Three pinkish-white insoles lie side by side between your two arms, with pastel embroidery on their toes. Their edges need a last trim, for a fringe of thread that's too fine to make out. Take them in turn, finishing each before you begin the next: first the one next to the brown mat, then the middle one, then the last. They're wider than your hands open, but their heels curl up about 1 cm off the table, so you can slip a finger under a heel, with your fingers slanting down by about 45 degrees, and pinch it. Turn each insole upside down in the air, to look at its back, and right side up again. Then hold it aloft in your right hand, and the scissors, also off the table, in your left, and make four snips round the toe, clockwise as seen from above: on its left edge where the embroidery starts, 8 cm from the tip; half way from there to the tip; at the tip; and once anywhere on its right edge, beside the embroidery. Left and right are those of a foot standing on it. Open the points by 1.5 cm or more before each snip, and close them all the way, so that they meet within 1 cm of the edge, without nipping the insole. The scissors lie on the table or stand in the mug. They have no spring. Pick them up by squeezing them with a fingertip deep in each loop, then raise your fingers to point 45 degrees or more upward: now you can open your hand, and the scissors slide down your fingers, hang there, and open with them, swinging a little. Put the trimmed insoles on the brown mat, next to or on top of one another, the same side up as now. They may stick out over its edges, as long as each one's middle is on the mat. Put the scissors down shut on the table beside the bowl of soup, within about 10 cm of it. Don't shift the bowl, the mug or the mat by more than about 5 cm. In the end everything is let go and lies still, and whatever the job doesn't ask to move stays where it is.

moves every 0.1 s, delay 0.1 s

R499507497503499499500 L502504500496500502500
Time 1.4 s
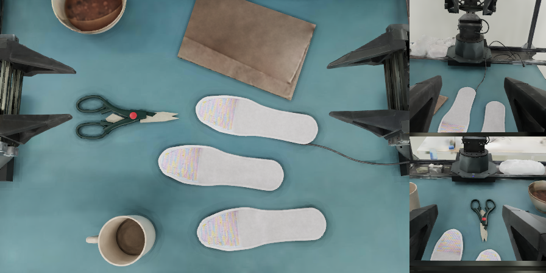C580 R546628285400508499499498600056 L461625283600499500500494400056

R498514493507498497500 L504508501492500505500
R496524488512496495500 L506513501486499508500
R496531483515494493500 L507515502483499509500
R497535483516494493494 L508513502481498509500
R499535484516495493494 L508512502480497509500
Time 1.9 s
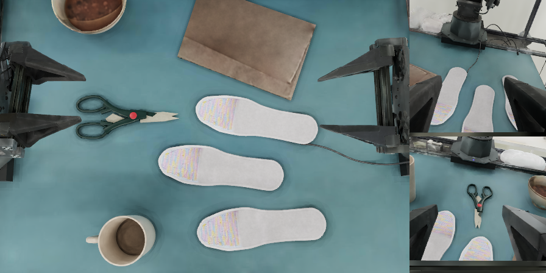C580 R544639281402517495492478597054 L463633283599512501504474403056

R501534488516496493494 L508512503480497509500
R503534489516496492500 L507511503480496509500
R505533492516496492495 L507512504481495510495
R506532493517496492500 L506512505482494510495
R508530495517496493495 L506512505482494509500
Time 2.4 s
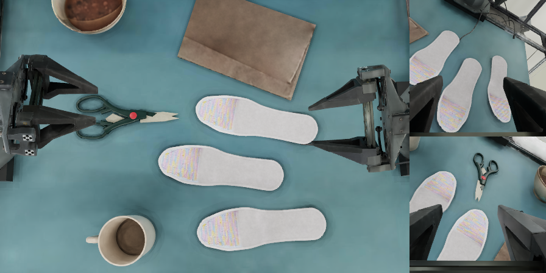C580 R546656277405532495479449584046 L465643283595532501519446418052

R509530496517495492500 L505512505481493509500
R510530498516496492500 L504511505481492509500
R511530499517496492500 L504512505482491509500
R512528499517495492495 L504511504482491509500
R512527501517495492495 L503512504483490509500
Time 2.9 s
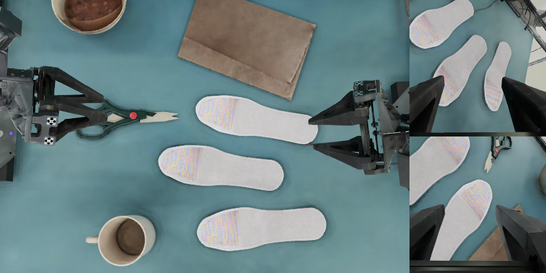C580 R550669277410545499465431564041 L466651284588548501539429442052

R513526503517495492495 L502512505484490509500
R514525504517495492500 L501512504485490509500
R515524504517495491495 L501510505485489509495
R516523505517494491500 L501511505486488509495
R516522506517494491495 L501510505486488509500
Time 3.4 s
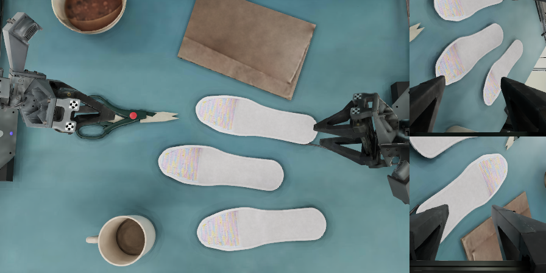C580 R556680279417556506450422538034 L465659285578562502560426471048

R516522507517494491500 L500511505487488509500
R517521508516494491500 L499510505487487509500
R518520509517494491500 L499510505486486508500
R515516508514495492500 L498510505487486508500
R512512506511495494500 L498510505487486509500
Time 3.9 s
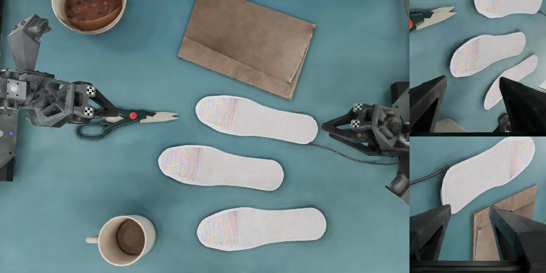C580 R563688283424564514438423513032 L463666286567574503574433501047

R508507504505498497500 L497510505488485509500
R505503502 L497510505488484509500
R503502500 L496510504488484509495
R502501500 L496510504489484509495
R502501499 L495509505489484509500
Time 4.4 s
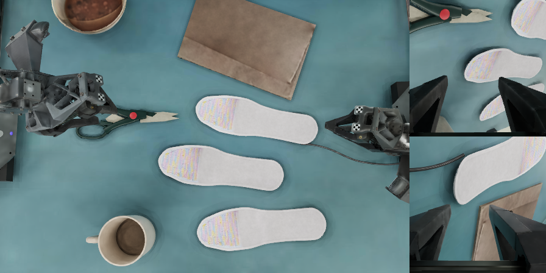C580 R564689284425565516436424510032 L461673287553585502580449532043

R502501499 L495508505490483509500
R502500499 L495508505490482509500
L494508504491482509500
L494508504492482509500
L493507504492482509500
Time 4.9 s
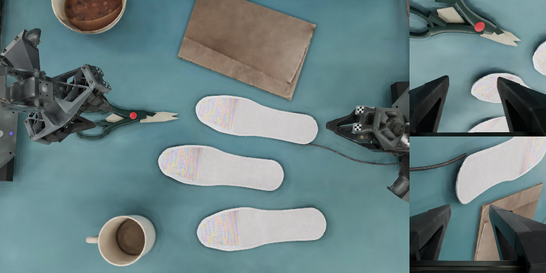C580 R565690284425565515436424511032 L457678288540592502574466558043

L493507504492482509495
L493507504493481510495
L492507504493480510500
L492506504494481510500
L492505504495481509500
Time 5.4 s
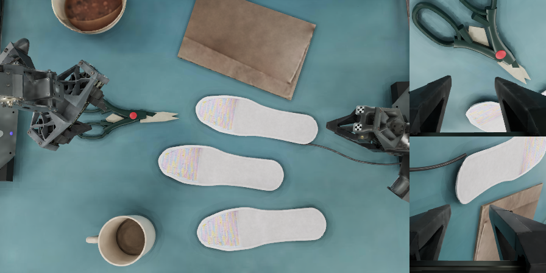C580 R565689284425565515436424511032 L453682289524597502557485580039

L491505504495480510500
L491505503496480510500
L491504504497481509500
L494502503498488506500
L495500503498489505500
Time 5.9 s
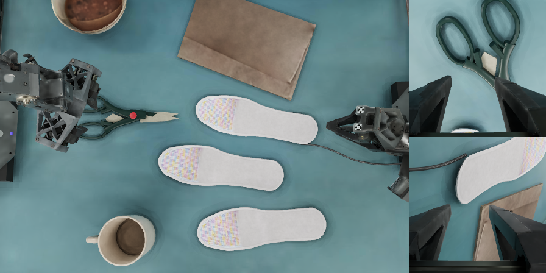C580 R565689284425565515436424511032 L449686289509600501535496594039

L495501503498487506500
L494501503499486506500
L494500502499487506500
L495500502499488506500
L497499502499492504500
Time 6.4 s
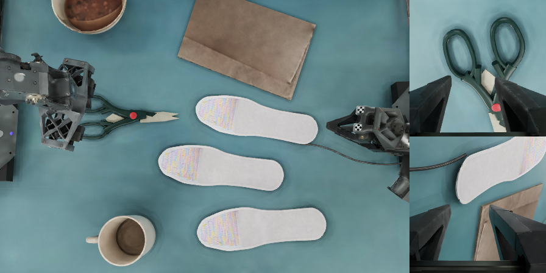C580 R565689284425565515436424511032 L446687290499600500517500599039

L499498502500496501500
L500496502
L501496501
L500496501
L500496501
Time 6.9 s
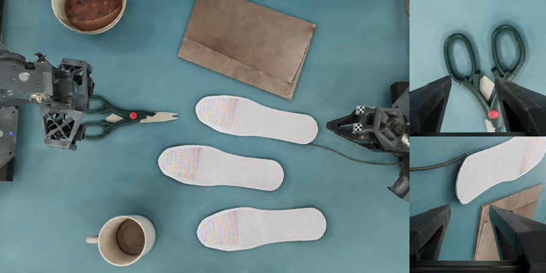C580 R565689284425565515436424511032 L446688290497600500514500599039

L501496501
L501497501
L501498501
hold
hold
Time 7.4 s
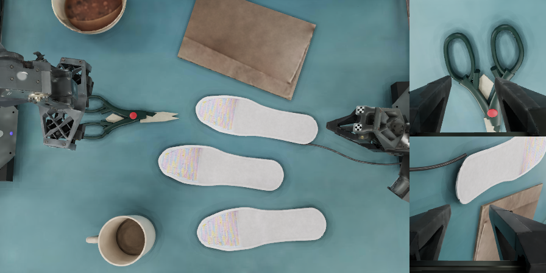C580 R565689284425565515436424511032 L446687290498600500513500599039

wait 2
R498504500500500499500 L500502501500499500500
R497508501500500498500 L500505501500498500500
R494514503500501497500 L499510503500497500500
R492518504499501496500 L498514504500496501500
R489518504500500496500 L496518504499495502500
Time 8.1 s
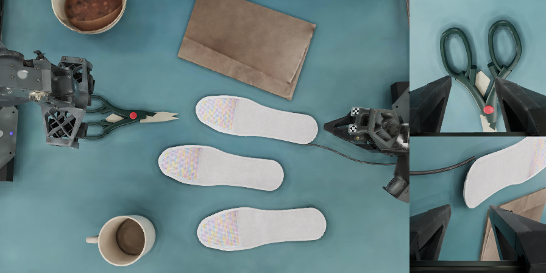C580 R564695284428568515433427511032 L448688291500600500510499600039

R485515503500500497500 L494519503499495503500
R481508503 L493519503500496503505
R480503502 L493517501500496502505
R484499502 L493514501499497502500
R486498502 L493514500
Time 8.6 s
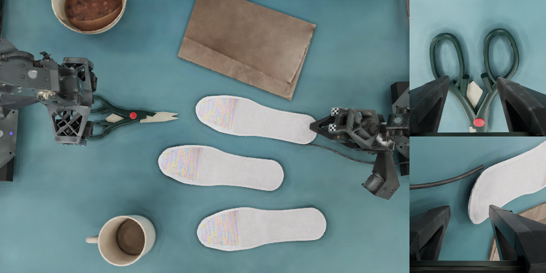C580 R558699285431571514430429510031 L447694293500600500503500600043

R489499502 L493514500
R491499502 L493512499
R494499502 L493512499
R496499502 L493513498
R497499502 L493513498
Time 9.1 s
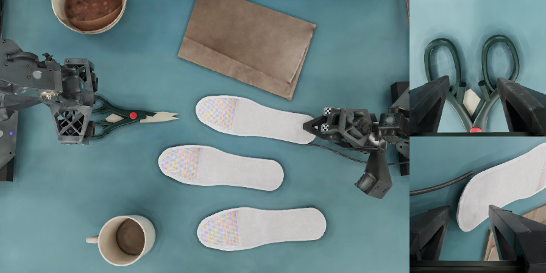C580 R556699286430570514430429510031 L447697293500600500502500600043

R497499502 L493512498
R497499502 L493511498
R498499502 L494509498
R498499502 L493508498
R499499502 L493506498
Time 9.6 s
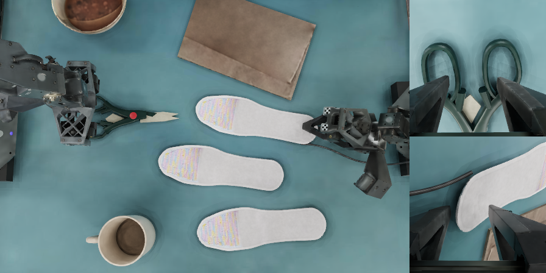C580 R556699286430570514430429511031 L447699293500600500502500600043

R498499501 L493505498
R498499500 L493505498
R499499499 L493505498
L495504499
L496503499
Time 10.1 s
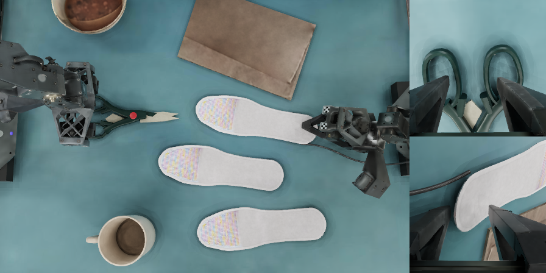C580 R556699286431570515430429512031 L446700293498600500502500600043

L498501500
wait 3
L500501500
L500502500
R500500500500500500469 L500501500500499500460
R500500499500500500469 L500501500500499500460
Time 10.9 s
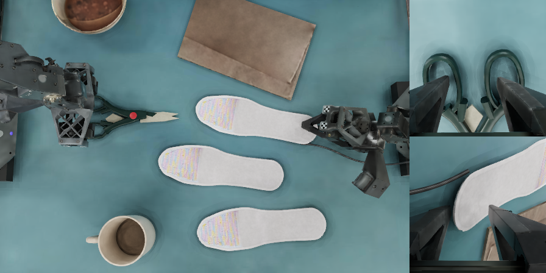C580 R556699286430570515431429512018 L445700293498600500503501600030

R500500500500500499482 L500501500500499500470
R500500499500500499491 L499501500500500500477
R500500500500500499491 L500500500500500500477
R501500500500500500491 L499500500500500500477
R500500500
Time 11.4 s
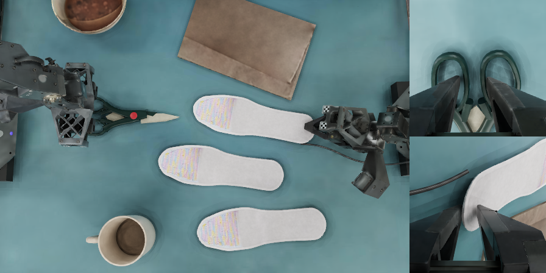C580 R555699286431570515431429512009 L445700293498600499503501600024

hold
hold
hold
R500495500501500503492 L500489500
R500490500501500507492 L501478500
R501482500503499513492 L507474500501504496490
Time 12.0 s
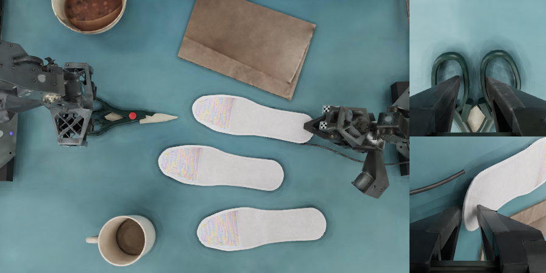C580 R555697286428567515434426512008 L444699293496600499503501600023

R501475501504499517492 L517474502502509491490
R499472503504500520493 L525481502504514487490
R497471507504501520495 L528487502504517484490
R491473516505502519500 L530490501505518484490
R485473523506503517500 L527491501505517485490
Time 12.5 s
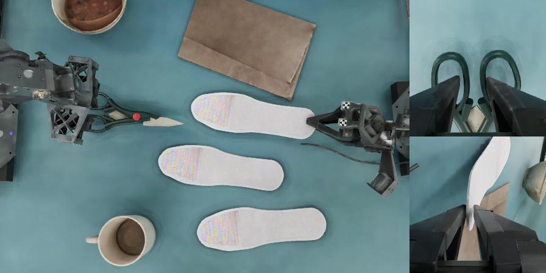C580 R552685287412543518457410507002 L451693294511599502521496598023

R487481522505503512500 L520492500504512489490
R488480523504503513500 L519491499504512489490
R485476523504502515498 L521490499505514488490
R488479521503503513498 L519491499505511489490
R490478523503502514498 L519490498506512489490
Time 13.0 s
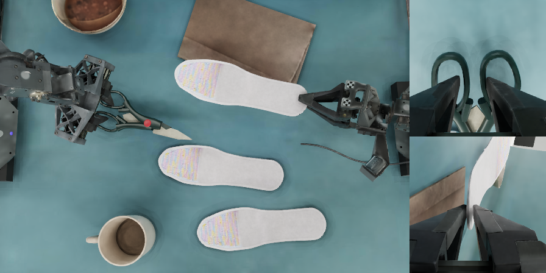C580 R546676298406522524478403502002 L458692294527596504539485591023

R490474525503501517498 L521488499507515487490
R493479523502502514498 L518488499505512489490
R496482518501502512498 L519487499506512488490
R497483513500500511499 L522485499508514487490
R499488512500501508499 L524483499510515485490
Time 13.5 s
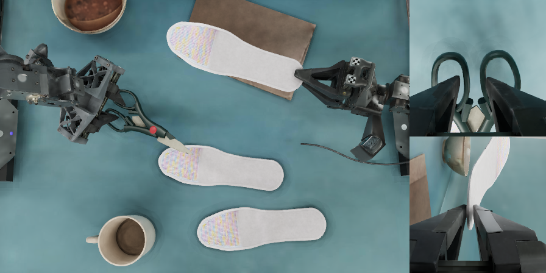C580 R543668305403505526495400500002 L464690294540591506552472581023

R499494508500501504499 L524481498511516484490
R499496502 L524479498512517484490
R499498501 L524478498512516484490
R499498502 L523477497512515484490
R500498502 L522476497513515484490
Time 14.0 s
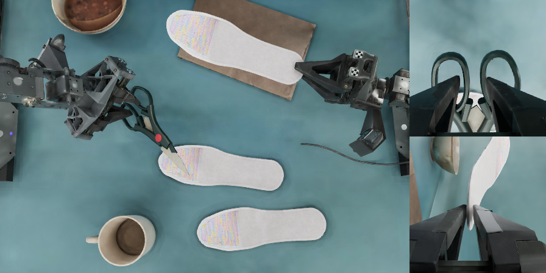C580 R543667307403502526498400500002 L472685294558581508561450561023

R500498502 L521474496514515484490
R500498501 L521473496514515484490
L520472495515514484490
L519471496516514484490
L517470495516512484490
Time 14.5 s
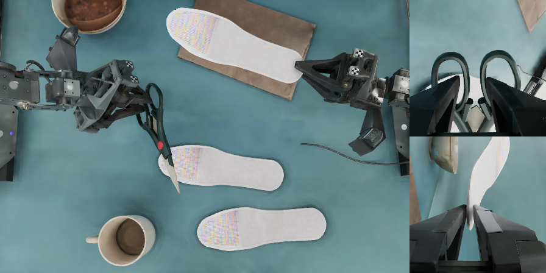C580 R543667307404502526498400500002 L479678294574566509560428535023

L516469495516512484490
L515467495516511484490
L515466495517511483490
L513466495517510483490
L511466494517510483490
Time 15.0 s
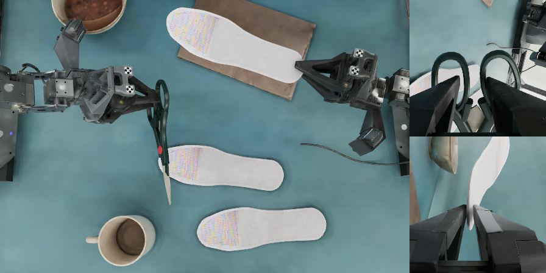C580 R543667307404502526498400500002 L484669293587548509548413507023

L510465494518509483490
L509464493519509483490
L508463493519507483490
L506462493519507483490
L504462493519506483490
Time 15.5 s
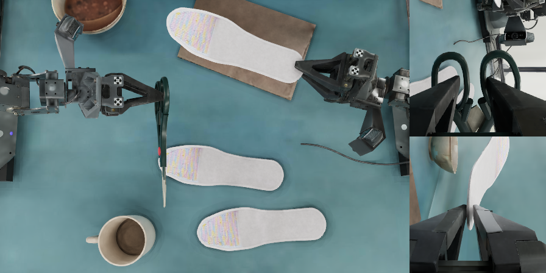C580 R543667307404502526498400500002 L486657292596526508527407475023

L503462494519505483490
L501461493519504483490
L500461493519503483490
L498462492519503483490
L497461492519502482490
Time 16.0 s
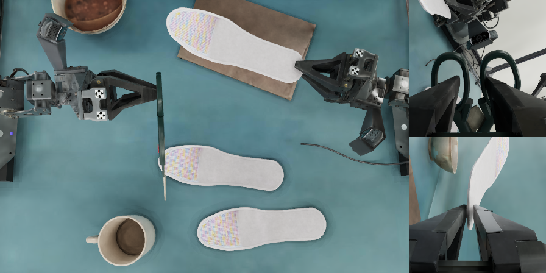C580 R543667307404502526498400500002 L486647290600506508509414451023

L494461493520501482490
L493461492519500482490
L491462492519500483490
L490463492519499483490
L489465493517498484490
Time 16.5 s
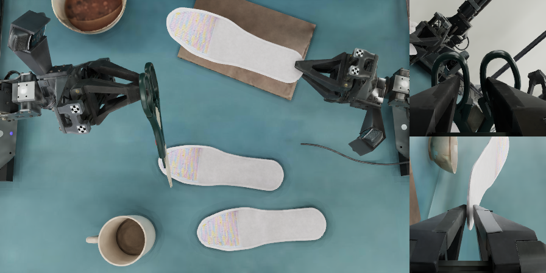C580 R543667307404502526498400500002 L483636289598483506493431428023

L490467493515498484490
L490472493512498487490
L494479494507500491490
L494482495506500492490
L494483496507499492490
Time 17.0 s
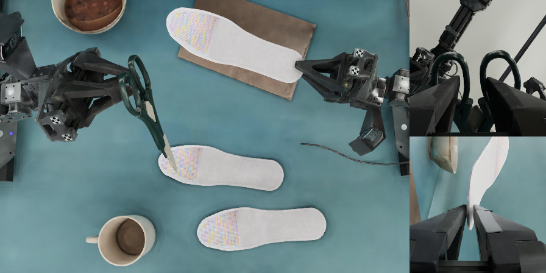C580 R543667307404502526498400500002 L480628288595469505487446417023

L493482496507499492490
L494482496506499492490
L494482496506499492490
L494482496506499492490
L495485496505499493490
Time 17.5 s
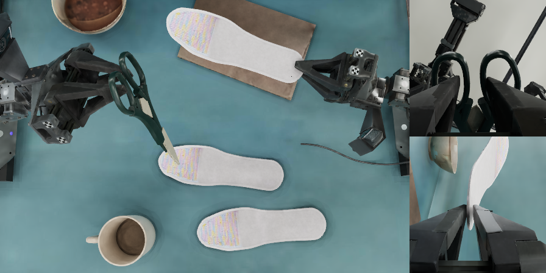C580 R543667307404502526498400500002 L479625288593463505486453413023

L496487496503500494490
L498489496502501496490
L499492496501501497490
L499492497501500497490
L498491497501500497490
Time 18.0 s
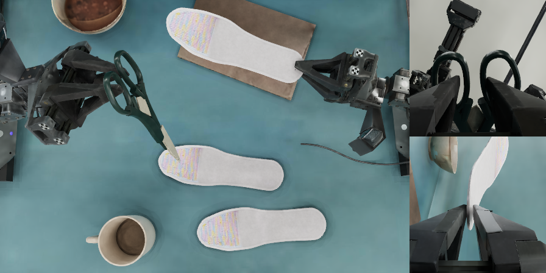C580 R543667307404502526498400500002 L478624287592461504485455412023

L499492497501501497490
L500494499
L500496500
L501498501
L501498500
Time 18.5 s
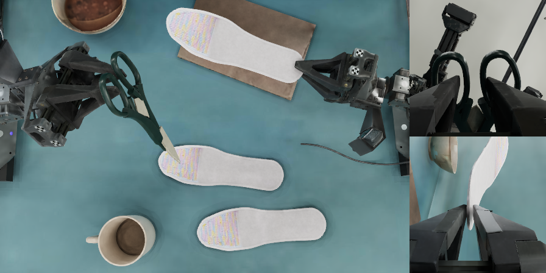C580 R543667307404502526498400500002 L477622286591459503483456412023

hold
hold
L494492500505497495490
L487484498511494490490
L482480496515492487490
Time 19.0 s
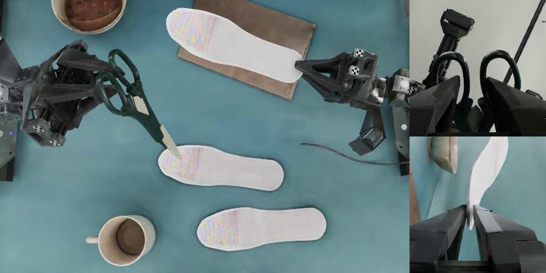C580 R543667307404502526498400500002 L475618286587451503484466407023

L479480495515492487490
L476481495514491487490
L477484496513491488490
L483491496509494492490
L485494497507495493490
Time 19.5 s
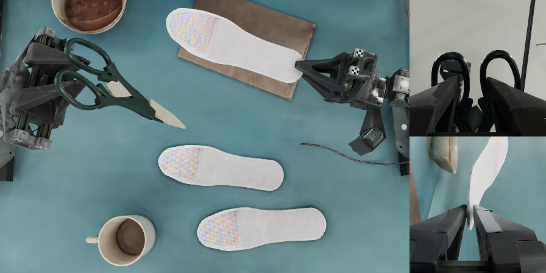C580 R543667307404502526498400500002 L468609285576435502491486401023

L486495497507495494490
L487496497506495495490
L489498497505496496490
L491500497504497497490
L491500497503498498490
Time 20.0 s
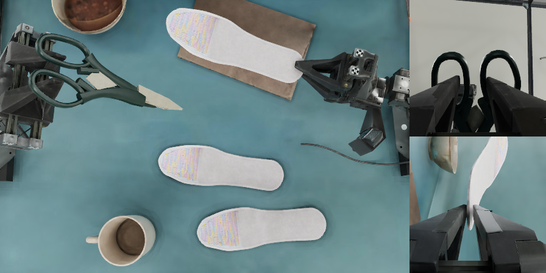C580 R543667307404502526498400500002 L463606285569428502497495400023

L492501498503497499490
L492500497504497498490
L492501497504497498490
L495503498
L498504499
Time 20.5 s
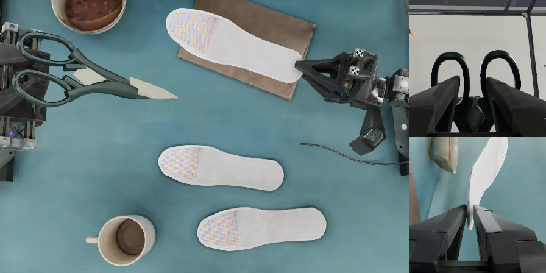C580 R543667307404502526498400500002 L461604285565424501502500400023

L499505499
L499505499
L499505499
L500506499
L500504499
L500502499
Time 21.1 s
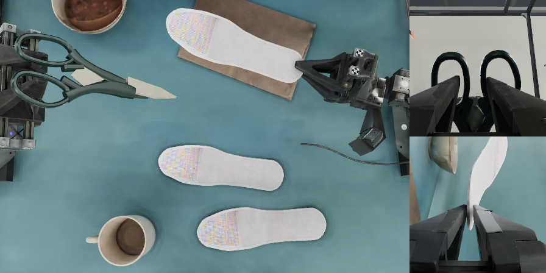C580 R543667307404502526498400500002 L460605284566425501502501400023

L501502500
hold
hold
hold
R500500500487500503499 L500501500499500500514
R500500500473500507499 L500500500499500500510
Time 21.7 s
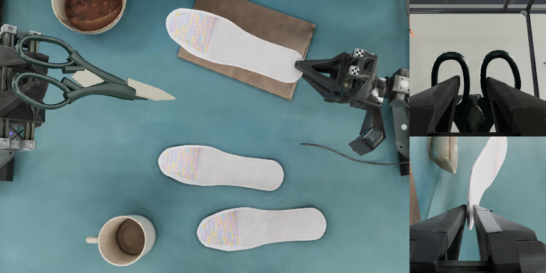C580 R543666307404502526500400505002 L460605284566425501502500400024

R500500500456500511499 L500500499500500500507
R500500500445500514499
R500500500440500515499
R500501501439500515499
R500500501439500516499
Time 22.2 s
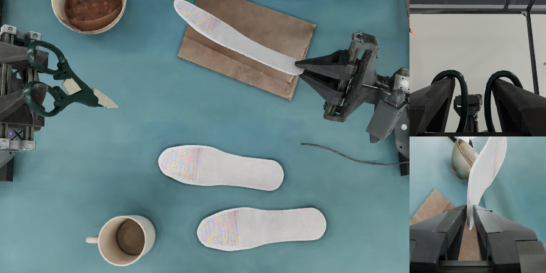C580 R543666306403503526521450584002 L460605284566425501502500400032

R501502501439500515499
R500501501440500516499
R500501502440501515499
R501502501440500515499
R500502501439500515499
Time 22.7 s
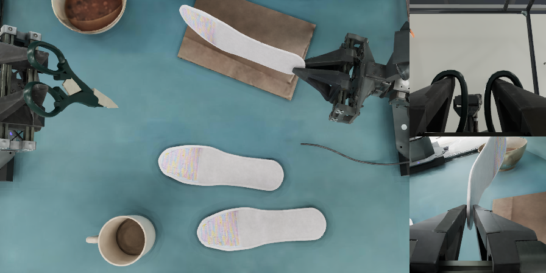C580 R543665306403503525524541588002 L460605284566425501502500400032

R500502502440500515499
R501503501440500514499
R501503501442500514499 L500499500500501500467
R500503501444500513499 L500499501500500500467
R500503501467500507499 L500500501500500500473
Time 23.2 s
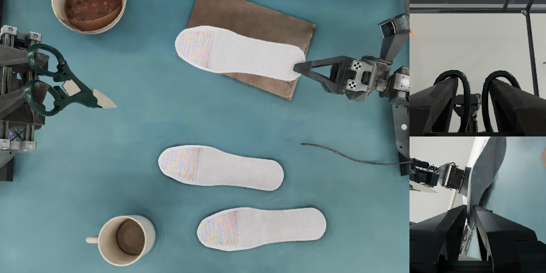C580 R543665307403502524504599511002 L460605284567425500501501400027

R500504502489500502499 L500500501500500500473
R500503501 L500500501499500500473
R500503501
R500502501514501495499
R500503501528501491499
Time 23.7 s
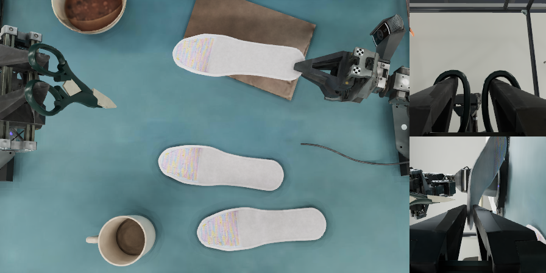C580 R543666307403502524504600505002 L460605284567425501502500400027

R500501501545501488499
R500500500556500486499
R500499499561499484499
R499499499562499484499
R499499499562500484499
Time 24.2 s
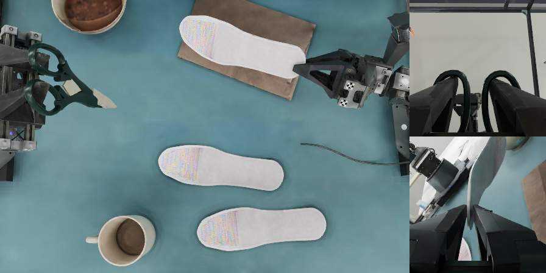C580 R543666307403504525524550584002 L460605284567425501502500400027

R500499499562500484499
R500500498562499484499
R500499498562499484499
R500500499562499484499
R499499498561499484499
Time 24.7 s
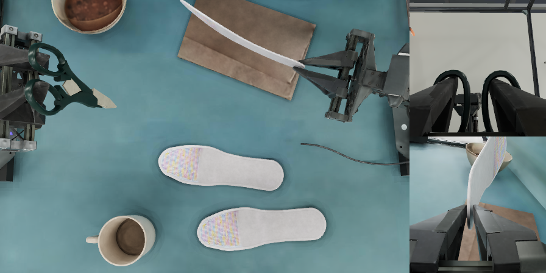C580 R543666307404504527523458588002 L460605284567425501502500400027

R500499498561500485499
R499499498561499485499
R500500498559499485499
R500502499556500485499
R488503497534498490499
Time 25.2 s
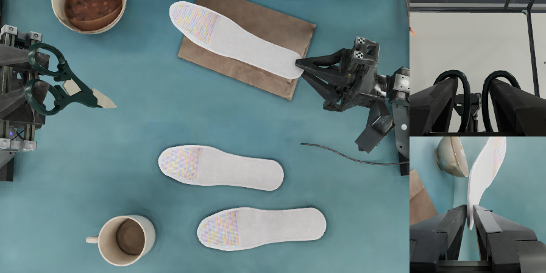C580 R543666307404502527500400507002 L460605284567425501502500400027

R475503494512496494499
R464501490501494496499
R460497487500494497499
R458494486500493497499
R471495490500495499499
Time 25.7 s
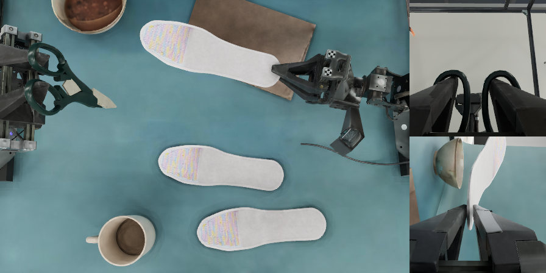C580 R530668304402507520493400501002 L460605284567425501502500400027

R472491489500495499499
R471489488500495499499
R470488486500495499499
R473488487500496499499
R479489489500496500499
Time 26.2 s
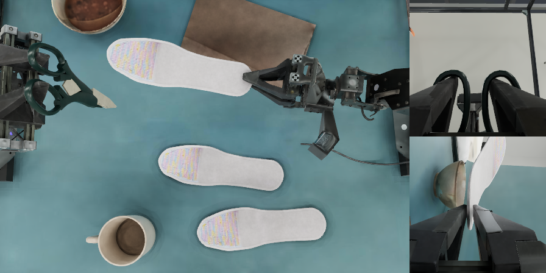C580 R519666300402512514488401501002 L460605284567425501502500400027

R483488492500497501499
R485489493
R487488492500498502499
R488489492
R489489494500498501499
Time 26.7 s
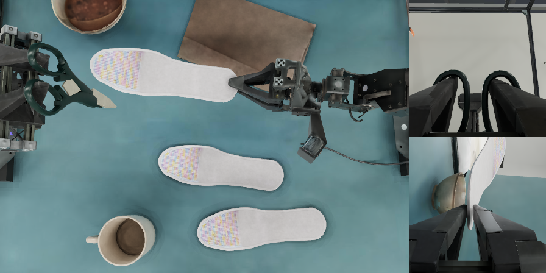C580 R514665298402513511487401501002 L460605284567425501502500400027

R489488494
R489488494
R491489494500498502499
R493490496
R495490497
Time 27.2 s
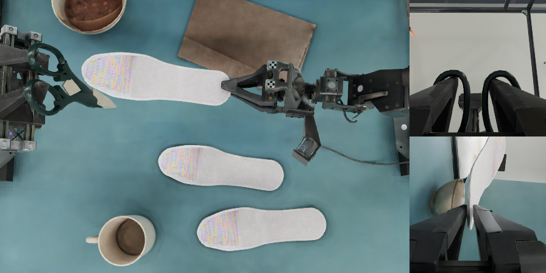C580 R511664297402515510485401500002 L460605284567425501502500400027

R496490498
R496491498
R496491498
R497493498
R499495499
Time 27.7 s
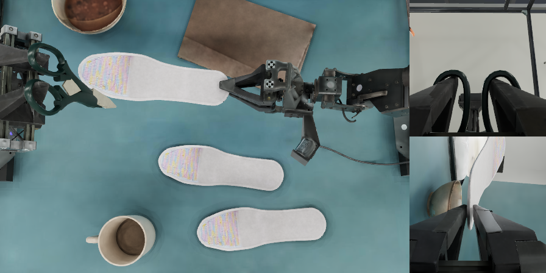C580 R511662296401513509487401500002 L460605284567425501502500400027

R499498499
hold
hold
hold
hold
R499502498 L500500500500500500529
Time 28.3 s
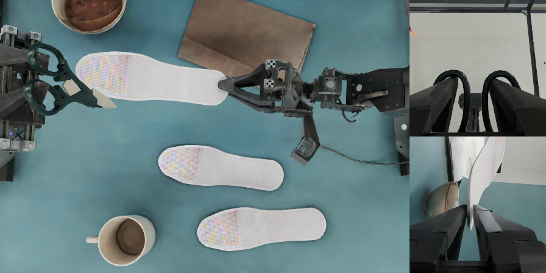C580 R510661296401512509488401500002 L460605284567425501502500400029

R498504495500499500499 L499499500500500499530
R497502494 L500500500500500500524
R496500495500498501499 L500500500500500500507
R497499496
R498499497
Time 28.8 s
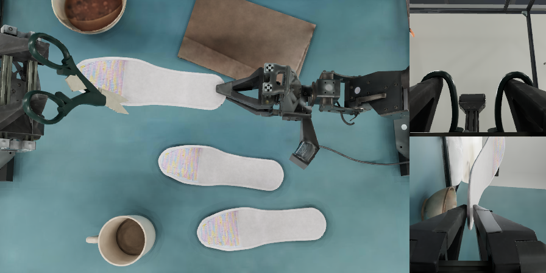C580 R509660294401511507489401500002 L460605284566425501502500400055

R498498498
R498498498
R499497500
R499498501
R500497501
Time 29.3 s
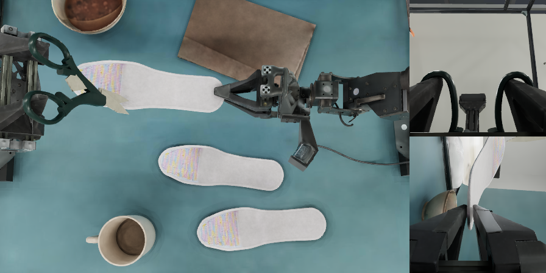C580 R509660293401511507489401501002 L460605284566425501502500400055

R500498501
R500498501
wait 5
L500500500500500500460
L500500500500500500460
L500500500500500500460
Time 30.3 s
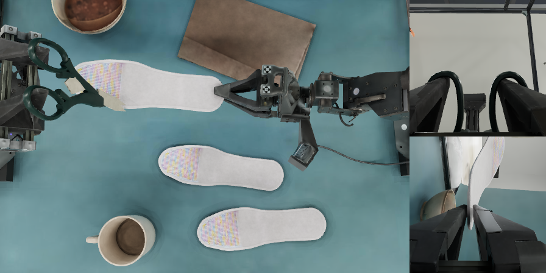C580 R509660293401511507489401500002 L460605284566425501502500400027

L500500500500500500473
L500500500500500500473
L500500500500500500473
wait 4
R509504498 L500500500500500500529
R516508497500499500499 L500500500500500500529
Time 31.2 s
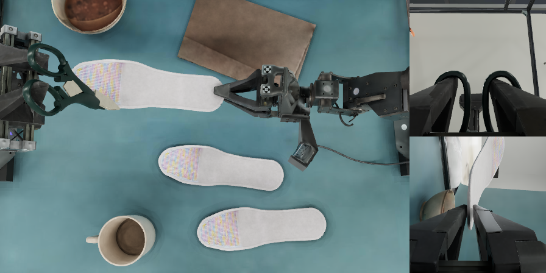C580 R509659293401510507490400500002 L460605284566425501502500400040

R516509497 L500500500500500500524
R517509495 L500500500500500500507
R518508496
R518507495
R516507494
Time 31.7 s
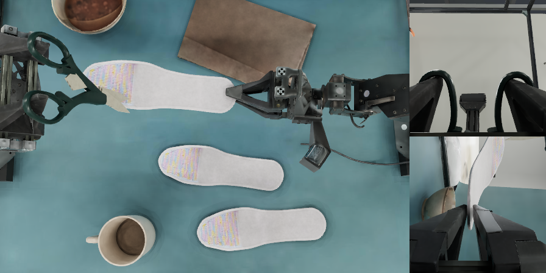C580 R515661293401509507491400500002 L460605284566425501502500400055

R514507495500498498499
R511507496
R510505496
R511505498
R512505497
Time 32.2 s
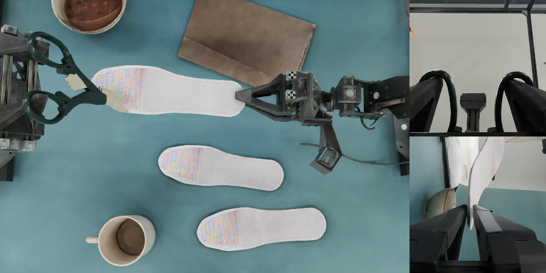C580 R518660291401509505491400499002 L460605284566425501502500400055

R511506498
R509507498
R506508498
R505508497
R505508498
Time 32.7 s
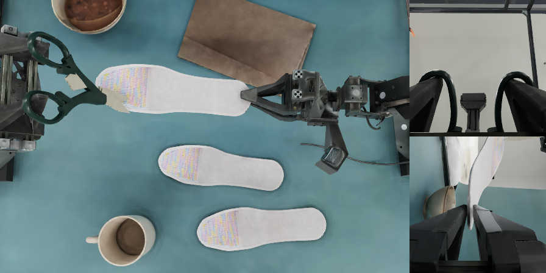C580 R519660292401509506491400500002 L460605284566425501502500400055

R505508497
R503506497
R502504498
R501503499
R501503500
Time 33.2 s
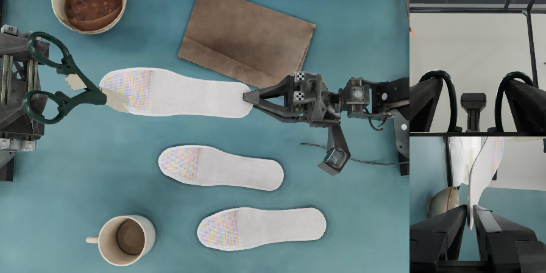C580 R520661291401510505490401500002 L460605284566425501502500400055

R500502500
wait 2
L500500500500500500460
L500500500500500500460
L500500500500500500460
L500500500500500500474
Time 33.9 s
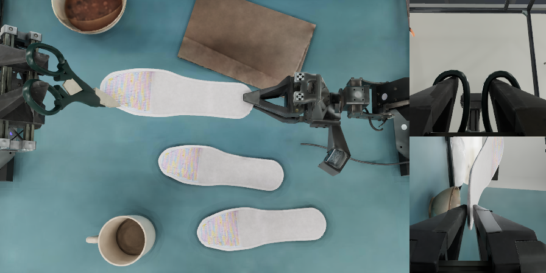C580 R521662291401511505489401500002 L460605284566425501502500400026

L500500500500500500474
L500500500500500500474
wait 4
R506504496500499500499 L500500500500500500530
R511507494500498500499 L500500500500500500530
R511507494 L500500500500500500525
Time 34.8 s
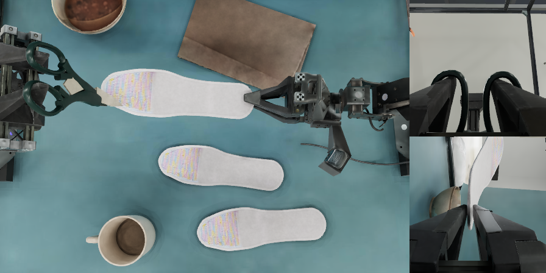C580 R522663291401511505489401500002 L460605284566425501502500400048

R511504492 L500500500500500500507
R511503492500498500499
R511502492
R510500493501498501499
R509499494
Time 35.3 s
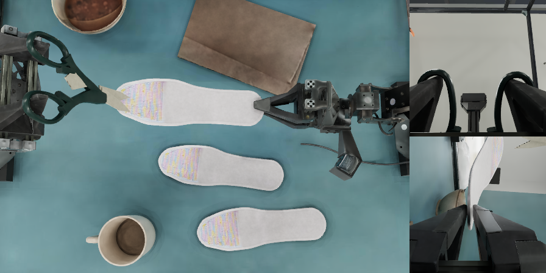C580 R526665288401511502489401500002 L460605284566425501502500400054

R509497495501498501499
R509496494
R509496495
R506498496
R504498497
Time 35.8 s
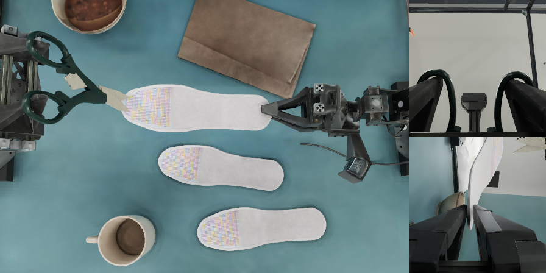C580 R528664286401511501489401500002 L460605284566425501502500400054

R503498498
R502498498
R502498498
R502498499
R502499498
hold
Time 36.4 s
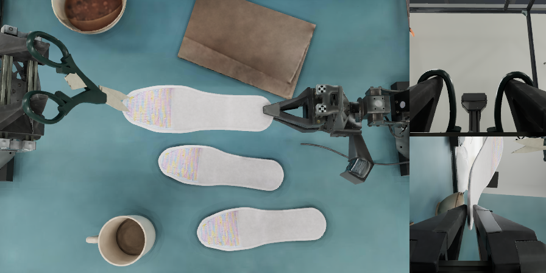C580 R529664286401511501489401499002 L460605284566425501502500400054

hold
hold
hold
L500500500500500500460
L500500500500500500460
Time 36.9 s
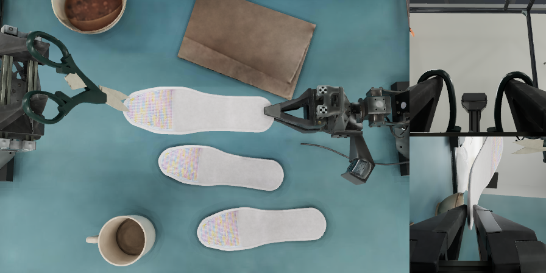C580 R529664286401511501489401499002 L460605284566425501502500400034

L500500500500500500460
L500500500500500500474
L500500500500500500474
L500500500500500500474
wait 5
R493500496500498500499 L500500500500500500530
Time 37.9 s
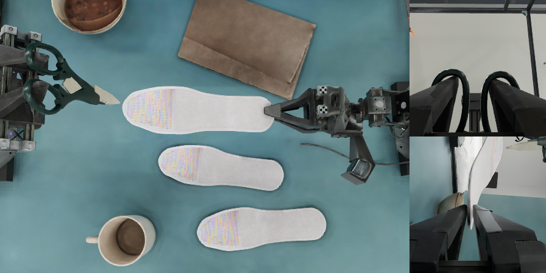C580 R529664286401510501490401499002 L460605284566425501502500400026

R486501494 L500500500500500500530
R482499492500497500499 L500500500500500500525
R482497492 L500500500500500500508
R484495494
R486496494499498500499
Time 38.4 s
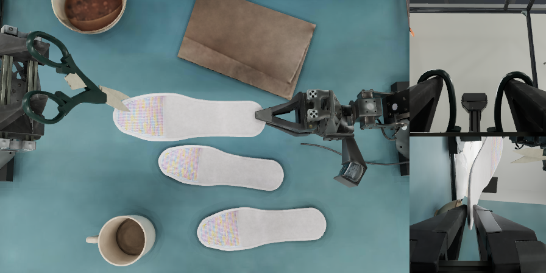C580 R525663283401511498489401499002 L460605284566425501501500400055

R488497495
R489496496
R490495496
R489494496499499500499
R491494497
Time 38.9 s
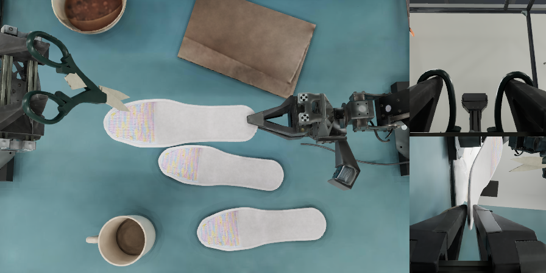C580 R522663282401512496488401498002 L460605284566425501501500400055

R493493499
R494493499
R495494499
R495493499
R496494499
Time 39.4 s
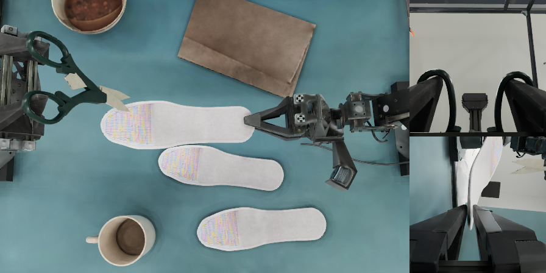C580 R521662281401512496488401498002 L460605284566425501501500400055

R497495499
R498497500
R499498500
hold
hold
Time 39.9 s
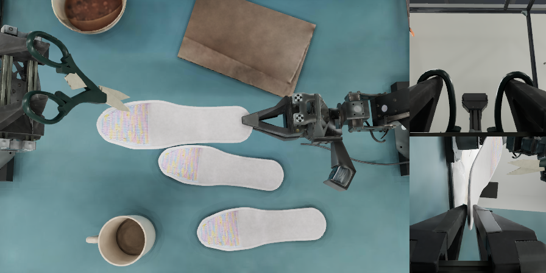C580 R520661281401511496489401499002 L460605284566425501501500400055

hold
L500500500500500500460
L500500500500500500460
L500500500500500500460
L500500500500500500474
L500500500500500500474
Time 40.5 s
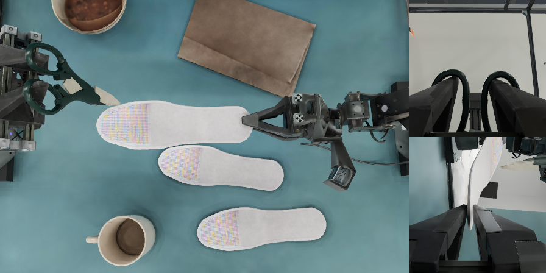C580 R520661281401511496489401499002 L460605284566425501502500400026

L500500500500500500474
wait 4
R501507507501501500499
R502515513501502499499
R505519526502505498499
R509521538502507496499
R512521544502509495499
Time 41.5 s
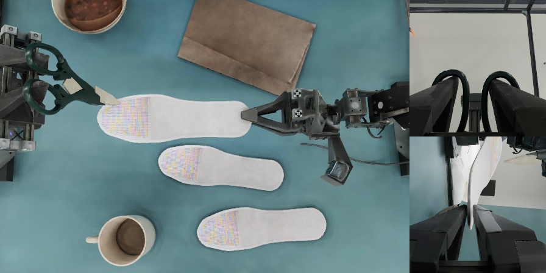C580 R520664287401510499490401497002 L460605284566425501502500400026

R510517530501506495499
R512516528501506495499
R516518531500506494499
R519521540500508494499
R516517530500506495499
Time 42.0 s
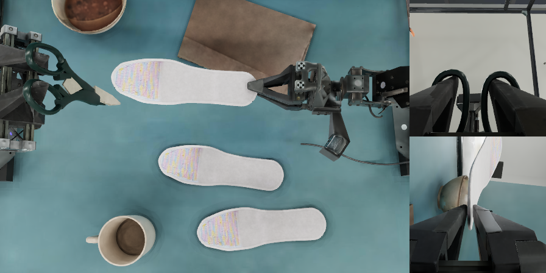C580 R524668302402515509485401497002 L460605284566425501502500400026

R518517527500506495499
R521519528500507494499
R525520536499509493499
R520516526499506494499
R522517524498506495499
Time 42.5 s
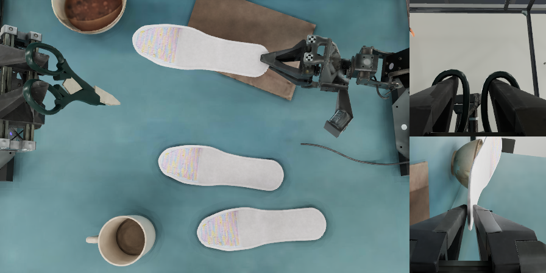C580 R531673315404520519480402498002 L460605284566425501502500400026

R527519525497507494499
R532520531497509494499
R525516522497507495499
R526516519497507495499
R530518518496507495499
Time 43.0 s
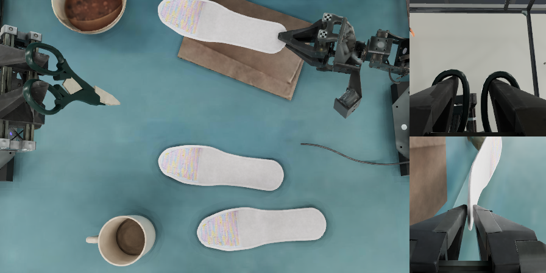C580 R539676324407524527476403502002 L460605284566425501502500400026

R537520524495510494499
R528516517495508496499
R527519512494507493499
R527523509492506490499
R524520508493505490499
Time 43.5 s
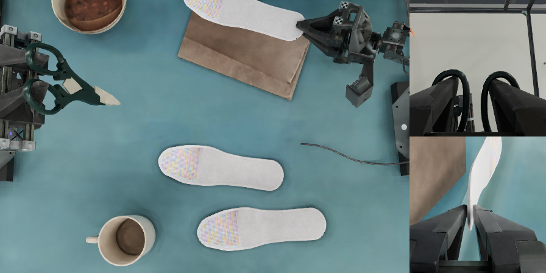C580 R551683334413534536468406512002 L460605284566425501502500400026

R517521502493503487499
R511523497492501483499
R507519496494500486499
R504516497495500488499
R504517496495500488499
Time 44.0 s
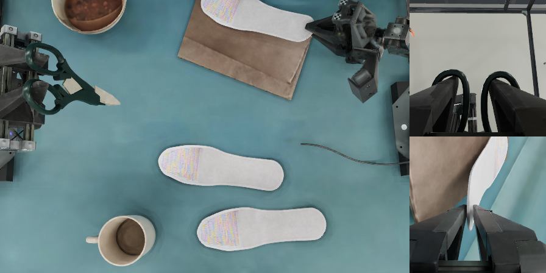C580 R554689334421550535454413519002 L460605284566425501502500400026

R505517496495500488499
R505518496495499489498
R505515496496499491498
R506515496496500491497
R506517495495500490497
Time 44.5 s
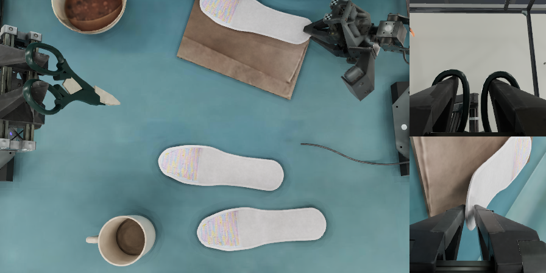C580 R555692334427560533445420523004 L460605284566425501502500400026

R506517495495500489496
R506515495496500491496
R506512496497499494495
R506510496497499496495
R506509497498499497495
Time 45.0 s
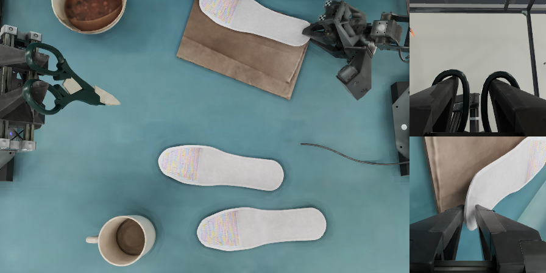C580 R555694334431565530440424525006 L460605284566425501502500400026

R506509496498500497495
R507510496498500496495
R506508497499500497495
R505507497
R504505497
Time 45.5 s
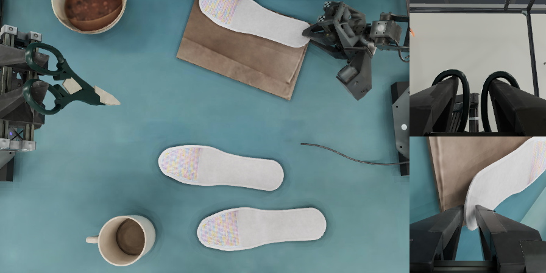C580 R555695334432567530438425525006 L460605284566425501502500400026

R503503498
R503502498
R502502498
hold
hold
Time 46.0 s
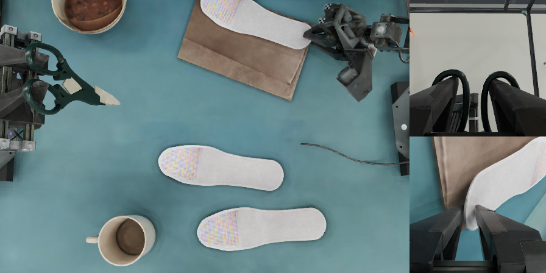C580 R556696333432567529438426526006 L460605284566425501502500400026

hold
R500500500500500500518
R500499500500500500518
R498498501500500501514
R496496503
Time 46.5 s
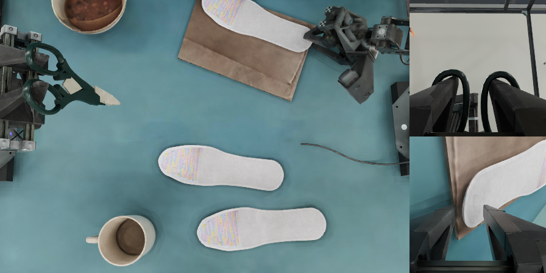C580 R557697332434569528436428526023 L460605284566425501502500400026

R496495503
R497496503
R497496503
R497496504
R498497503
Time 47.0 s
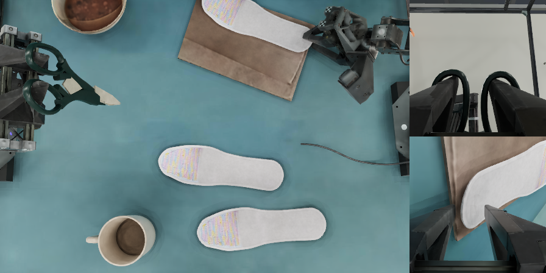C580 R557697332433569528437427527023 L460605284566425501502500400026

R502497501
R506497500
R512495496
R518494491500500500500
R511483487502499503500
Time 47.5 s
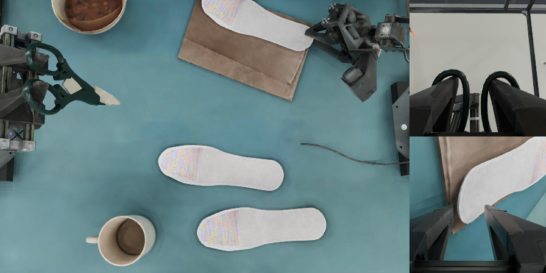C580 R559694332432567530438426526023 L460605284566425501502500400026

R502474485502498506500
R486478479502496507500
R475487474502494506500
R470493471501493506500
R472494470500494505500
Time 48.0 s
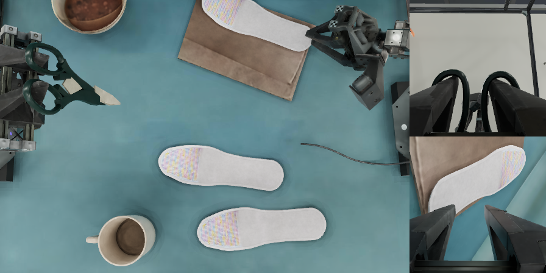C580 R551684324423557529446418519023 L460605284566425501502500400026

R473495469499495505500
R473495469499495504500
R474496467500496504500
R476497465500496503500
R478497463499496503500
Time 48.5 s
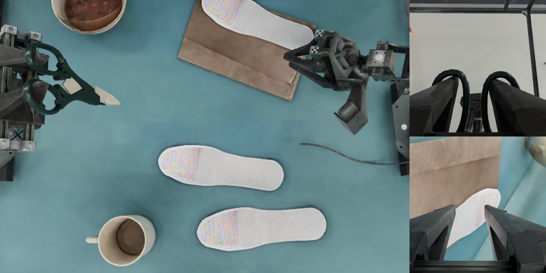C580 R541682312418552524450415515023 L460605284566425501502500400026

R483499462499496501500
R486501460499496500500
R488502459499496500500
R493504458499497499500
R497506457499497497500
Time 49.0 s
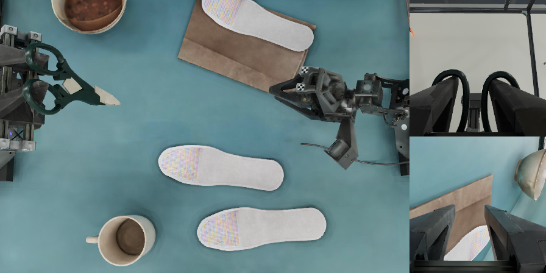C580 R535682296416551519451414513023 L460605284566425501502500400026

R500506457499496497500
R504507458499496496500
R508509459499496495500
R510510460500496494500
R513510462500496494500
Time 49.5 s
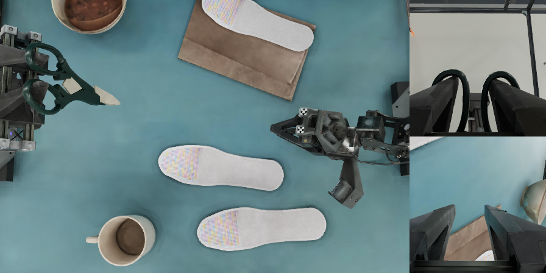C580 R538685277419557514444418510023 L460605284566425501502500400026

R515510467500497494500
R514509471501497495500
R512508477501497495500
R509506481501497496500
R508506485501497497500
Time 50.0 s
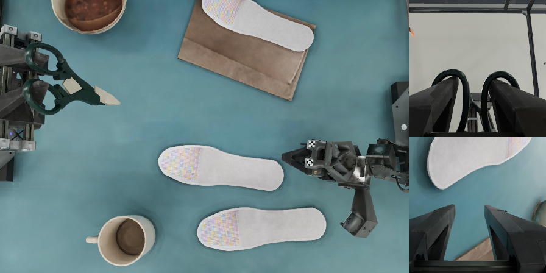C580 R543688268422562512439421509023 L460605284566425501502500400026

R507505486501497497500
R506504487501497498500
R505503489501497498500
R506504489501497498500
R505503489501497498500
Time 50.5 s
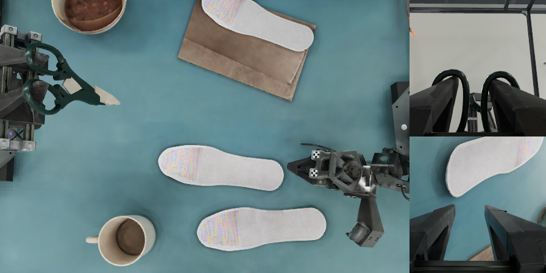C580 R545689265424564511437423508023 L460605284566425501502500400026

R505503489501497498500
R503502492501497499500
R502502494
R501501495
R501502495
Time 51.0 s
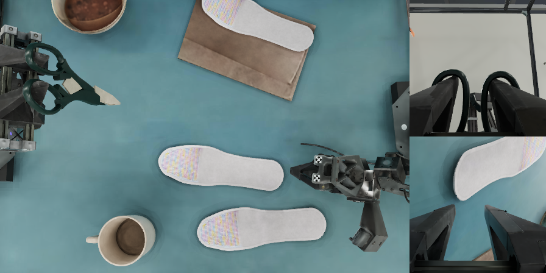C580 R546689263424565511436424507023 L460605284566425501502500400026

R501501495
R501501496
R501501496
R500501498
hold
hold
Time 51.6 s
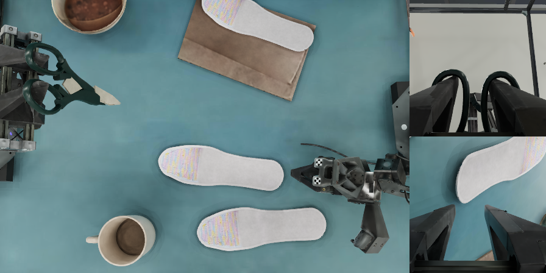C580 R547690262424565510435424506023 L460605284566425501502500400026

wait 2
R498504500500501499500
R497508500500501498500
R494515501499501497500
R493520504499501496500
R490519506499502496500
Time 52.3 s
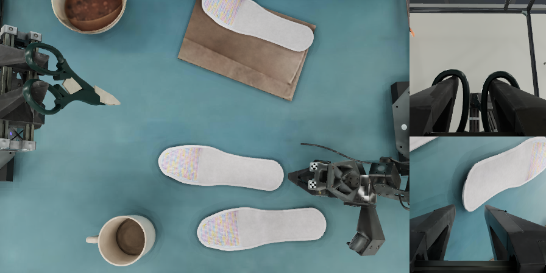C580 R545695261427568509432427505023 L460605284566425501502500400026

R489516505500502496500
R492511505500501497500
R491506505
R491503505
R490501505
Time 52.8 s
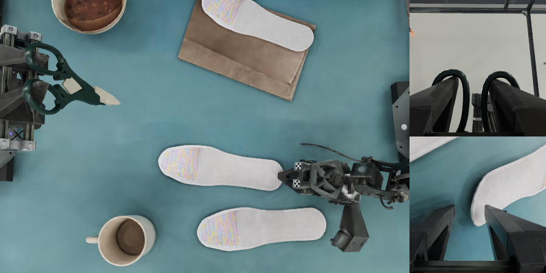C580 R541699262429570509430429505023 L460605284566425501502500400026

R490500505
R493501505
R493500505
R492500505
R493500505
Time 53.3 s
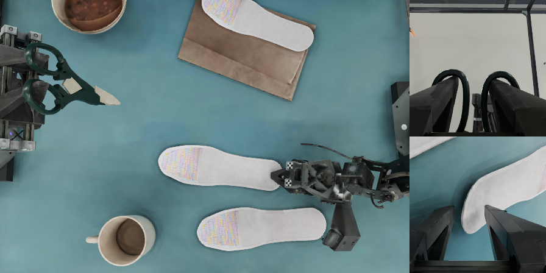C580 R538700262429570509430429505023 L460605284566425501502500400026

R496500505
R498499504
R499500504
R499499504
R499499505500502500476
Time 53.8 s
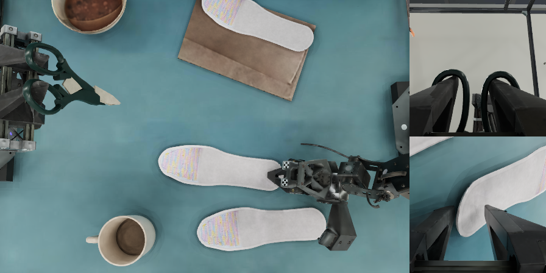C580 R538700262429570509430429506023 L460605284566425501502500400026

R499499504500502500476
R499499503500501500488
R500499502500501500489
R500499501500501500489
hold
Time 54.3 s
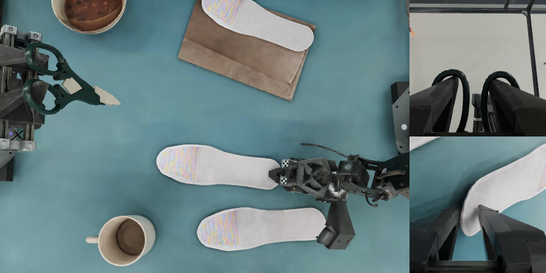C580 R537700263430570510430429506011 L460605284566425501502500400026

hold
hold
hold
R500494500500500504490
R500488500501500508490
R501480499502499514490
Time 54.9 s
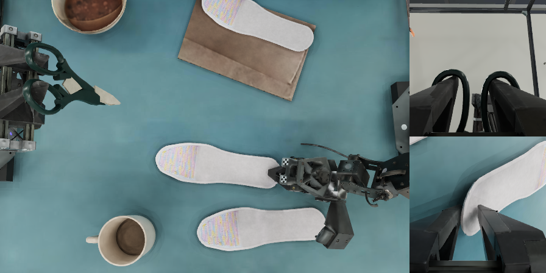C580 R536697264427567512433426508009 L460605284566425501502500400026

R503475498502498519491
R500473504503498520493
R497473511504499520495
R494477521505500517500
R491480529505500514500
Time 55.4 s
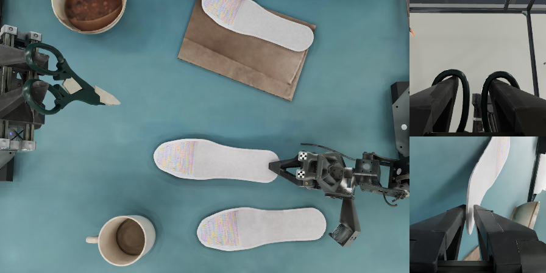C580 R534685267410542514458409504002 L460605284566425501502500400026

R490484536505501512500
R493484538505501512500
R496484536504500512498
R498484535504500511498
R501492522503499506498
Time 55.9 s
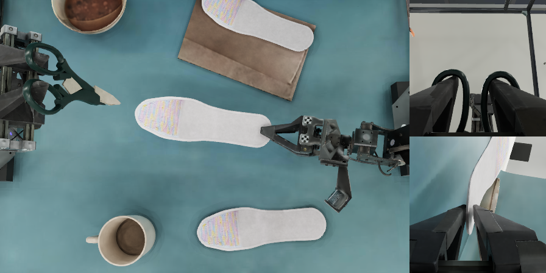C580 R529676284404523519477403499002 L460605284566425501502500400026

R506487526501498510498
R510479534500496515498
R514478537499497515498
R517483528498496512498
R512493508498495506498
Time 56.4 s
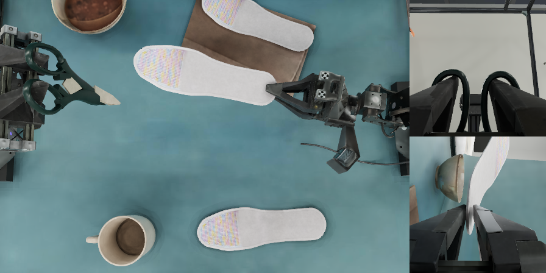C580 R532667299402503518497400499002 L460605284566425501502500400026

R507500499499496501498
R504504494499497499498
R504505495
R503505496
R503506496
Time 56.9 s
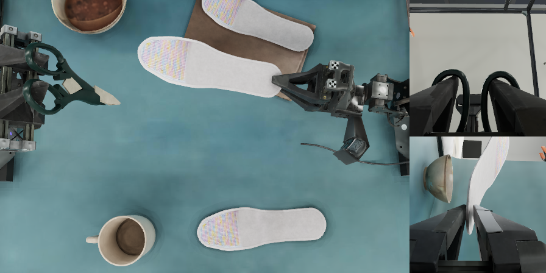C580 R533666299401501515499400499002 L460605284566425501502500400026

R503504496
R502502497
R501501498
hold
hold
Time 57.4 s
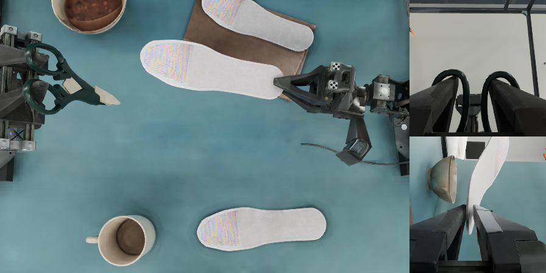C580 R534667299401502515498400500002 L460605284566425501502500400026

hold
hold
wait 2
R500501500486500502498
R500501500472500503498
R500500500455500506499
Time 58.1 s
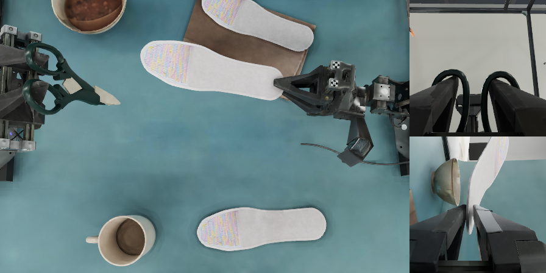C580 R534667299401502515502403525002 L460605284566425501502500400026

R500500500445500507499
R500499500440500508499
R500498501439500509499
R500498501438501509499
R500498502438501508499
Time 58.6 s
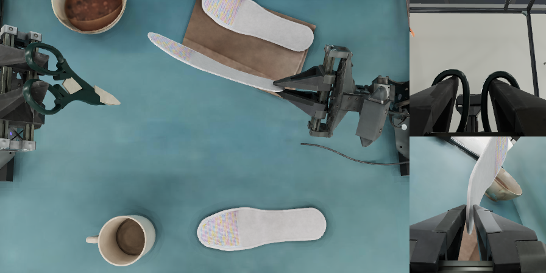C580 R534667298401504514512469594002 L460605284566425501502500400026

R500498502439501508499
R500497502439501509499
R500497502439501509499
R500497502439501509499
R500497502439501509499
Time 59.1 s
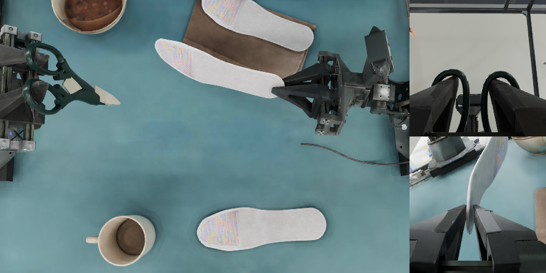C580 R534666298401504513513559579002 L460605284566425501502500400026

R500497503439501509499
R500497503442501509499
R500498503444501508499
R500499504467501505499
R500500504489501502499
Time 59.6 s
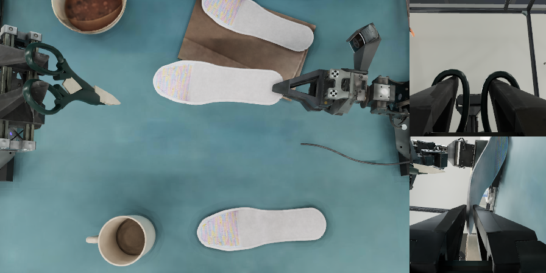C580 R534666298401503511503600501002 L460605284566425501502500400026

R500500504
R500500504
R500499504516501498499
R500499504530501496499
R500500503547501494499
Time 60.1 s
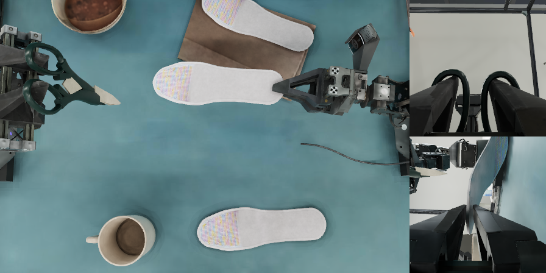C580 R534666298401503511505599516002 L460605284566425501502500400026

R500498503558501493499
R500498502563501492499
R500497502564500492499
R500497501564500492499
R500497501563500493499
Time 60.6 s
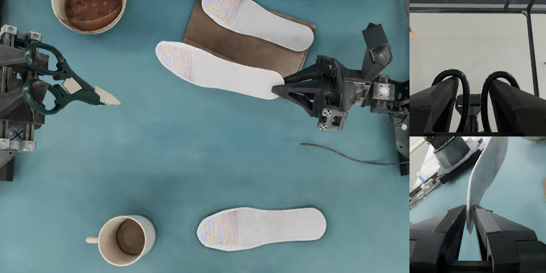C580 R534667298401505513514540591002 L460605284566425501502500400026

R500497501564500493499
R500498500563500492499
R500499500563500492499
R500498500563500492499
R500498500563500492499
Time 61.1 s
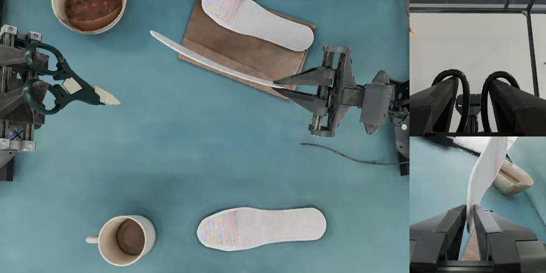C580 R534667299401503515510440580002 L460605284566425501502500400026

R500498499563500492499
R500498499561500492499
R500499499558499493499
R492499499535499495499
R484499499513499496499
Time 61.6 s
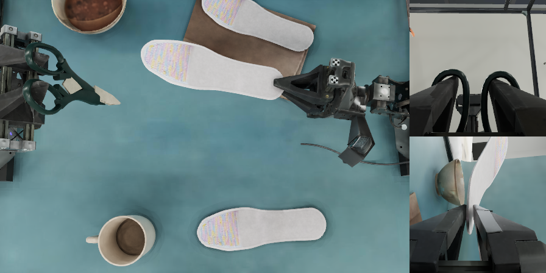C580 R533668299401504514497400502002 L460605284566425501502500400026

R470496499502499497499
R460491499501498497499
R464489498
R468486498500499499499
R471485497500498499499
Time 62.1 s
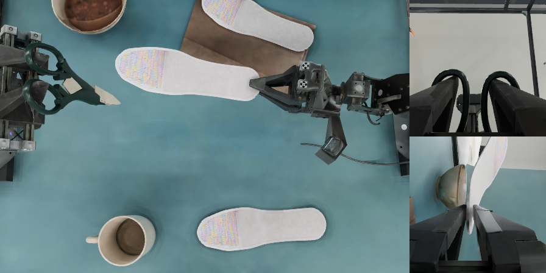C580 R522668299401510513490401501002 L460605284566425501502500400026

R473484497
R477484498500499500499
R481484498
R486486498
R488485499
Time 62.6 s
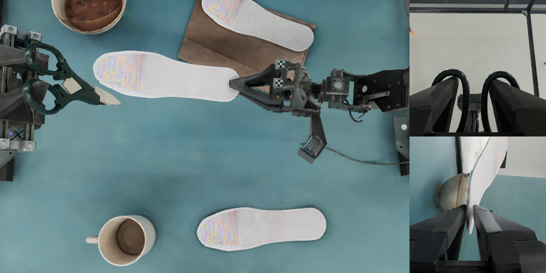C580 R514666298402514512486401501002 L460605284566425501502500400026

R487484499501499502499
R487484499
R487484499
R487484499500499502499
R488484499
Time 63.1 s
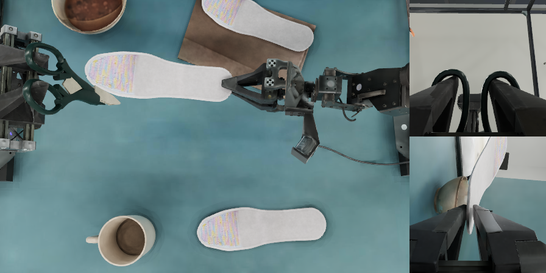C580 R511665298402516511484401501002 L460605284566425501502500400026

R491485499
R493486500500500504499
R494486500500500504499
R494486500500500504499
R494486500500500504499
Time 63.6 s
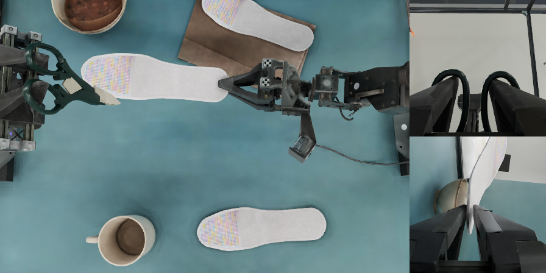C580 R510664298402516510484401500002 L460605284566425501502500400026

R496489500
R498493499
R499497499
hold
hold
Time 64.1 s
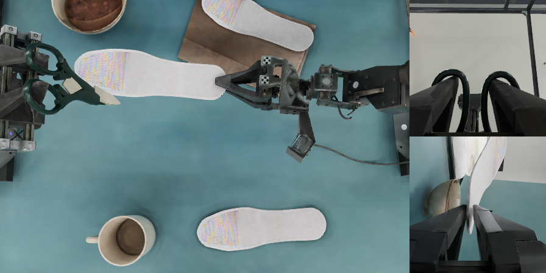C580 R509662298401513510487401500002 L460605284566425501502500400026

hold
hold
R500501498 L500500500500500500530
R500502496 L500500500500500500530
R500499494500499501499 L500500500500500500525
R500497493501498501499 L500500500500500500507
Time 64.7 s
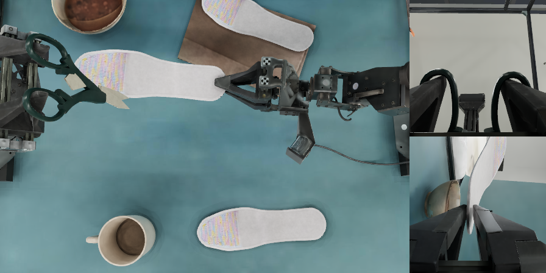C580 R509661297401513510487401501002 L460605284566425501501500400054

R500498496
R500495496
R500494496501498500499
R500495497
R500498499
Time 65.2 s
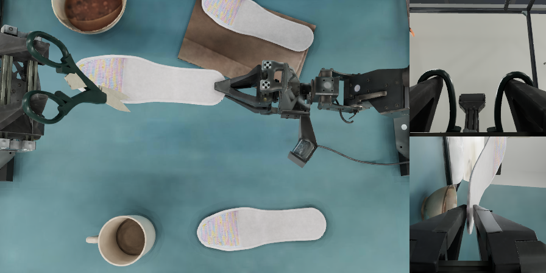C580 R509659295401512508488401500002 L460605284566425501501500400054

hold
hold
hold
L500500500500500500460
L500500500500500500460
L500500500500500500460
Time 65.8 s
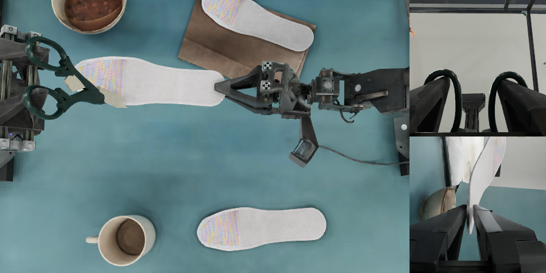C580 R509659295401512507488401500002 L460605284566425501502500400026

L500500500500500500474
L500500500500500500474
L500500500500500500474
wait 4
R508504500 L500500500501500500530
R514507498 L500500500500500500530
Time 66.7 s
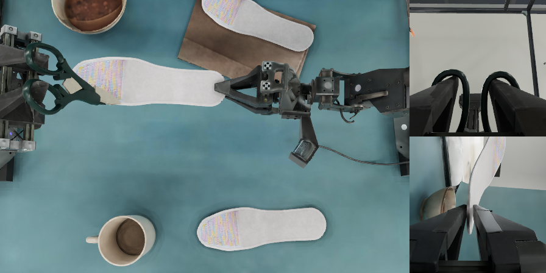C580 R509659294401512507488401500002 L460605284566425501501500400030

R515509498 L500500500500500500525
R516508498 L500500500500500500507
R517506497
R517505497
R515504497
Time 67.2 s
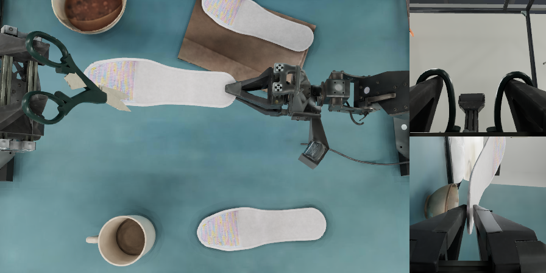C580 R514661294401511508488401500002 L460605284566425501501500400054

R514504497
R510504497
R510504497
R511503496
R513502496
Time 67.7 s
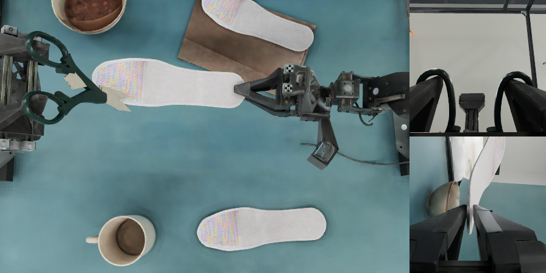C580 R517661294401511508489401501002 L460605284566425501501500400054

R510503496
R507503497
R505503498
R505504498
R505504498
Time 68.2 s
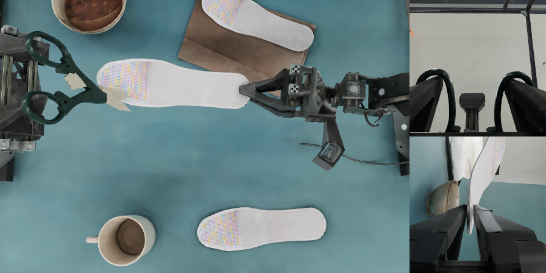C580 R519661294401511508489401500002 L460605284566425501501500400054

R503503498
R502501498
R501501499
hold
hold
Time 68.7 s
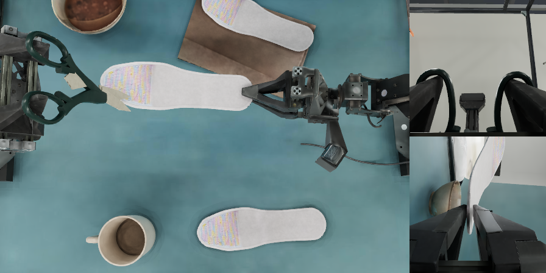C580 R520661293401512507488401500002 L460605284566425501501500400054

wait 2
L500500500500500500460
L500500500500500500460
L500500500500500500460
L500500500500500500475
L500500500500500500475
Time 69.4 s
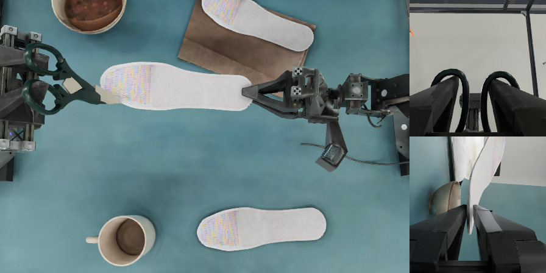C580 R520661293401512507488401500002 L460605284566425501501500400025

L500500500500500500475
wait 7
R506503496500499500499 L500500500500500500531
R512507492500498500499 L500500500500500500531
R511507493 L500500500500500500525
R511504492500497500499 L500500500500500500507
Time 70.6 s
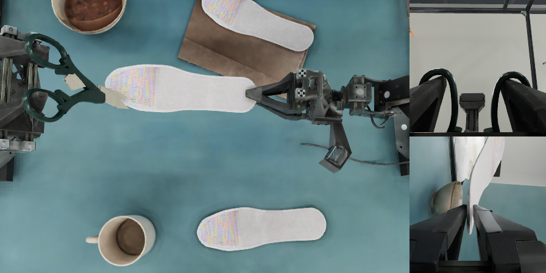C580 R522663292401512506488401500002 L460605284566425501501500400054

R511503491
R511501491
R509499492499498501499
R509497494
R508496494500498501499
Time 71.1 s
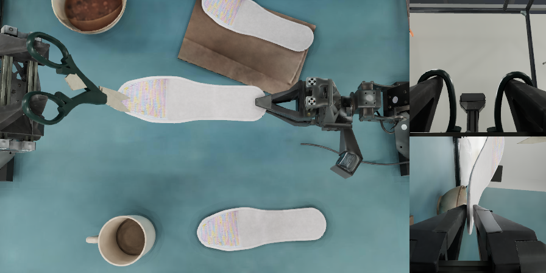C580 R526664290401513504487401500002 L460605284566425501501500400054

R508495494
R508495493500498501499
R506497494
R503498497
R502499497
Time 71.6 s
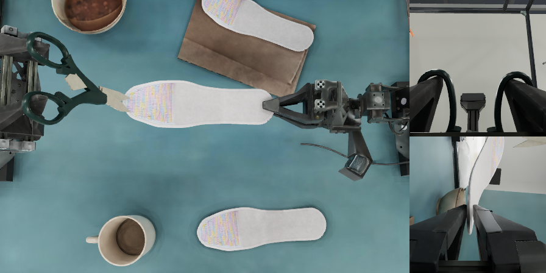C580 R529663288401512503488401499002 L460605284566425501501500400054

R501499498
R501499498
R501499499
R501499499
R501499499
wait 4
L500500500500500500460
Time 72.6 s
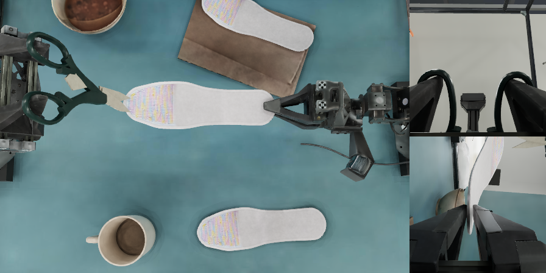C580 R529663288401512502488401499002 L460605284566425501501500400054

L500500500500500500460
L500500500500500500460
L500500500500500500474
L500500500500500500474
L500500500500500500474
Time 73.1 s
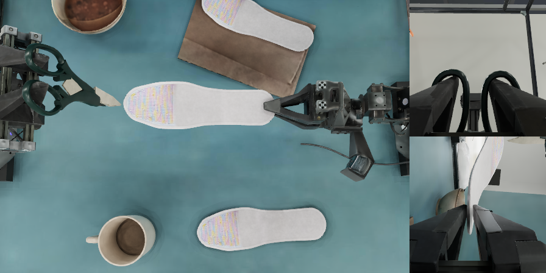C580 R529663288401512502488401499002 L460605284566425501501500400026

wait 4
R494501495500498500499 L500500500500500500531
R487501491500497500499 L500500500500500500531
R482498488500496500499 L500500500500500500525
R482495488500497501499 L500500500500500500507
R484495490499497501499
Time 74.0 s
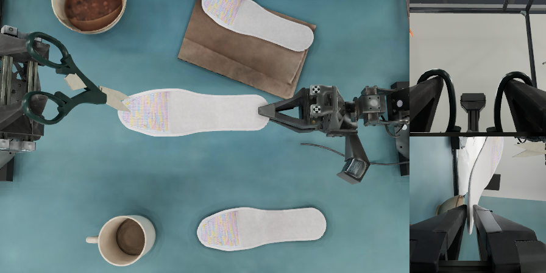C580 R526663285401512499488401499002 L460605284566425501501500400054

R487496491
R488497494
R489496494500499500499
R489495494
R489494494500498500499
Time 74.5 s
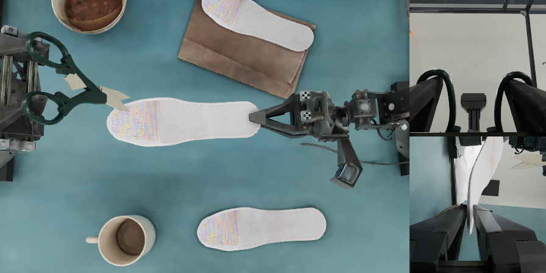C580 R522662282401513496487401499002 L460605284566425501501500400054

R491493495
R492493497
R494493499
R495493499
R496494499
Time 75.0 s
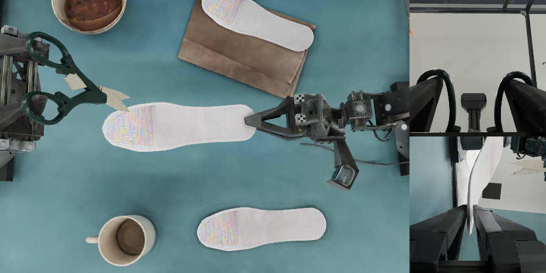C580 R521662281401514495487401498002 L460605284566425501501500400054

R495493499
R496495500
R498496499
hold
hold
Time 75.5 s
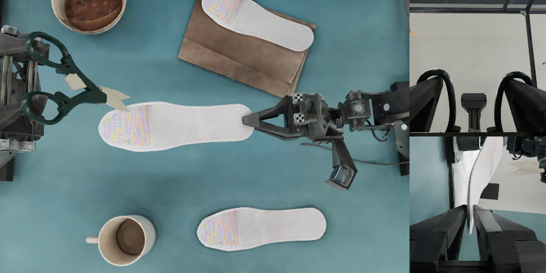C580 R520661281401512495488401498002 L460605284566425501501500400054

hold
hold
L500500500500500500460
L500500500500500500460
L500500500500500500460
L500500500500500500474
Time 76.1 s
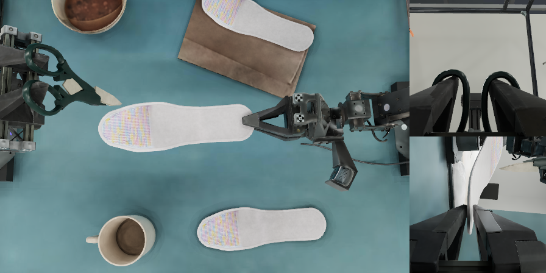C580 R520661281401512495488401498002 L460605284566425501501500400026

L500500500500500500474
L500500500500500500474
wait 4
R501508506500501500499
R503516511500503499499
R508522524500507497499
R514525535500510494499
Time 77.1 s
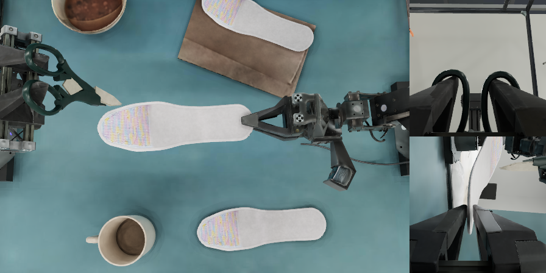C580 R520662283401511497489401499002 L460605284566425501501500400026

R517526541500512493499
R520526541500512493499
R523525539500512493499
R525524539500512493499
R519519526500508494499
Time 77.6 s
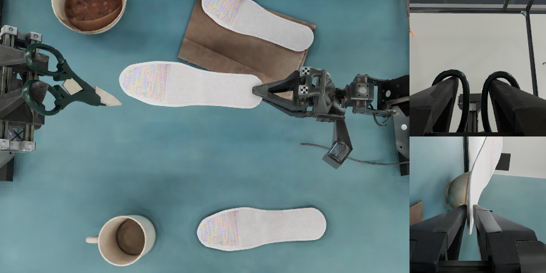C580 R527670300403518515482402502002 L460605284566425501501500400026

R520518525499508494499
R525521527499509494499
R530523533499512493499
R523518524499509494499
R525517521498509494499
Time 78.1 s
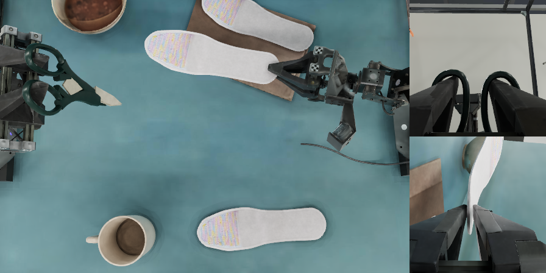C580 R535675311406523527478403505002 L460605284566425501501500400026

R530520524498510493499
R536522529497512493499
R527518520498509494499
R525521515496508491499
R525524511494507487499
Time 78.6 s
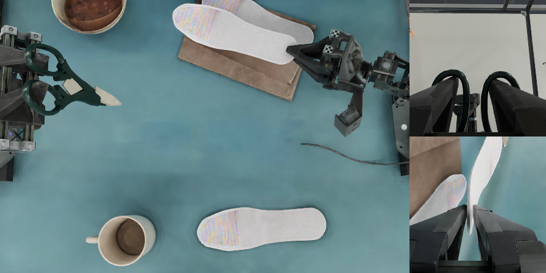C580 R543680319412529537473404510002 L460605284566425501501500400026

R523522510495506488499
R517522505494503486499
R512523500493501483499
R509519499494501486499
R506516500495501488499
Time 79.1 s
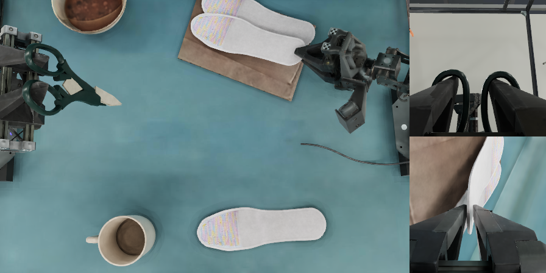C580 R548688321421549537455413520002 L460605284566425501501500400026

R507518499494501488499
R507518499494501488498
R508519498494501488498
R508517498495501490497
R509517498495501490497
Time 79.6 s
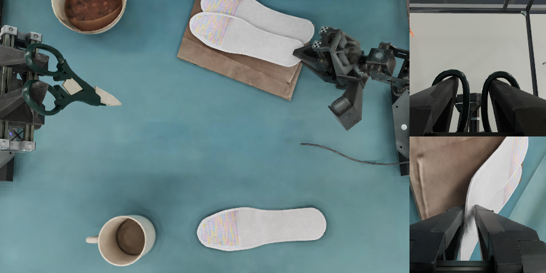C580 R549691321427559535446419524004 L460605284566425501501500400026

R509518497495500490496
R508518497495500489496
R508515498496501491496
R509513498497501493495
R508511498498501495495
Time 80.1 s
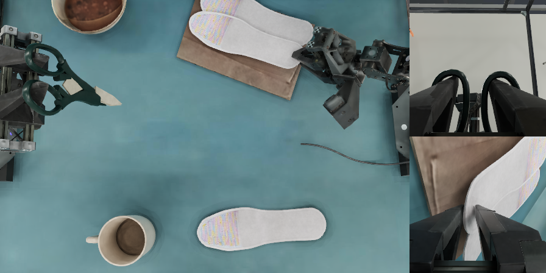C580 R549693321431565533441424527006 L460605284566425501501500400026

R509511498498500496495
R508510498498500496495
R509511498499500496495
R508510498499500496495
R507508498499500497494
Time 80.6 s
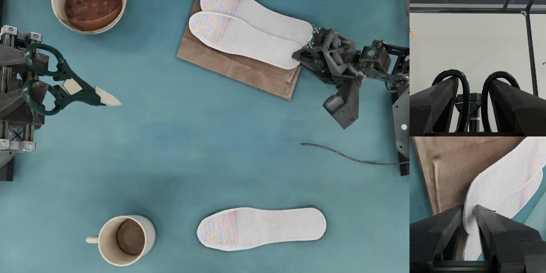C580 R549694321432566533440425527006 L460605284566425501501500400026

R506506498
R505504499
R504503499
R503502499
hold
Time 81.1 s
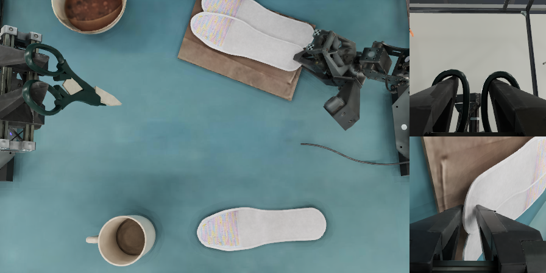C580 R550695321433567532439426527007 L460605284566425501501500400026

hold
hold
R500500500500500500517
R500500500500500500518
R497497502500500501513
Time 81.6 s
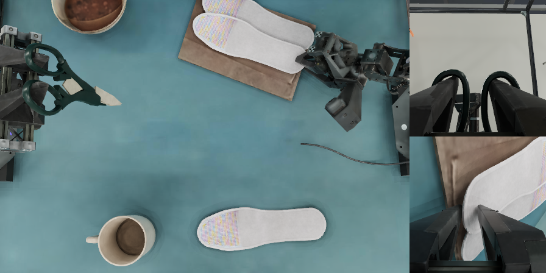C580 R552697320435570531436428529021 L460605284566425501501500400026

R494494503
R494493503
R494494503502500503500
R494494503
R496495502
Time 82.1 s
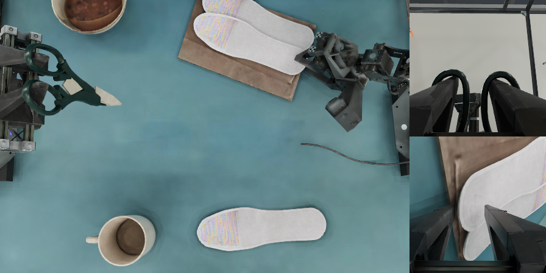C580 R552697320435569532438427529023 L460605284566425501501500400026

R497497500
R501498498
R506498497
R513495494
R519493491500500500500
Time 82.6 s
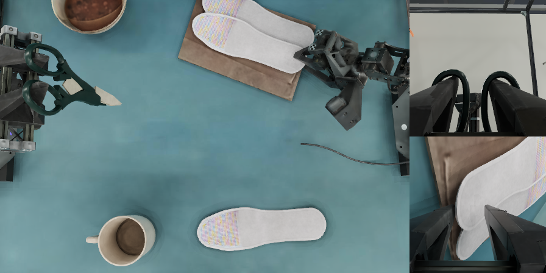C580 R553694320433567533439425527023 L460605284566425501501500400026

R512484483500498503500
R503477477500496506500
R492483468499493506500
R486493463498492504500
R483498461498491503500
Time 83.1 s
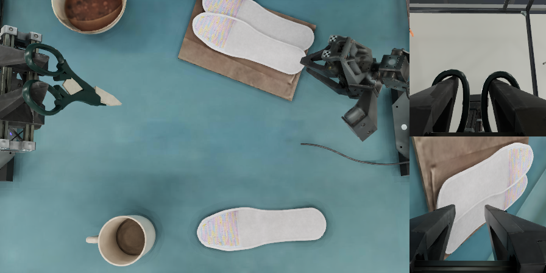C580 R550686309425560527444420522023 L460605284566425501501500400026

R489500474498494502500
R490501474498495501500
R488499470498495501500
R484498459498492502500
R490500472499494501500
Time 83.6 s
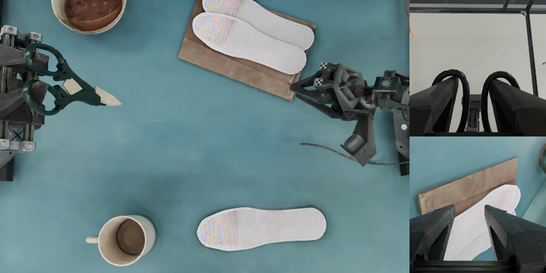C580 R545684297421558519445419519023 L460605284566425501501500400026

R493501473499495501500
R495501468499495501500
R494501457499492501500
R496501470499495500500
R500502472499496499500
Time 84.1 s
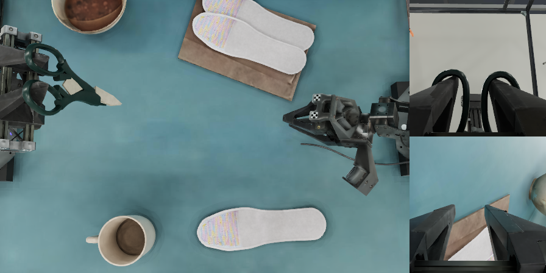C580 R542684283418556511445418515023 L460605284566425501501500400026

R502503468500495499500
R503503457500492500500
R503503470500495499500
R507504472500496499500
R510505469501496498500
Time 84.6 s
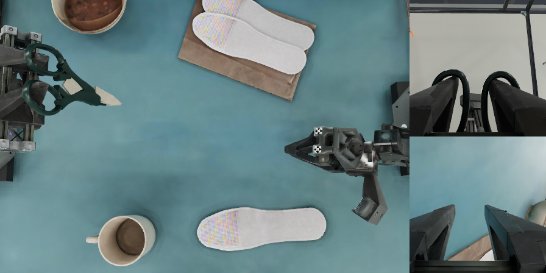C580 R543684271418557506444418512023 L460605284566425501501500400026

R513505459501493498500
R510504472501495498500
R513505475501495498500
R518506473502495497500
R523507464503493497500
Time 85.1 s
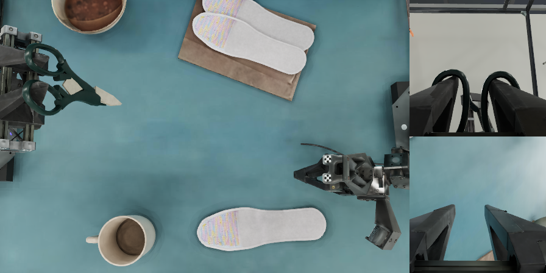C580 R549685258419559500442419506023 L460605284566425501501500400026

R516506474502495498500
R518506479502495497500
R520507482503496497500
R523507478503494497500
R520506481503495498500
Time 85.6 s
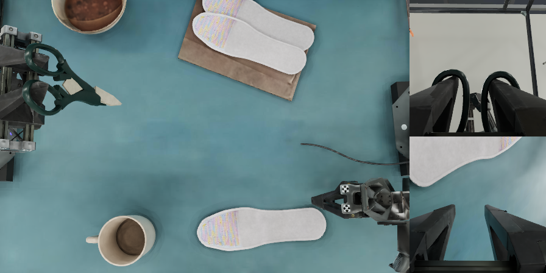C580 R557687247421562495438421499023 L460605284566425501501500400026

R515505486503496498500
R513504489503497498500
R511504491503497498500
R510504493502498499500
R509504494
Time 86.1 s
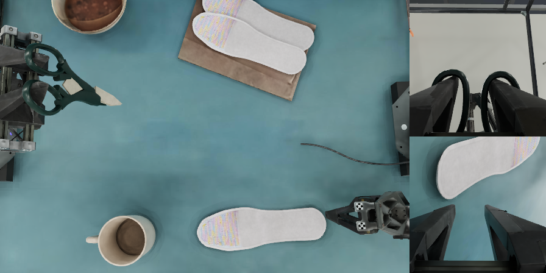C580 R562689243423563494437423495023 L460605284566425501501500400026

R509503494502498499500
R509503494502497499500
R508503493502497499500
R506503494
R504502496
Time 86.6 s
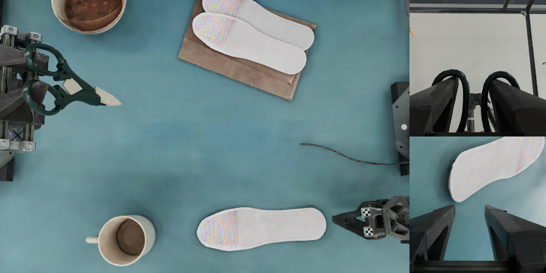C580 R565689241424564494436424493023 L460605284566425501501500400026

R502502498
R501501499
R501501498
R501501499
R501502499
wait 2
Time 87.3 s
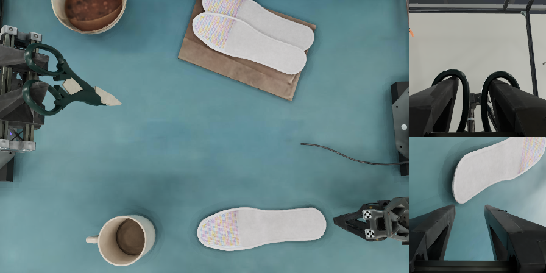C580 R566690241424565494436424491023 L460605284566425501501500400026

hold
hold
R499504500
R498508500500501498500
R496515501500501496500
R493520501500502495500
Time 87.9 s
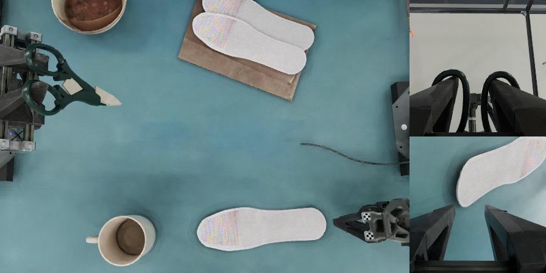C580 R566692240425566493435425490023 L460605284566425501501500400026

R490521503500502495500
R489518502500502496500
R492512502
R491506502
R490503502
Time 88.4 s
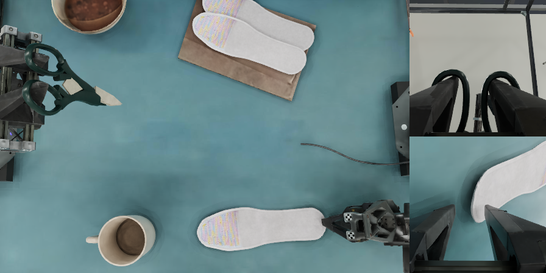C580 R562699240428570494431428490023 L460605284566425501501500400026

R489502502
R490501502
R493501502
R492500502
R491500502
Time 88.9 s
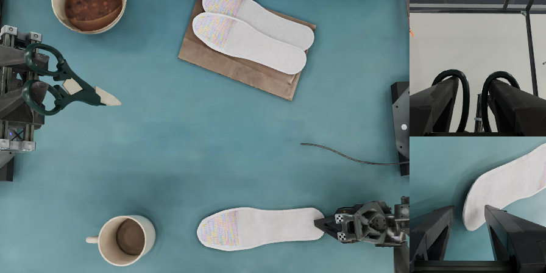C580 R559700240429570494431428490023 L460605284566425501501500400026

R492500503
R495500503
R497500503
R498500503
R498500503
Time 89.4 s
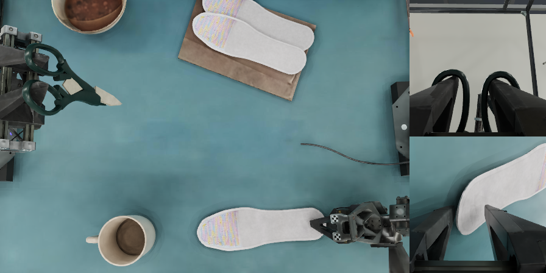C580 R558700239429570494431428491023 L460605284566425501501500400026

R498500503500501500476
R499500503500501500476
R499500502500501500489
R500500502500501499490
R500500501500500499490
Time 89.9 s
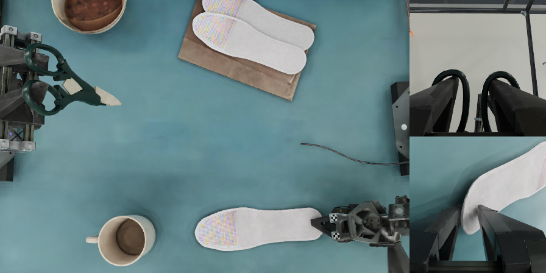C580 R557700240429570495431428491010 L460605284566425501501500400026

R500500501499501500490
hold
hold
hold
hold
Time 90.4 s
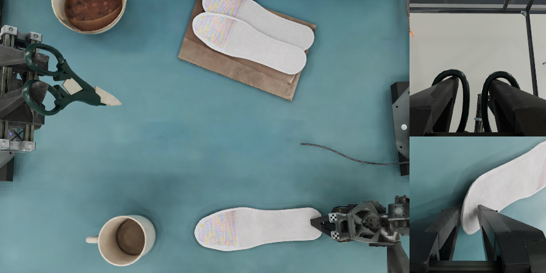C580 R557700240429570494431428491010 L460605284566425501501500400026

R500494500500500504490
R500489501499500508490
R501480500499499515491
R502473499499498519491
R496470503500498521493
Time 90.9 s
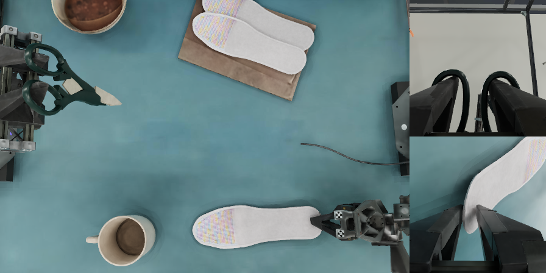C580 R556694240419558495442419494006 L460605284566425501501500400026

R488469508500498521495
R480473515500498519500
R474476520501498516500
R471479524502499514500
R481487517502499509500
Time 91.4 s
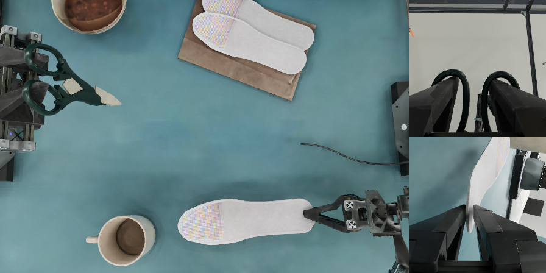C580 R546682246406535493466406495002 L460605284566425501501500400026

R484487517502497509498
R483484519501496511498
R478481528501497513498
R486487520501497509498
R490483525500494511499
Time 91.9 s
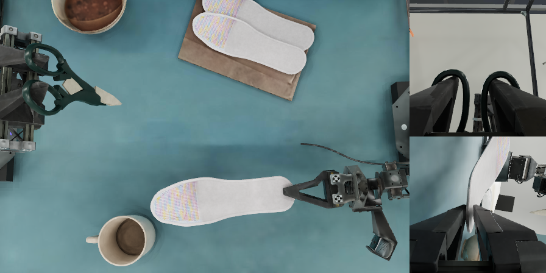C580 R537674256402518490482402494002 L460605284566425501501500400026

R491477532498490515498
R494477538496492514499
R501482530496492511499
R506492509498492505499
R506498500499495502499
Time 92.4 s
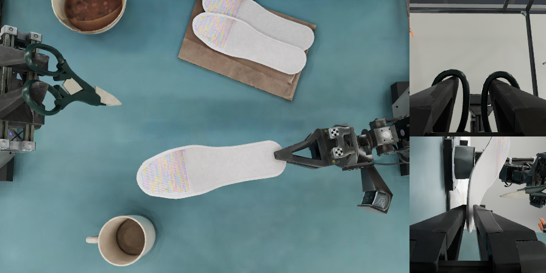C580 R534666269402502482499400499002 L460605284566425501501500400026

R506501496
R505502497
R504503498
R504503498
R503502498
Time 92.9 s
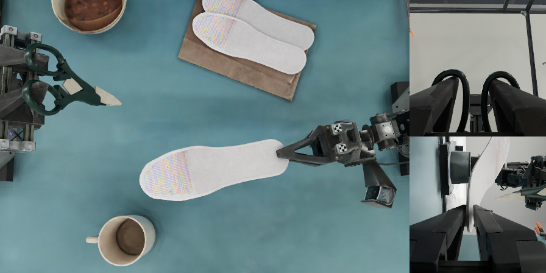C580 R535666268402501479499400499002 L460605284566425501501500400026

R502501498
hold
hold
hold
hold
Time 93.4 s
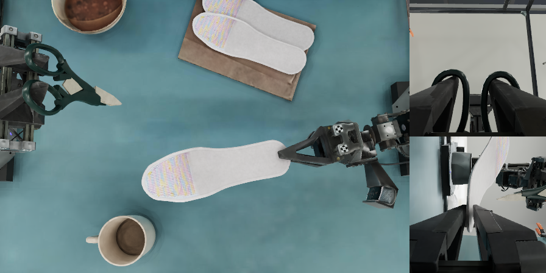C580 R535667268402501479499400499002 L460605284566425501501500400026

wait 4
R499500501486500497499
R499499500473500494499
R500500501456500490499
R500499501445500487499
R500499501440501486499
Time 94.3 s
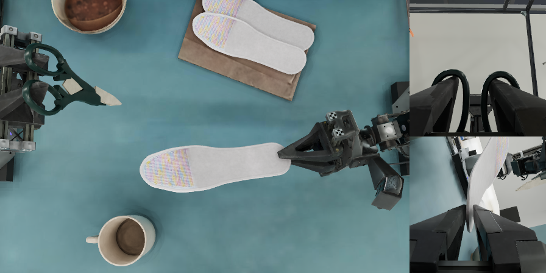C580 R535667267402503479485420558002 L460605284566425501501500400026

R500499501440501486499
R499497500440501487499
R499497500439500487499
R500496500439500487499
R500496501440500487499
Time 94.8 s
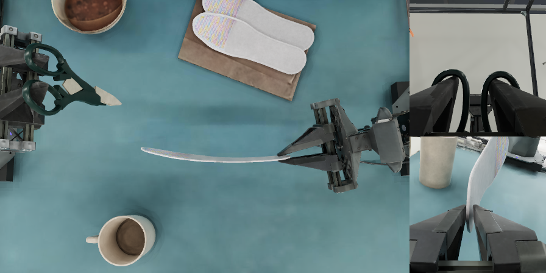C580 R535667267403505478478501598002 L460605284566425501501500400026

R499496502440501487499
R499497503440501487499
R499496503440502487499
R499497503440501487499
R499497503442501488499
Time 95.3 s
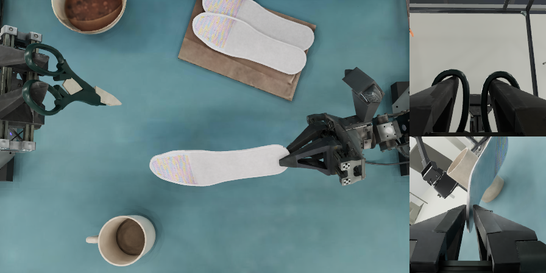C580 R535666267403504476492587548002 L460605284566425501501500400026

R499498504445501488499
R499499503468501493499
R499500504489501497499
R499499503
R499500503
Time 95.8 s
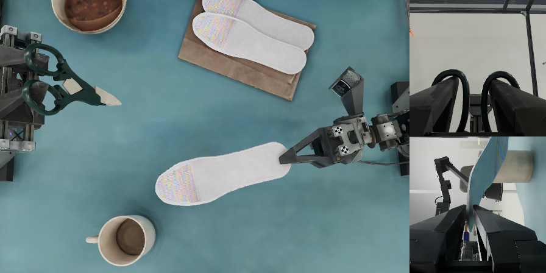C580 R535666267403503476503600501002 L460605284566425501501500400026

R499499503515501504499
R499499503529501507499
R499499503546501511499
R499499503557501514499
R499498503561501515499
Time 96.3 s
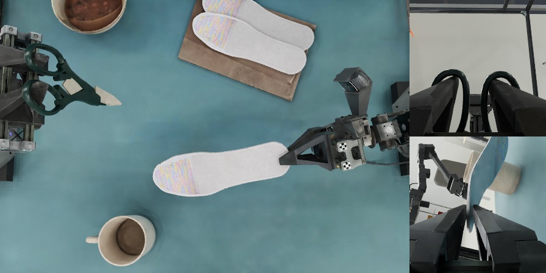C580 R535666267403504476491586550002 L460605284566425501501500400026

R499498503562501515499
R500498501563500515499
R500498501563500515499
R499497501562500515499
R500497501562500515499
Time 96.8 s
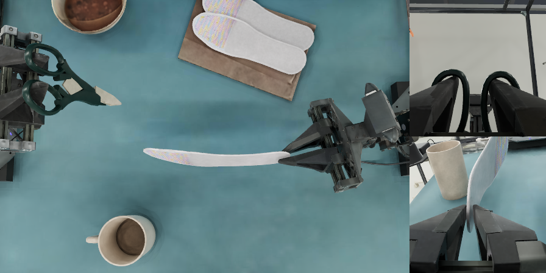C580 R535667267403504478478499598002 L460605284566425501501500400026

R500497500562500515499
R500497500562500515499
R500497499561499515499
R500497499561499515499
R499497499559500515499
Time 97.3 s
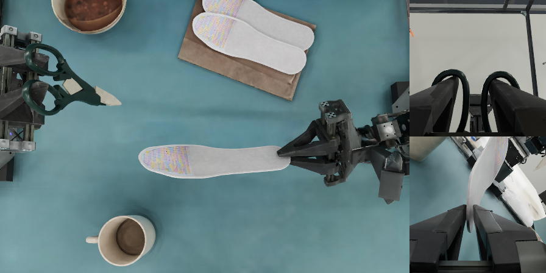C580 R535667268402503479487413547002 L460605284566425501501500400026

R500498500557500514499
R492499505535502507499
R485499510514504501499
R474496520503507499499
R467492527501510499499
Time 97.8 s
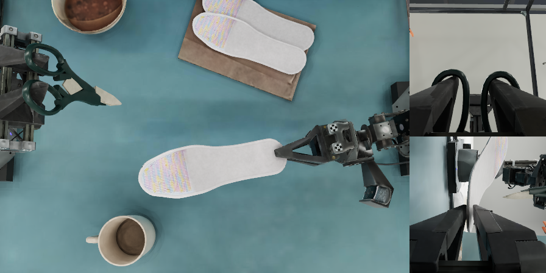C580 R531668272401506484494400499002 L460605284566425501501500400026

R468491527500510499499
R469489527500509499499
R469487530500509499499
R471486530500509499499
R474484529500508500499
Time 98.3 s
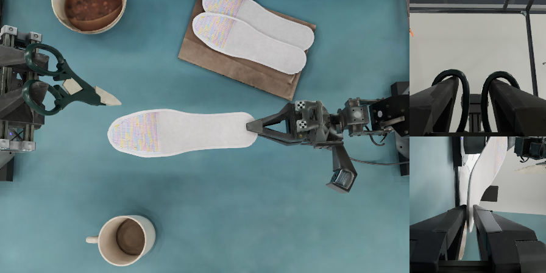C580 R520668283401512496488401499002 L460605284566425501501500400026

R477484526500507500499
R480483524500507501499
R483484520500506501499
R486484517500505502499
R489486512501503503499
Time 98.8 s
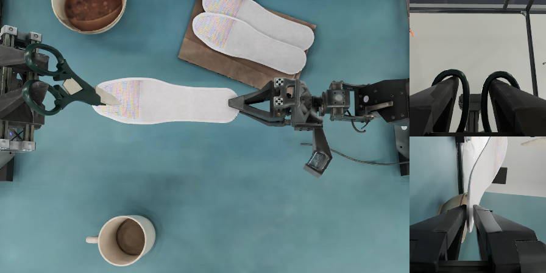C580 R514666291401516505484401500002 L460605284566425501501500400026

R490486511501503503499
R491486511501503503499
R490486511500503502499
R491486512500503502499
R491484512500503503499
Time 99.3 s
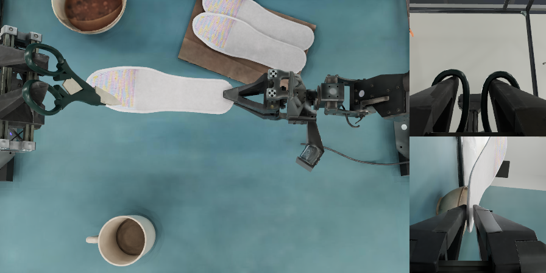C580 R512665294402517508483401500002 L460605284566425501501500400026

R491484512500503503499
R492485509500502503499
R493486506500501503499
R494485505500501504499
R494485504500501504499
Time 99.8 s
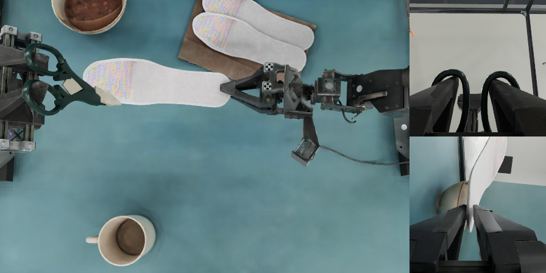C580 R511665296402518509482402500002 L460605284566425501501500400026

R494485504500501504499
R494486504500501504499
R497490504500501503499
R498495502
R498496501
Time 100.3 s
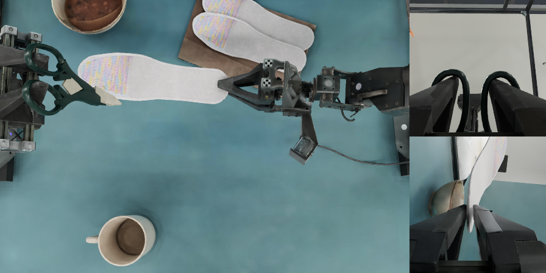C580 R510662297402515510485401500002 L460605284566425501501500400026

R499498500
hold
hold
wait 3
R500500498 L500500500500500500531
R500501496500499501499 L500500500500500500531
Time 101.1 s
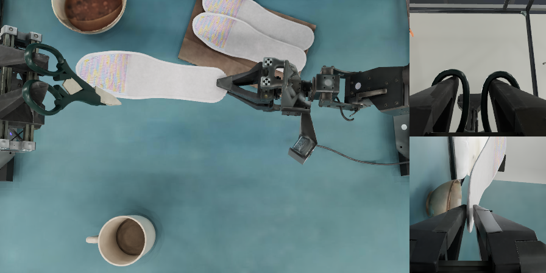C580 R510662297402514510486401501002 L460605284566425501501500400030

R500499494500498502499 L500500500500500500525
R500498492 L500500500500500500507
R500500492
R500498491501497500499
R500496492
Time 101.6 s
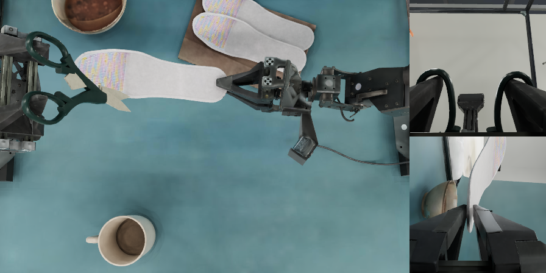C580 R509660296401512510488401501002 L460605284566425501501500400054

R500497494
R500499494
R500501495
R500502495
R500501495
R500501495
R500501496
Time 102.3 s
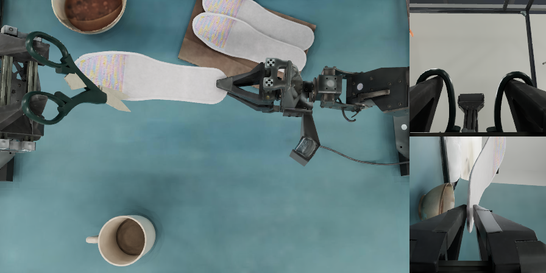C580 R510659295401511508489401500002 L460605284566425501501500400054

R500501497
hold
hold
hold
hold
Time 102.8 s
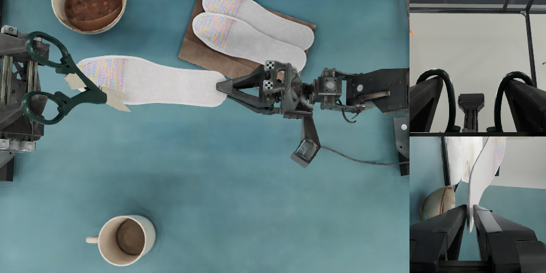C580 R509659295401512508488401500002 L460605284566425501501500400054

L500500500500500500460
L500500500500500500460
L500500500500500500460
L500500500500500500474
L500500500500500500474
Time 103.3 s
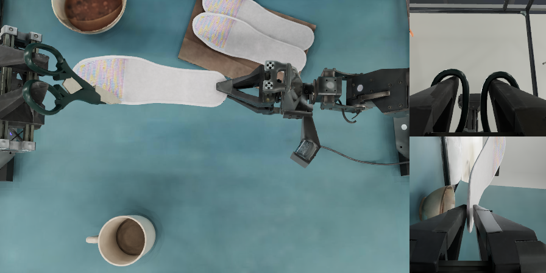C580 R509659295401512508488401500002 L460605284566425501501500400026

L500500500500500500474
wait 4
R508505500 L500500500500500500531
R514508499 L500500500500500500531
R514509499 L500500500500500500526
R515508498 L500500500500500500507
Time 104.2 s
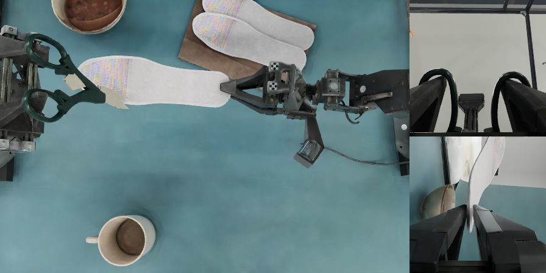C580 R512660295401511508489401500002 L460605284566425501501500400054

R516506497
R516505497
R514505498
R512505498
R509504499
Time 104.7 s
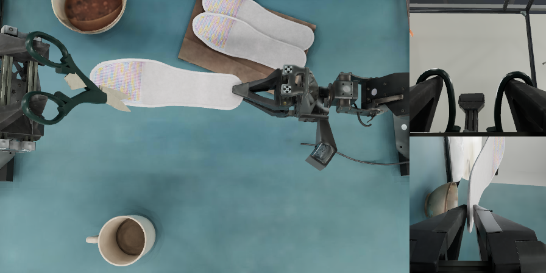C580 R517661294401511508489401500002 L460605284566425501501500400054

R509503498
R510503499
R512504498
R509504498
R506503499
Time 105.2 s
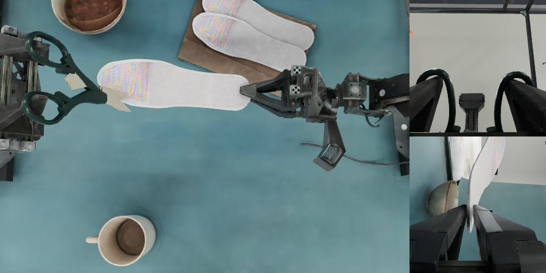C580 R520660293401510508490401500002 L460605284566425501501500400054

R504504499
R504504499
R504504499
R504505500
R502504500
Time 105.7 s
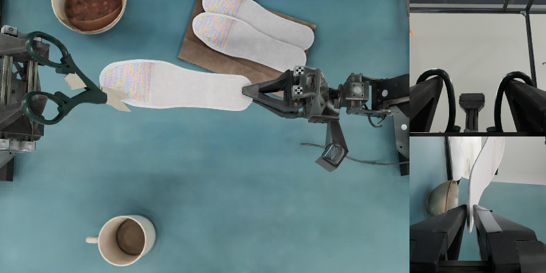C580 R520661293401511508489401500002 L460605284566425501501500400054

R501503499
R501502500
hold
hold
hold
hold
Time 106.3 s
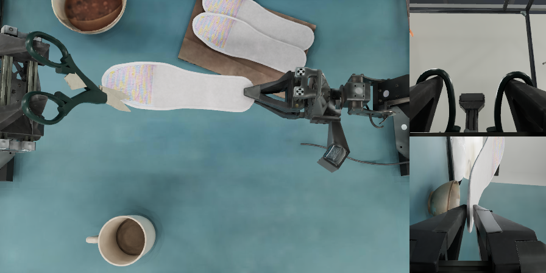C580 R521661293401511508489401500002 L460605284566425501501500400054

R499500500
R500499500
R500499500
R500499498500499500499
R500498498
R500497498
R500497499
R500497499
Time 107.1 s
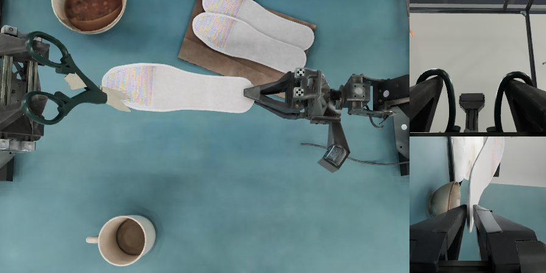C580 R521661293401511507489401499002 L460605284566425501501500400054

R500498500
R500498500
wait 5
L500500500500500500460
L500500500500500500460
L500500500500500500460
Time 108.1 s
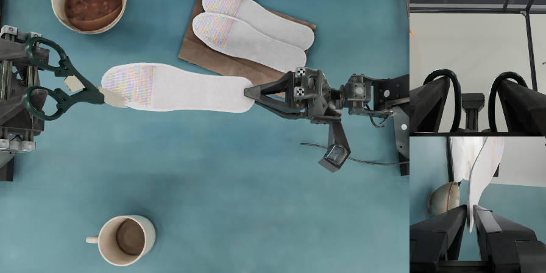C580 R521661293401511507489401500002 L460605284566425501501500400026

L500500500500500500474
L500500500500500500474
L500500500500500500474
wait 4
R505504496500499500499 L500500500500500500531
R510508493500498500499 L500500500500500500531
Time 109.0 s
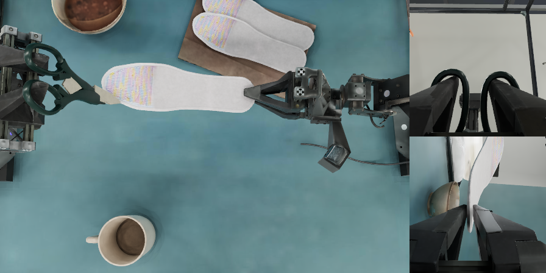C580 R521661293401511507489401500002 L460605284566425501501500400030

R509507493 L500500500500500500525
R509507493500498499499 L500500500500500500507
R510506493
R510506492500498499499
R509503493
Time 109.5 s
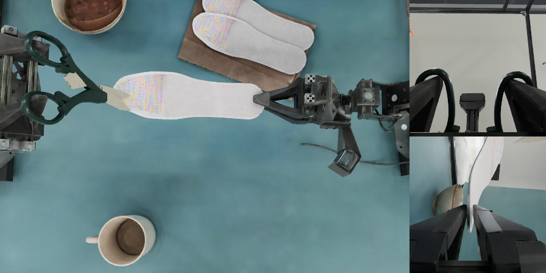C580 R526663290401512504488401500002 L460605284566425501501500400054

R507502495500498500499
R507500495
R507500494500498500499
R506499494
R504500496
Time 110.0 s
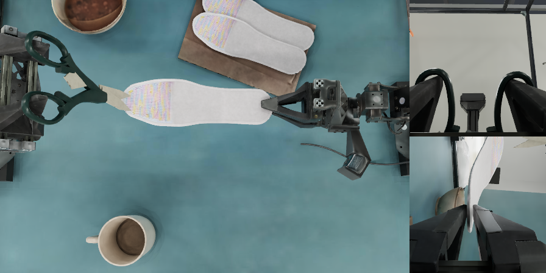C580 R529663288401512502488401500002 L460605284566425501501500400054

R502500497
hold
hold
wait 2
L500500500500500500460
L500500500500500500460
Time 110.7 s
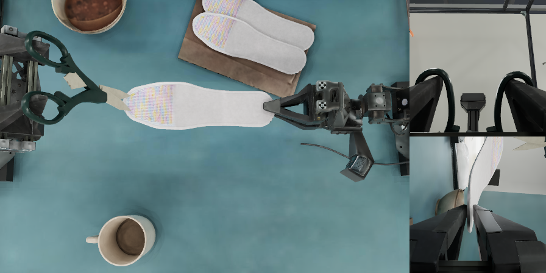C580 R529663287401511502489401500002 L460605284566425501501500400042

L500500500500500500460
L500500500500500500475
L500500500500500500475
L500500500500500500475
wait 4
R494501496500498500499 L500500500500500500531
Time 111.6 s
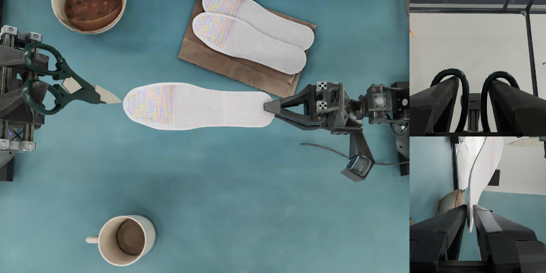C580 R529663287401511502489401500002 L460605284566425501501500400025

R487501492 L500500500500500500531
R483498491500497500499 L500500500500500500526
R482495491500497501499 L500500500500500500508
R484495493
R487495494
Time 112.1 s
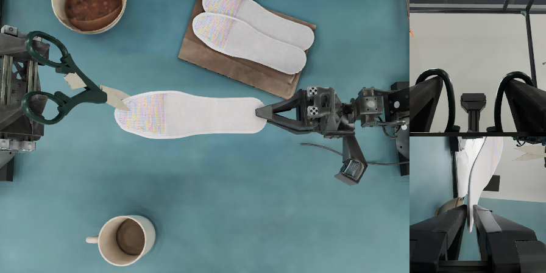C580 R525663284401512499488401499002 L460605284566425501501500400055

R489496495500498500499
R489494496
R489493497
R489492498
R491492497
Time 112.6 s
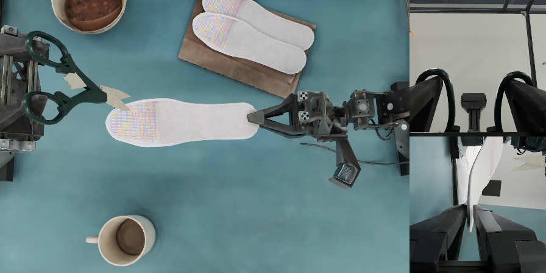C580 R522663282401513497487401499002 L460605284566425501501500400055

R493492499
R495492499
R495492500
R495493500
R495493500
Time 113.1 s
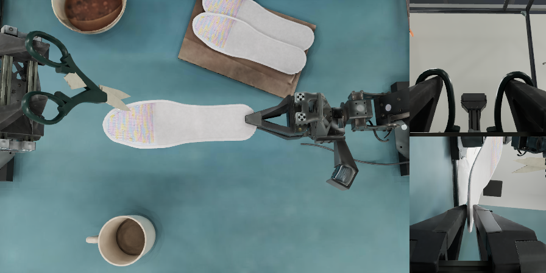C580 R521662282401513497487401499002 L460605284566425501501500400055

R495493500
R497494500
R498496500
hold
hold
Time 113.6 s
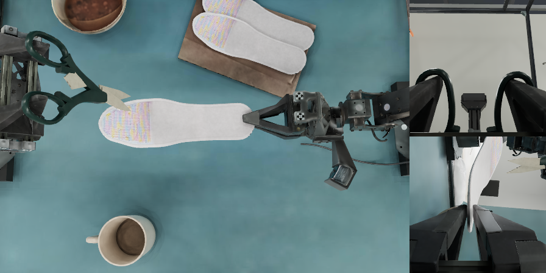C580 R520661282401512497488401499002 L460605284566425501501500400055

hold
hold
L500500500500500500460
L500500500500500500460
L500500500500500500460
L500500500500500500475
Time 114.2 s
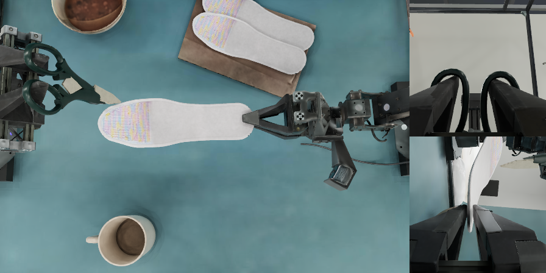C580 R520661282401512497488401499002 L460605284566425501501500400025

L500500500500500500475
L500500500500500500475
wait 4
R502509504500501499499
R505517509499503498499
R512524520498508496499 L504502497501503501490
R519530528498512493499 L507503494501506503490
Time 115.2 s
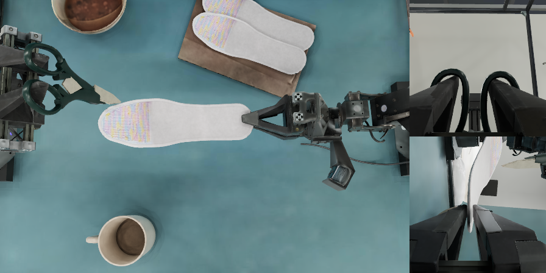C580 R521663283401512499488401500002 L460605283567425500500501400026

R521529532497514492499 L509504493501506504490
R524528533498515492499 L513506491502508506490
R527527534498515492499 L517508487502511507490
R528527533499515492499 L518509487502512508490
R530525533499515491499 L518510487502512509490
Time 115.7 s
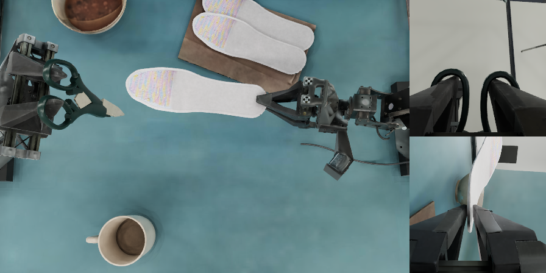C580 R530674297404521520480402507002 L466609278573433486483502401026

R532524533500515491499 L517512487503512510490
R533524532500515491499 L516512488503511509490
R532526528499513488499 L518516487503512511490
R531528523497512485499 L520520484504514514490
R524530515494508480499 L520525485505514517490
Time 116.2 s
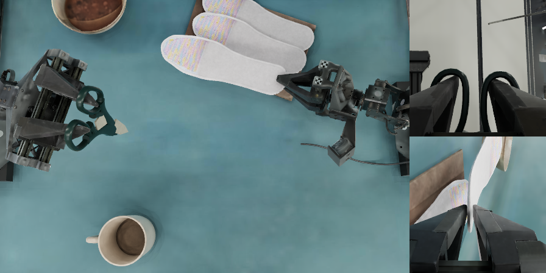C580 R540682307413533536469406512002 L473616271579446470465502406026

R517529507492504479499 L519527486505514517490
R512528504491502478499 L517528489505512518490
R508527502491502479499 L516530490506511518490
R509525502491502481498 L515532494507510519490
R510524502492502483500 L513534497507509519490
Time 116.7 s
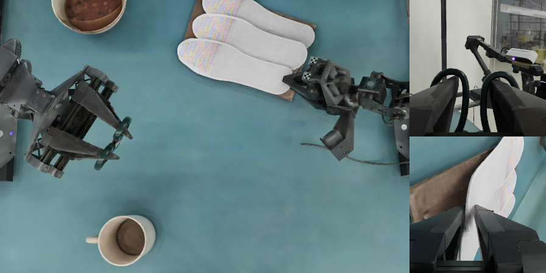C580 R543691307426559532445419522005 L479630265582473450447496415025

R510517503495502488500 L512536501507507520490
R510513502497502493495 L510536503507506520490
R509509502497502495494 L508537507508504520490
R509509503498502496494 L507538511509503520490
R509509503498502496494 L506538515509501519490
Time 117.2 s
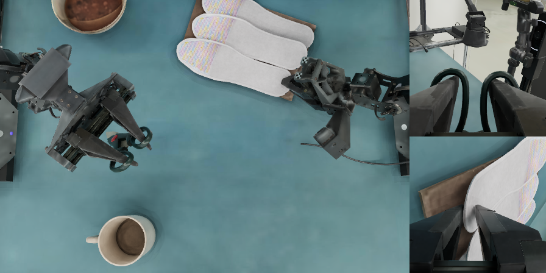C580 R543693307431565530439424524006 L482647266580506440441487420025

R509509502498502496494 L505537519509500519490
R508508502498502497494 L503524514506499513490
R508507502498502497494 L502523517507498512490
R507505501 L502527521508498513490
R505504501 L502522519507498511490
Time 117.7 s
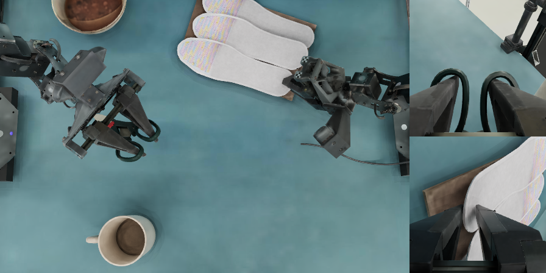C580 R544695308432567530438426525007 L482662272575533442445482419025

R503502501 L501521523508496511490
R502501500 L500523526509496512490
L500520525508496510490
L500520529508495510490
L499521532509494511490
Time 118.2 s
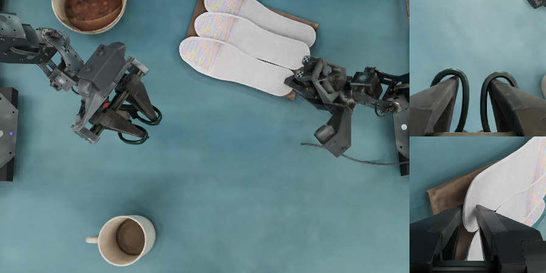C580 R545695308433568530437427526007 L480674283568555451452483414025

L499519530509494510490
L498517532510494509490
L498518536510493510490
L498516536510493509490
L497515538511493508490
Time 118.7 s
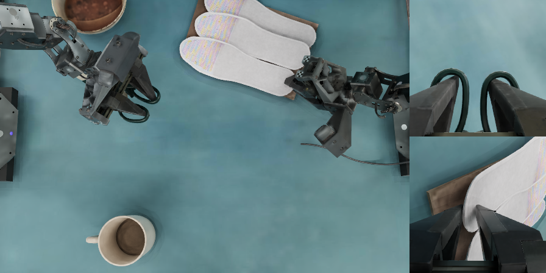C580 R545695308433568530437427527007 L478683296561571466462489408025

L497514539512493507490
L497512539511492507490
L498514532509494506490
L500516524507496504490
L501512516505496502490
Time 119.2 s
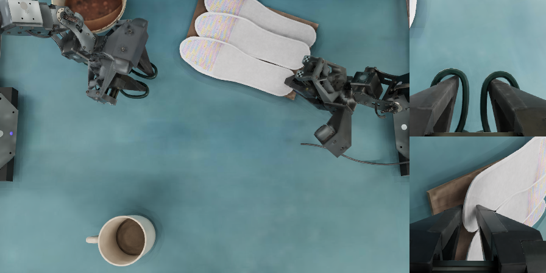C580 R545695308433568530437427527007 L476690308555581479469497405025

L502510510503497501490
L503509507
L503509505501499500490
L503507504
L502504503501498500490
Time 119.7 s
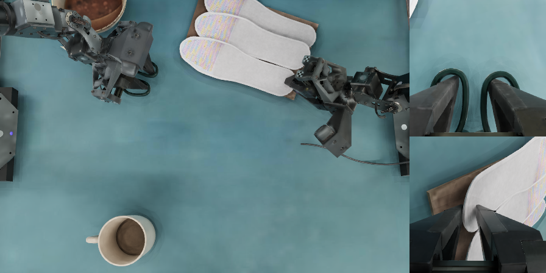C580 R545695308433568530437427527007 L476696310553583481470498405025

L503503504
L503504503
L503505502501499500490
L502504502
L503501501
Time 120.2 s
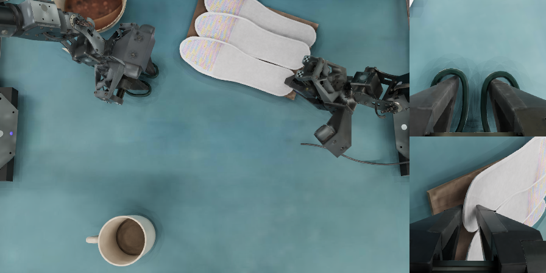C580 R545695308433568530437427527007 L476699310552584483471498404025

L503498501
L503497501
L503497501
L503496501
L503496501
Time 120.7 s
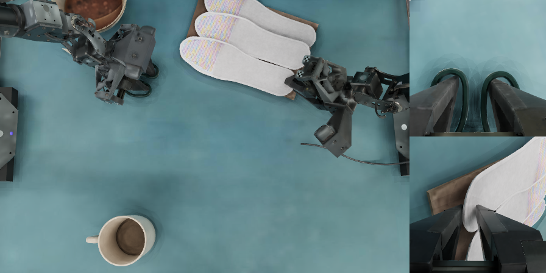C580 R545695308433568530437427527007 L476700310552584483471499404025

L503496501
L503497501
L502497500
L501497500
L501498501
L501498501
L501498500
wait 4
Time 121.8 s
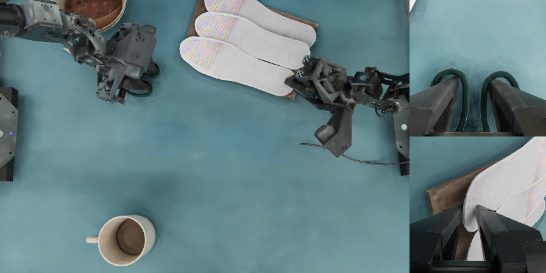C580 R545695308433568530437427527007 L476699311553583483471499404025

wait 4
R500500500500500500517 L500500500500500501514
R500500500500500501517 L500500500500500501508
R499500500501500501513 L500500500500500500505
R498499500
R498499500
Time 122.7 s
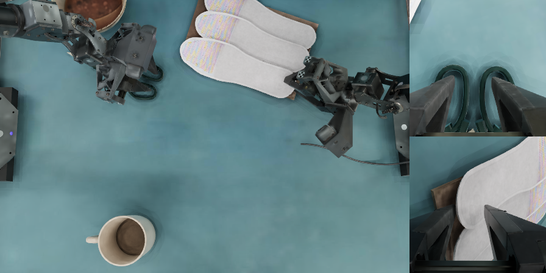C580 R546696308434568531437427527023 L477699311553583484471499404033

R498499499
R498499499
hold
hold
R501499498
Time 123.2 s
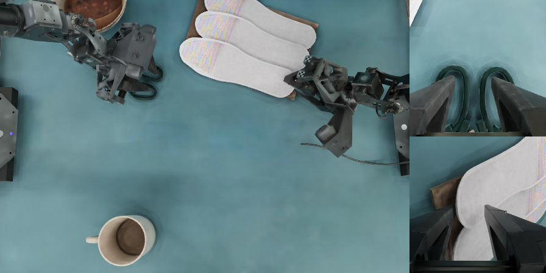C580 R546695308433568531437427526023 L477699311553583484471499404033

R505498497
R511498495 L497496501
R515495494 L494493501
R513490494500500500506 L491484502
R510486495499500500506 L486480503
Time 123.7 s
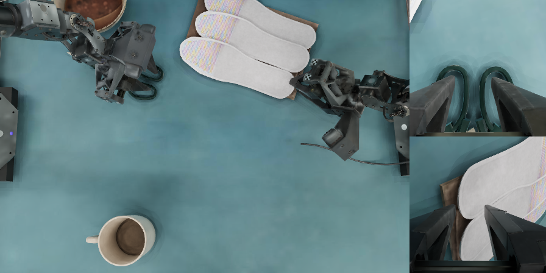C580 R550693306433568531437427525027 L475695311553583484471500404033

R507486497498501500511 L487473504499499501507
R505488498499501500508 L490472502499500501507
R504490498499501500505 L493474500500501501505
R502492498 L497478502
R502494499 L499484503
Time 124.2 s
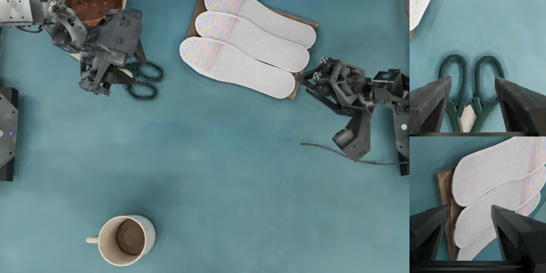C580 R552689306434568532437427526036 L472685311552584483471498404039

R501495499 L500487503501500499505
R500495499 L500488503501499499505
R500496499 L500488504
R499496499 L500489503
R499496498 L500491503
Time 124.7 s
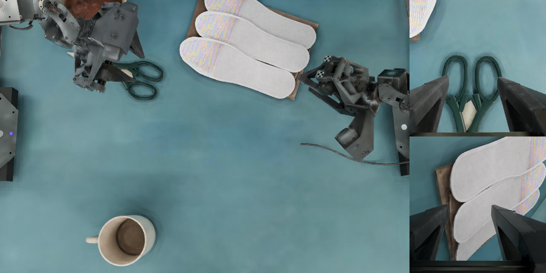C580 R552688306434568532437427526036 L472680311552583483470500404044

R499496499 L501491503
R498496499 L501490503
R498497499 L501492503
R498497499 L501496504
R497497499 L502498504
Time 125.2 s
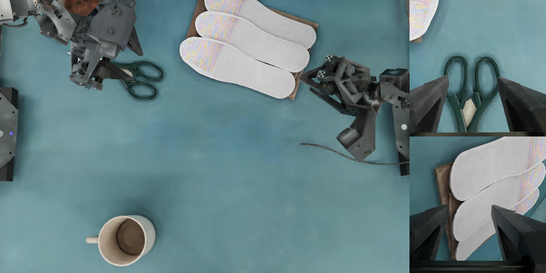C580 R553687306434568532437427526036 L472677311552583483470500405044

R497497499 L502498504
R497497499 L501499503
R497497499 L501499503
R498498500 L501499503
R498498500
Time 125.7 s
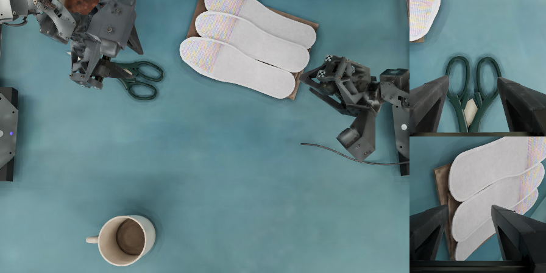C580 R552687305434568531437427526036 L472677312553583484471500404044

hold
hold
hold
hold
hold
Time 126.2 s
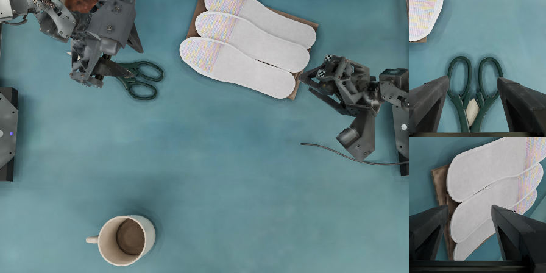C580 R552686305434568531437427527036 L472677312553583484471500404044

hold
hold
hold
hold
hold
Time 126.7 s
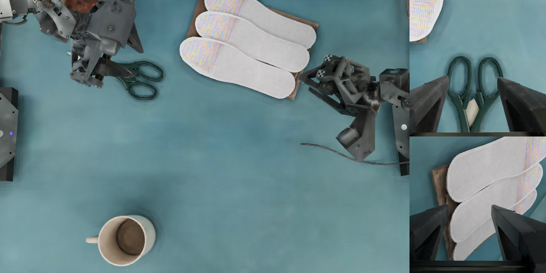C580 R552686305434568531437427527036 L472677312553583484471500404044

hold
hold
hold
hold
hold
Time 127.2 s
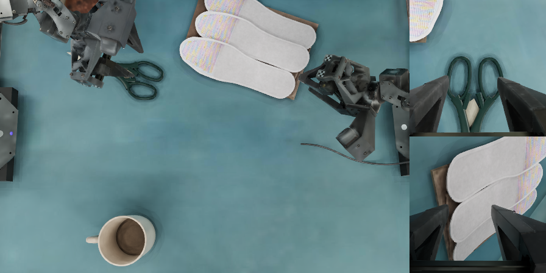C580 R552686305434568531437427527036 L472677312553583484471500404044

done
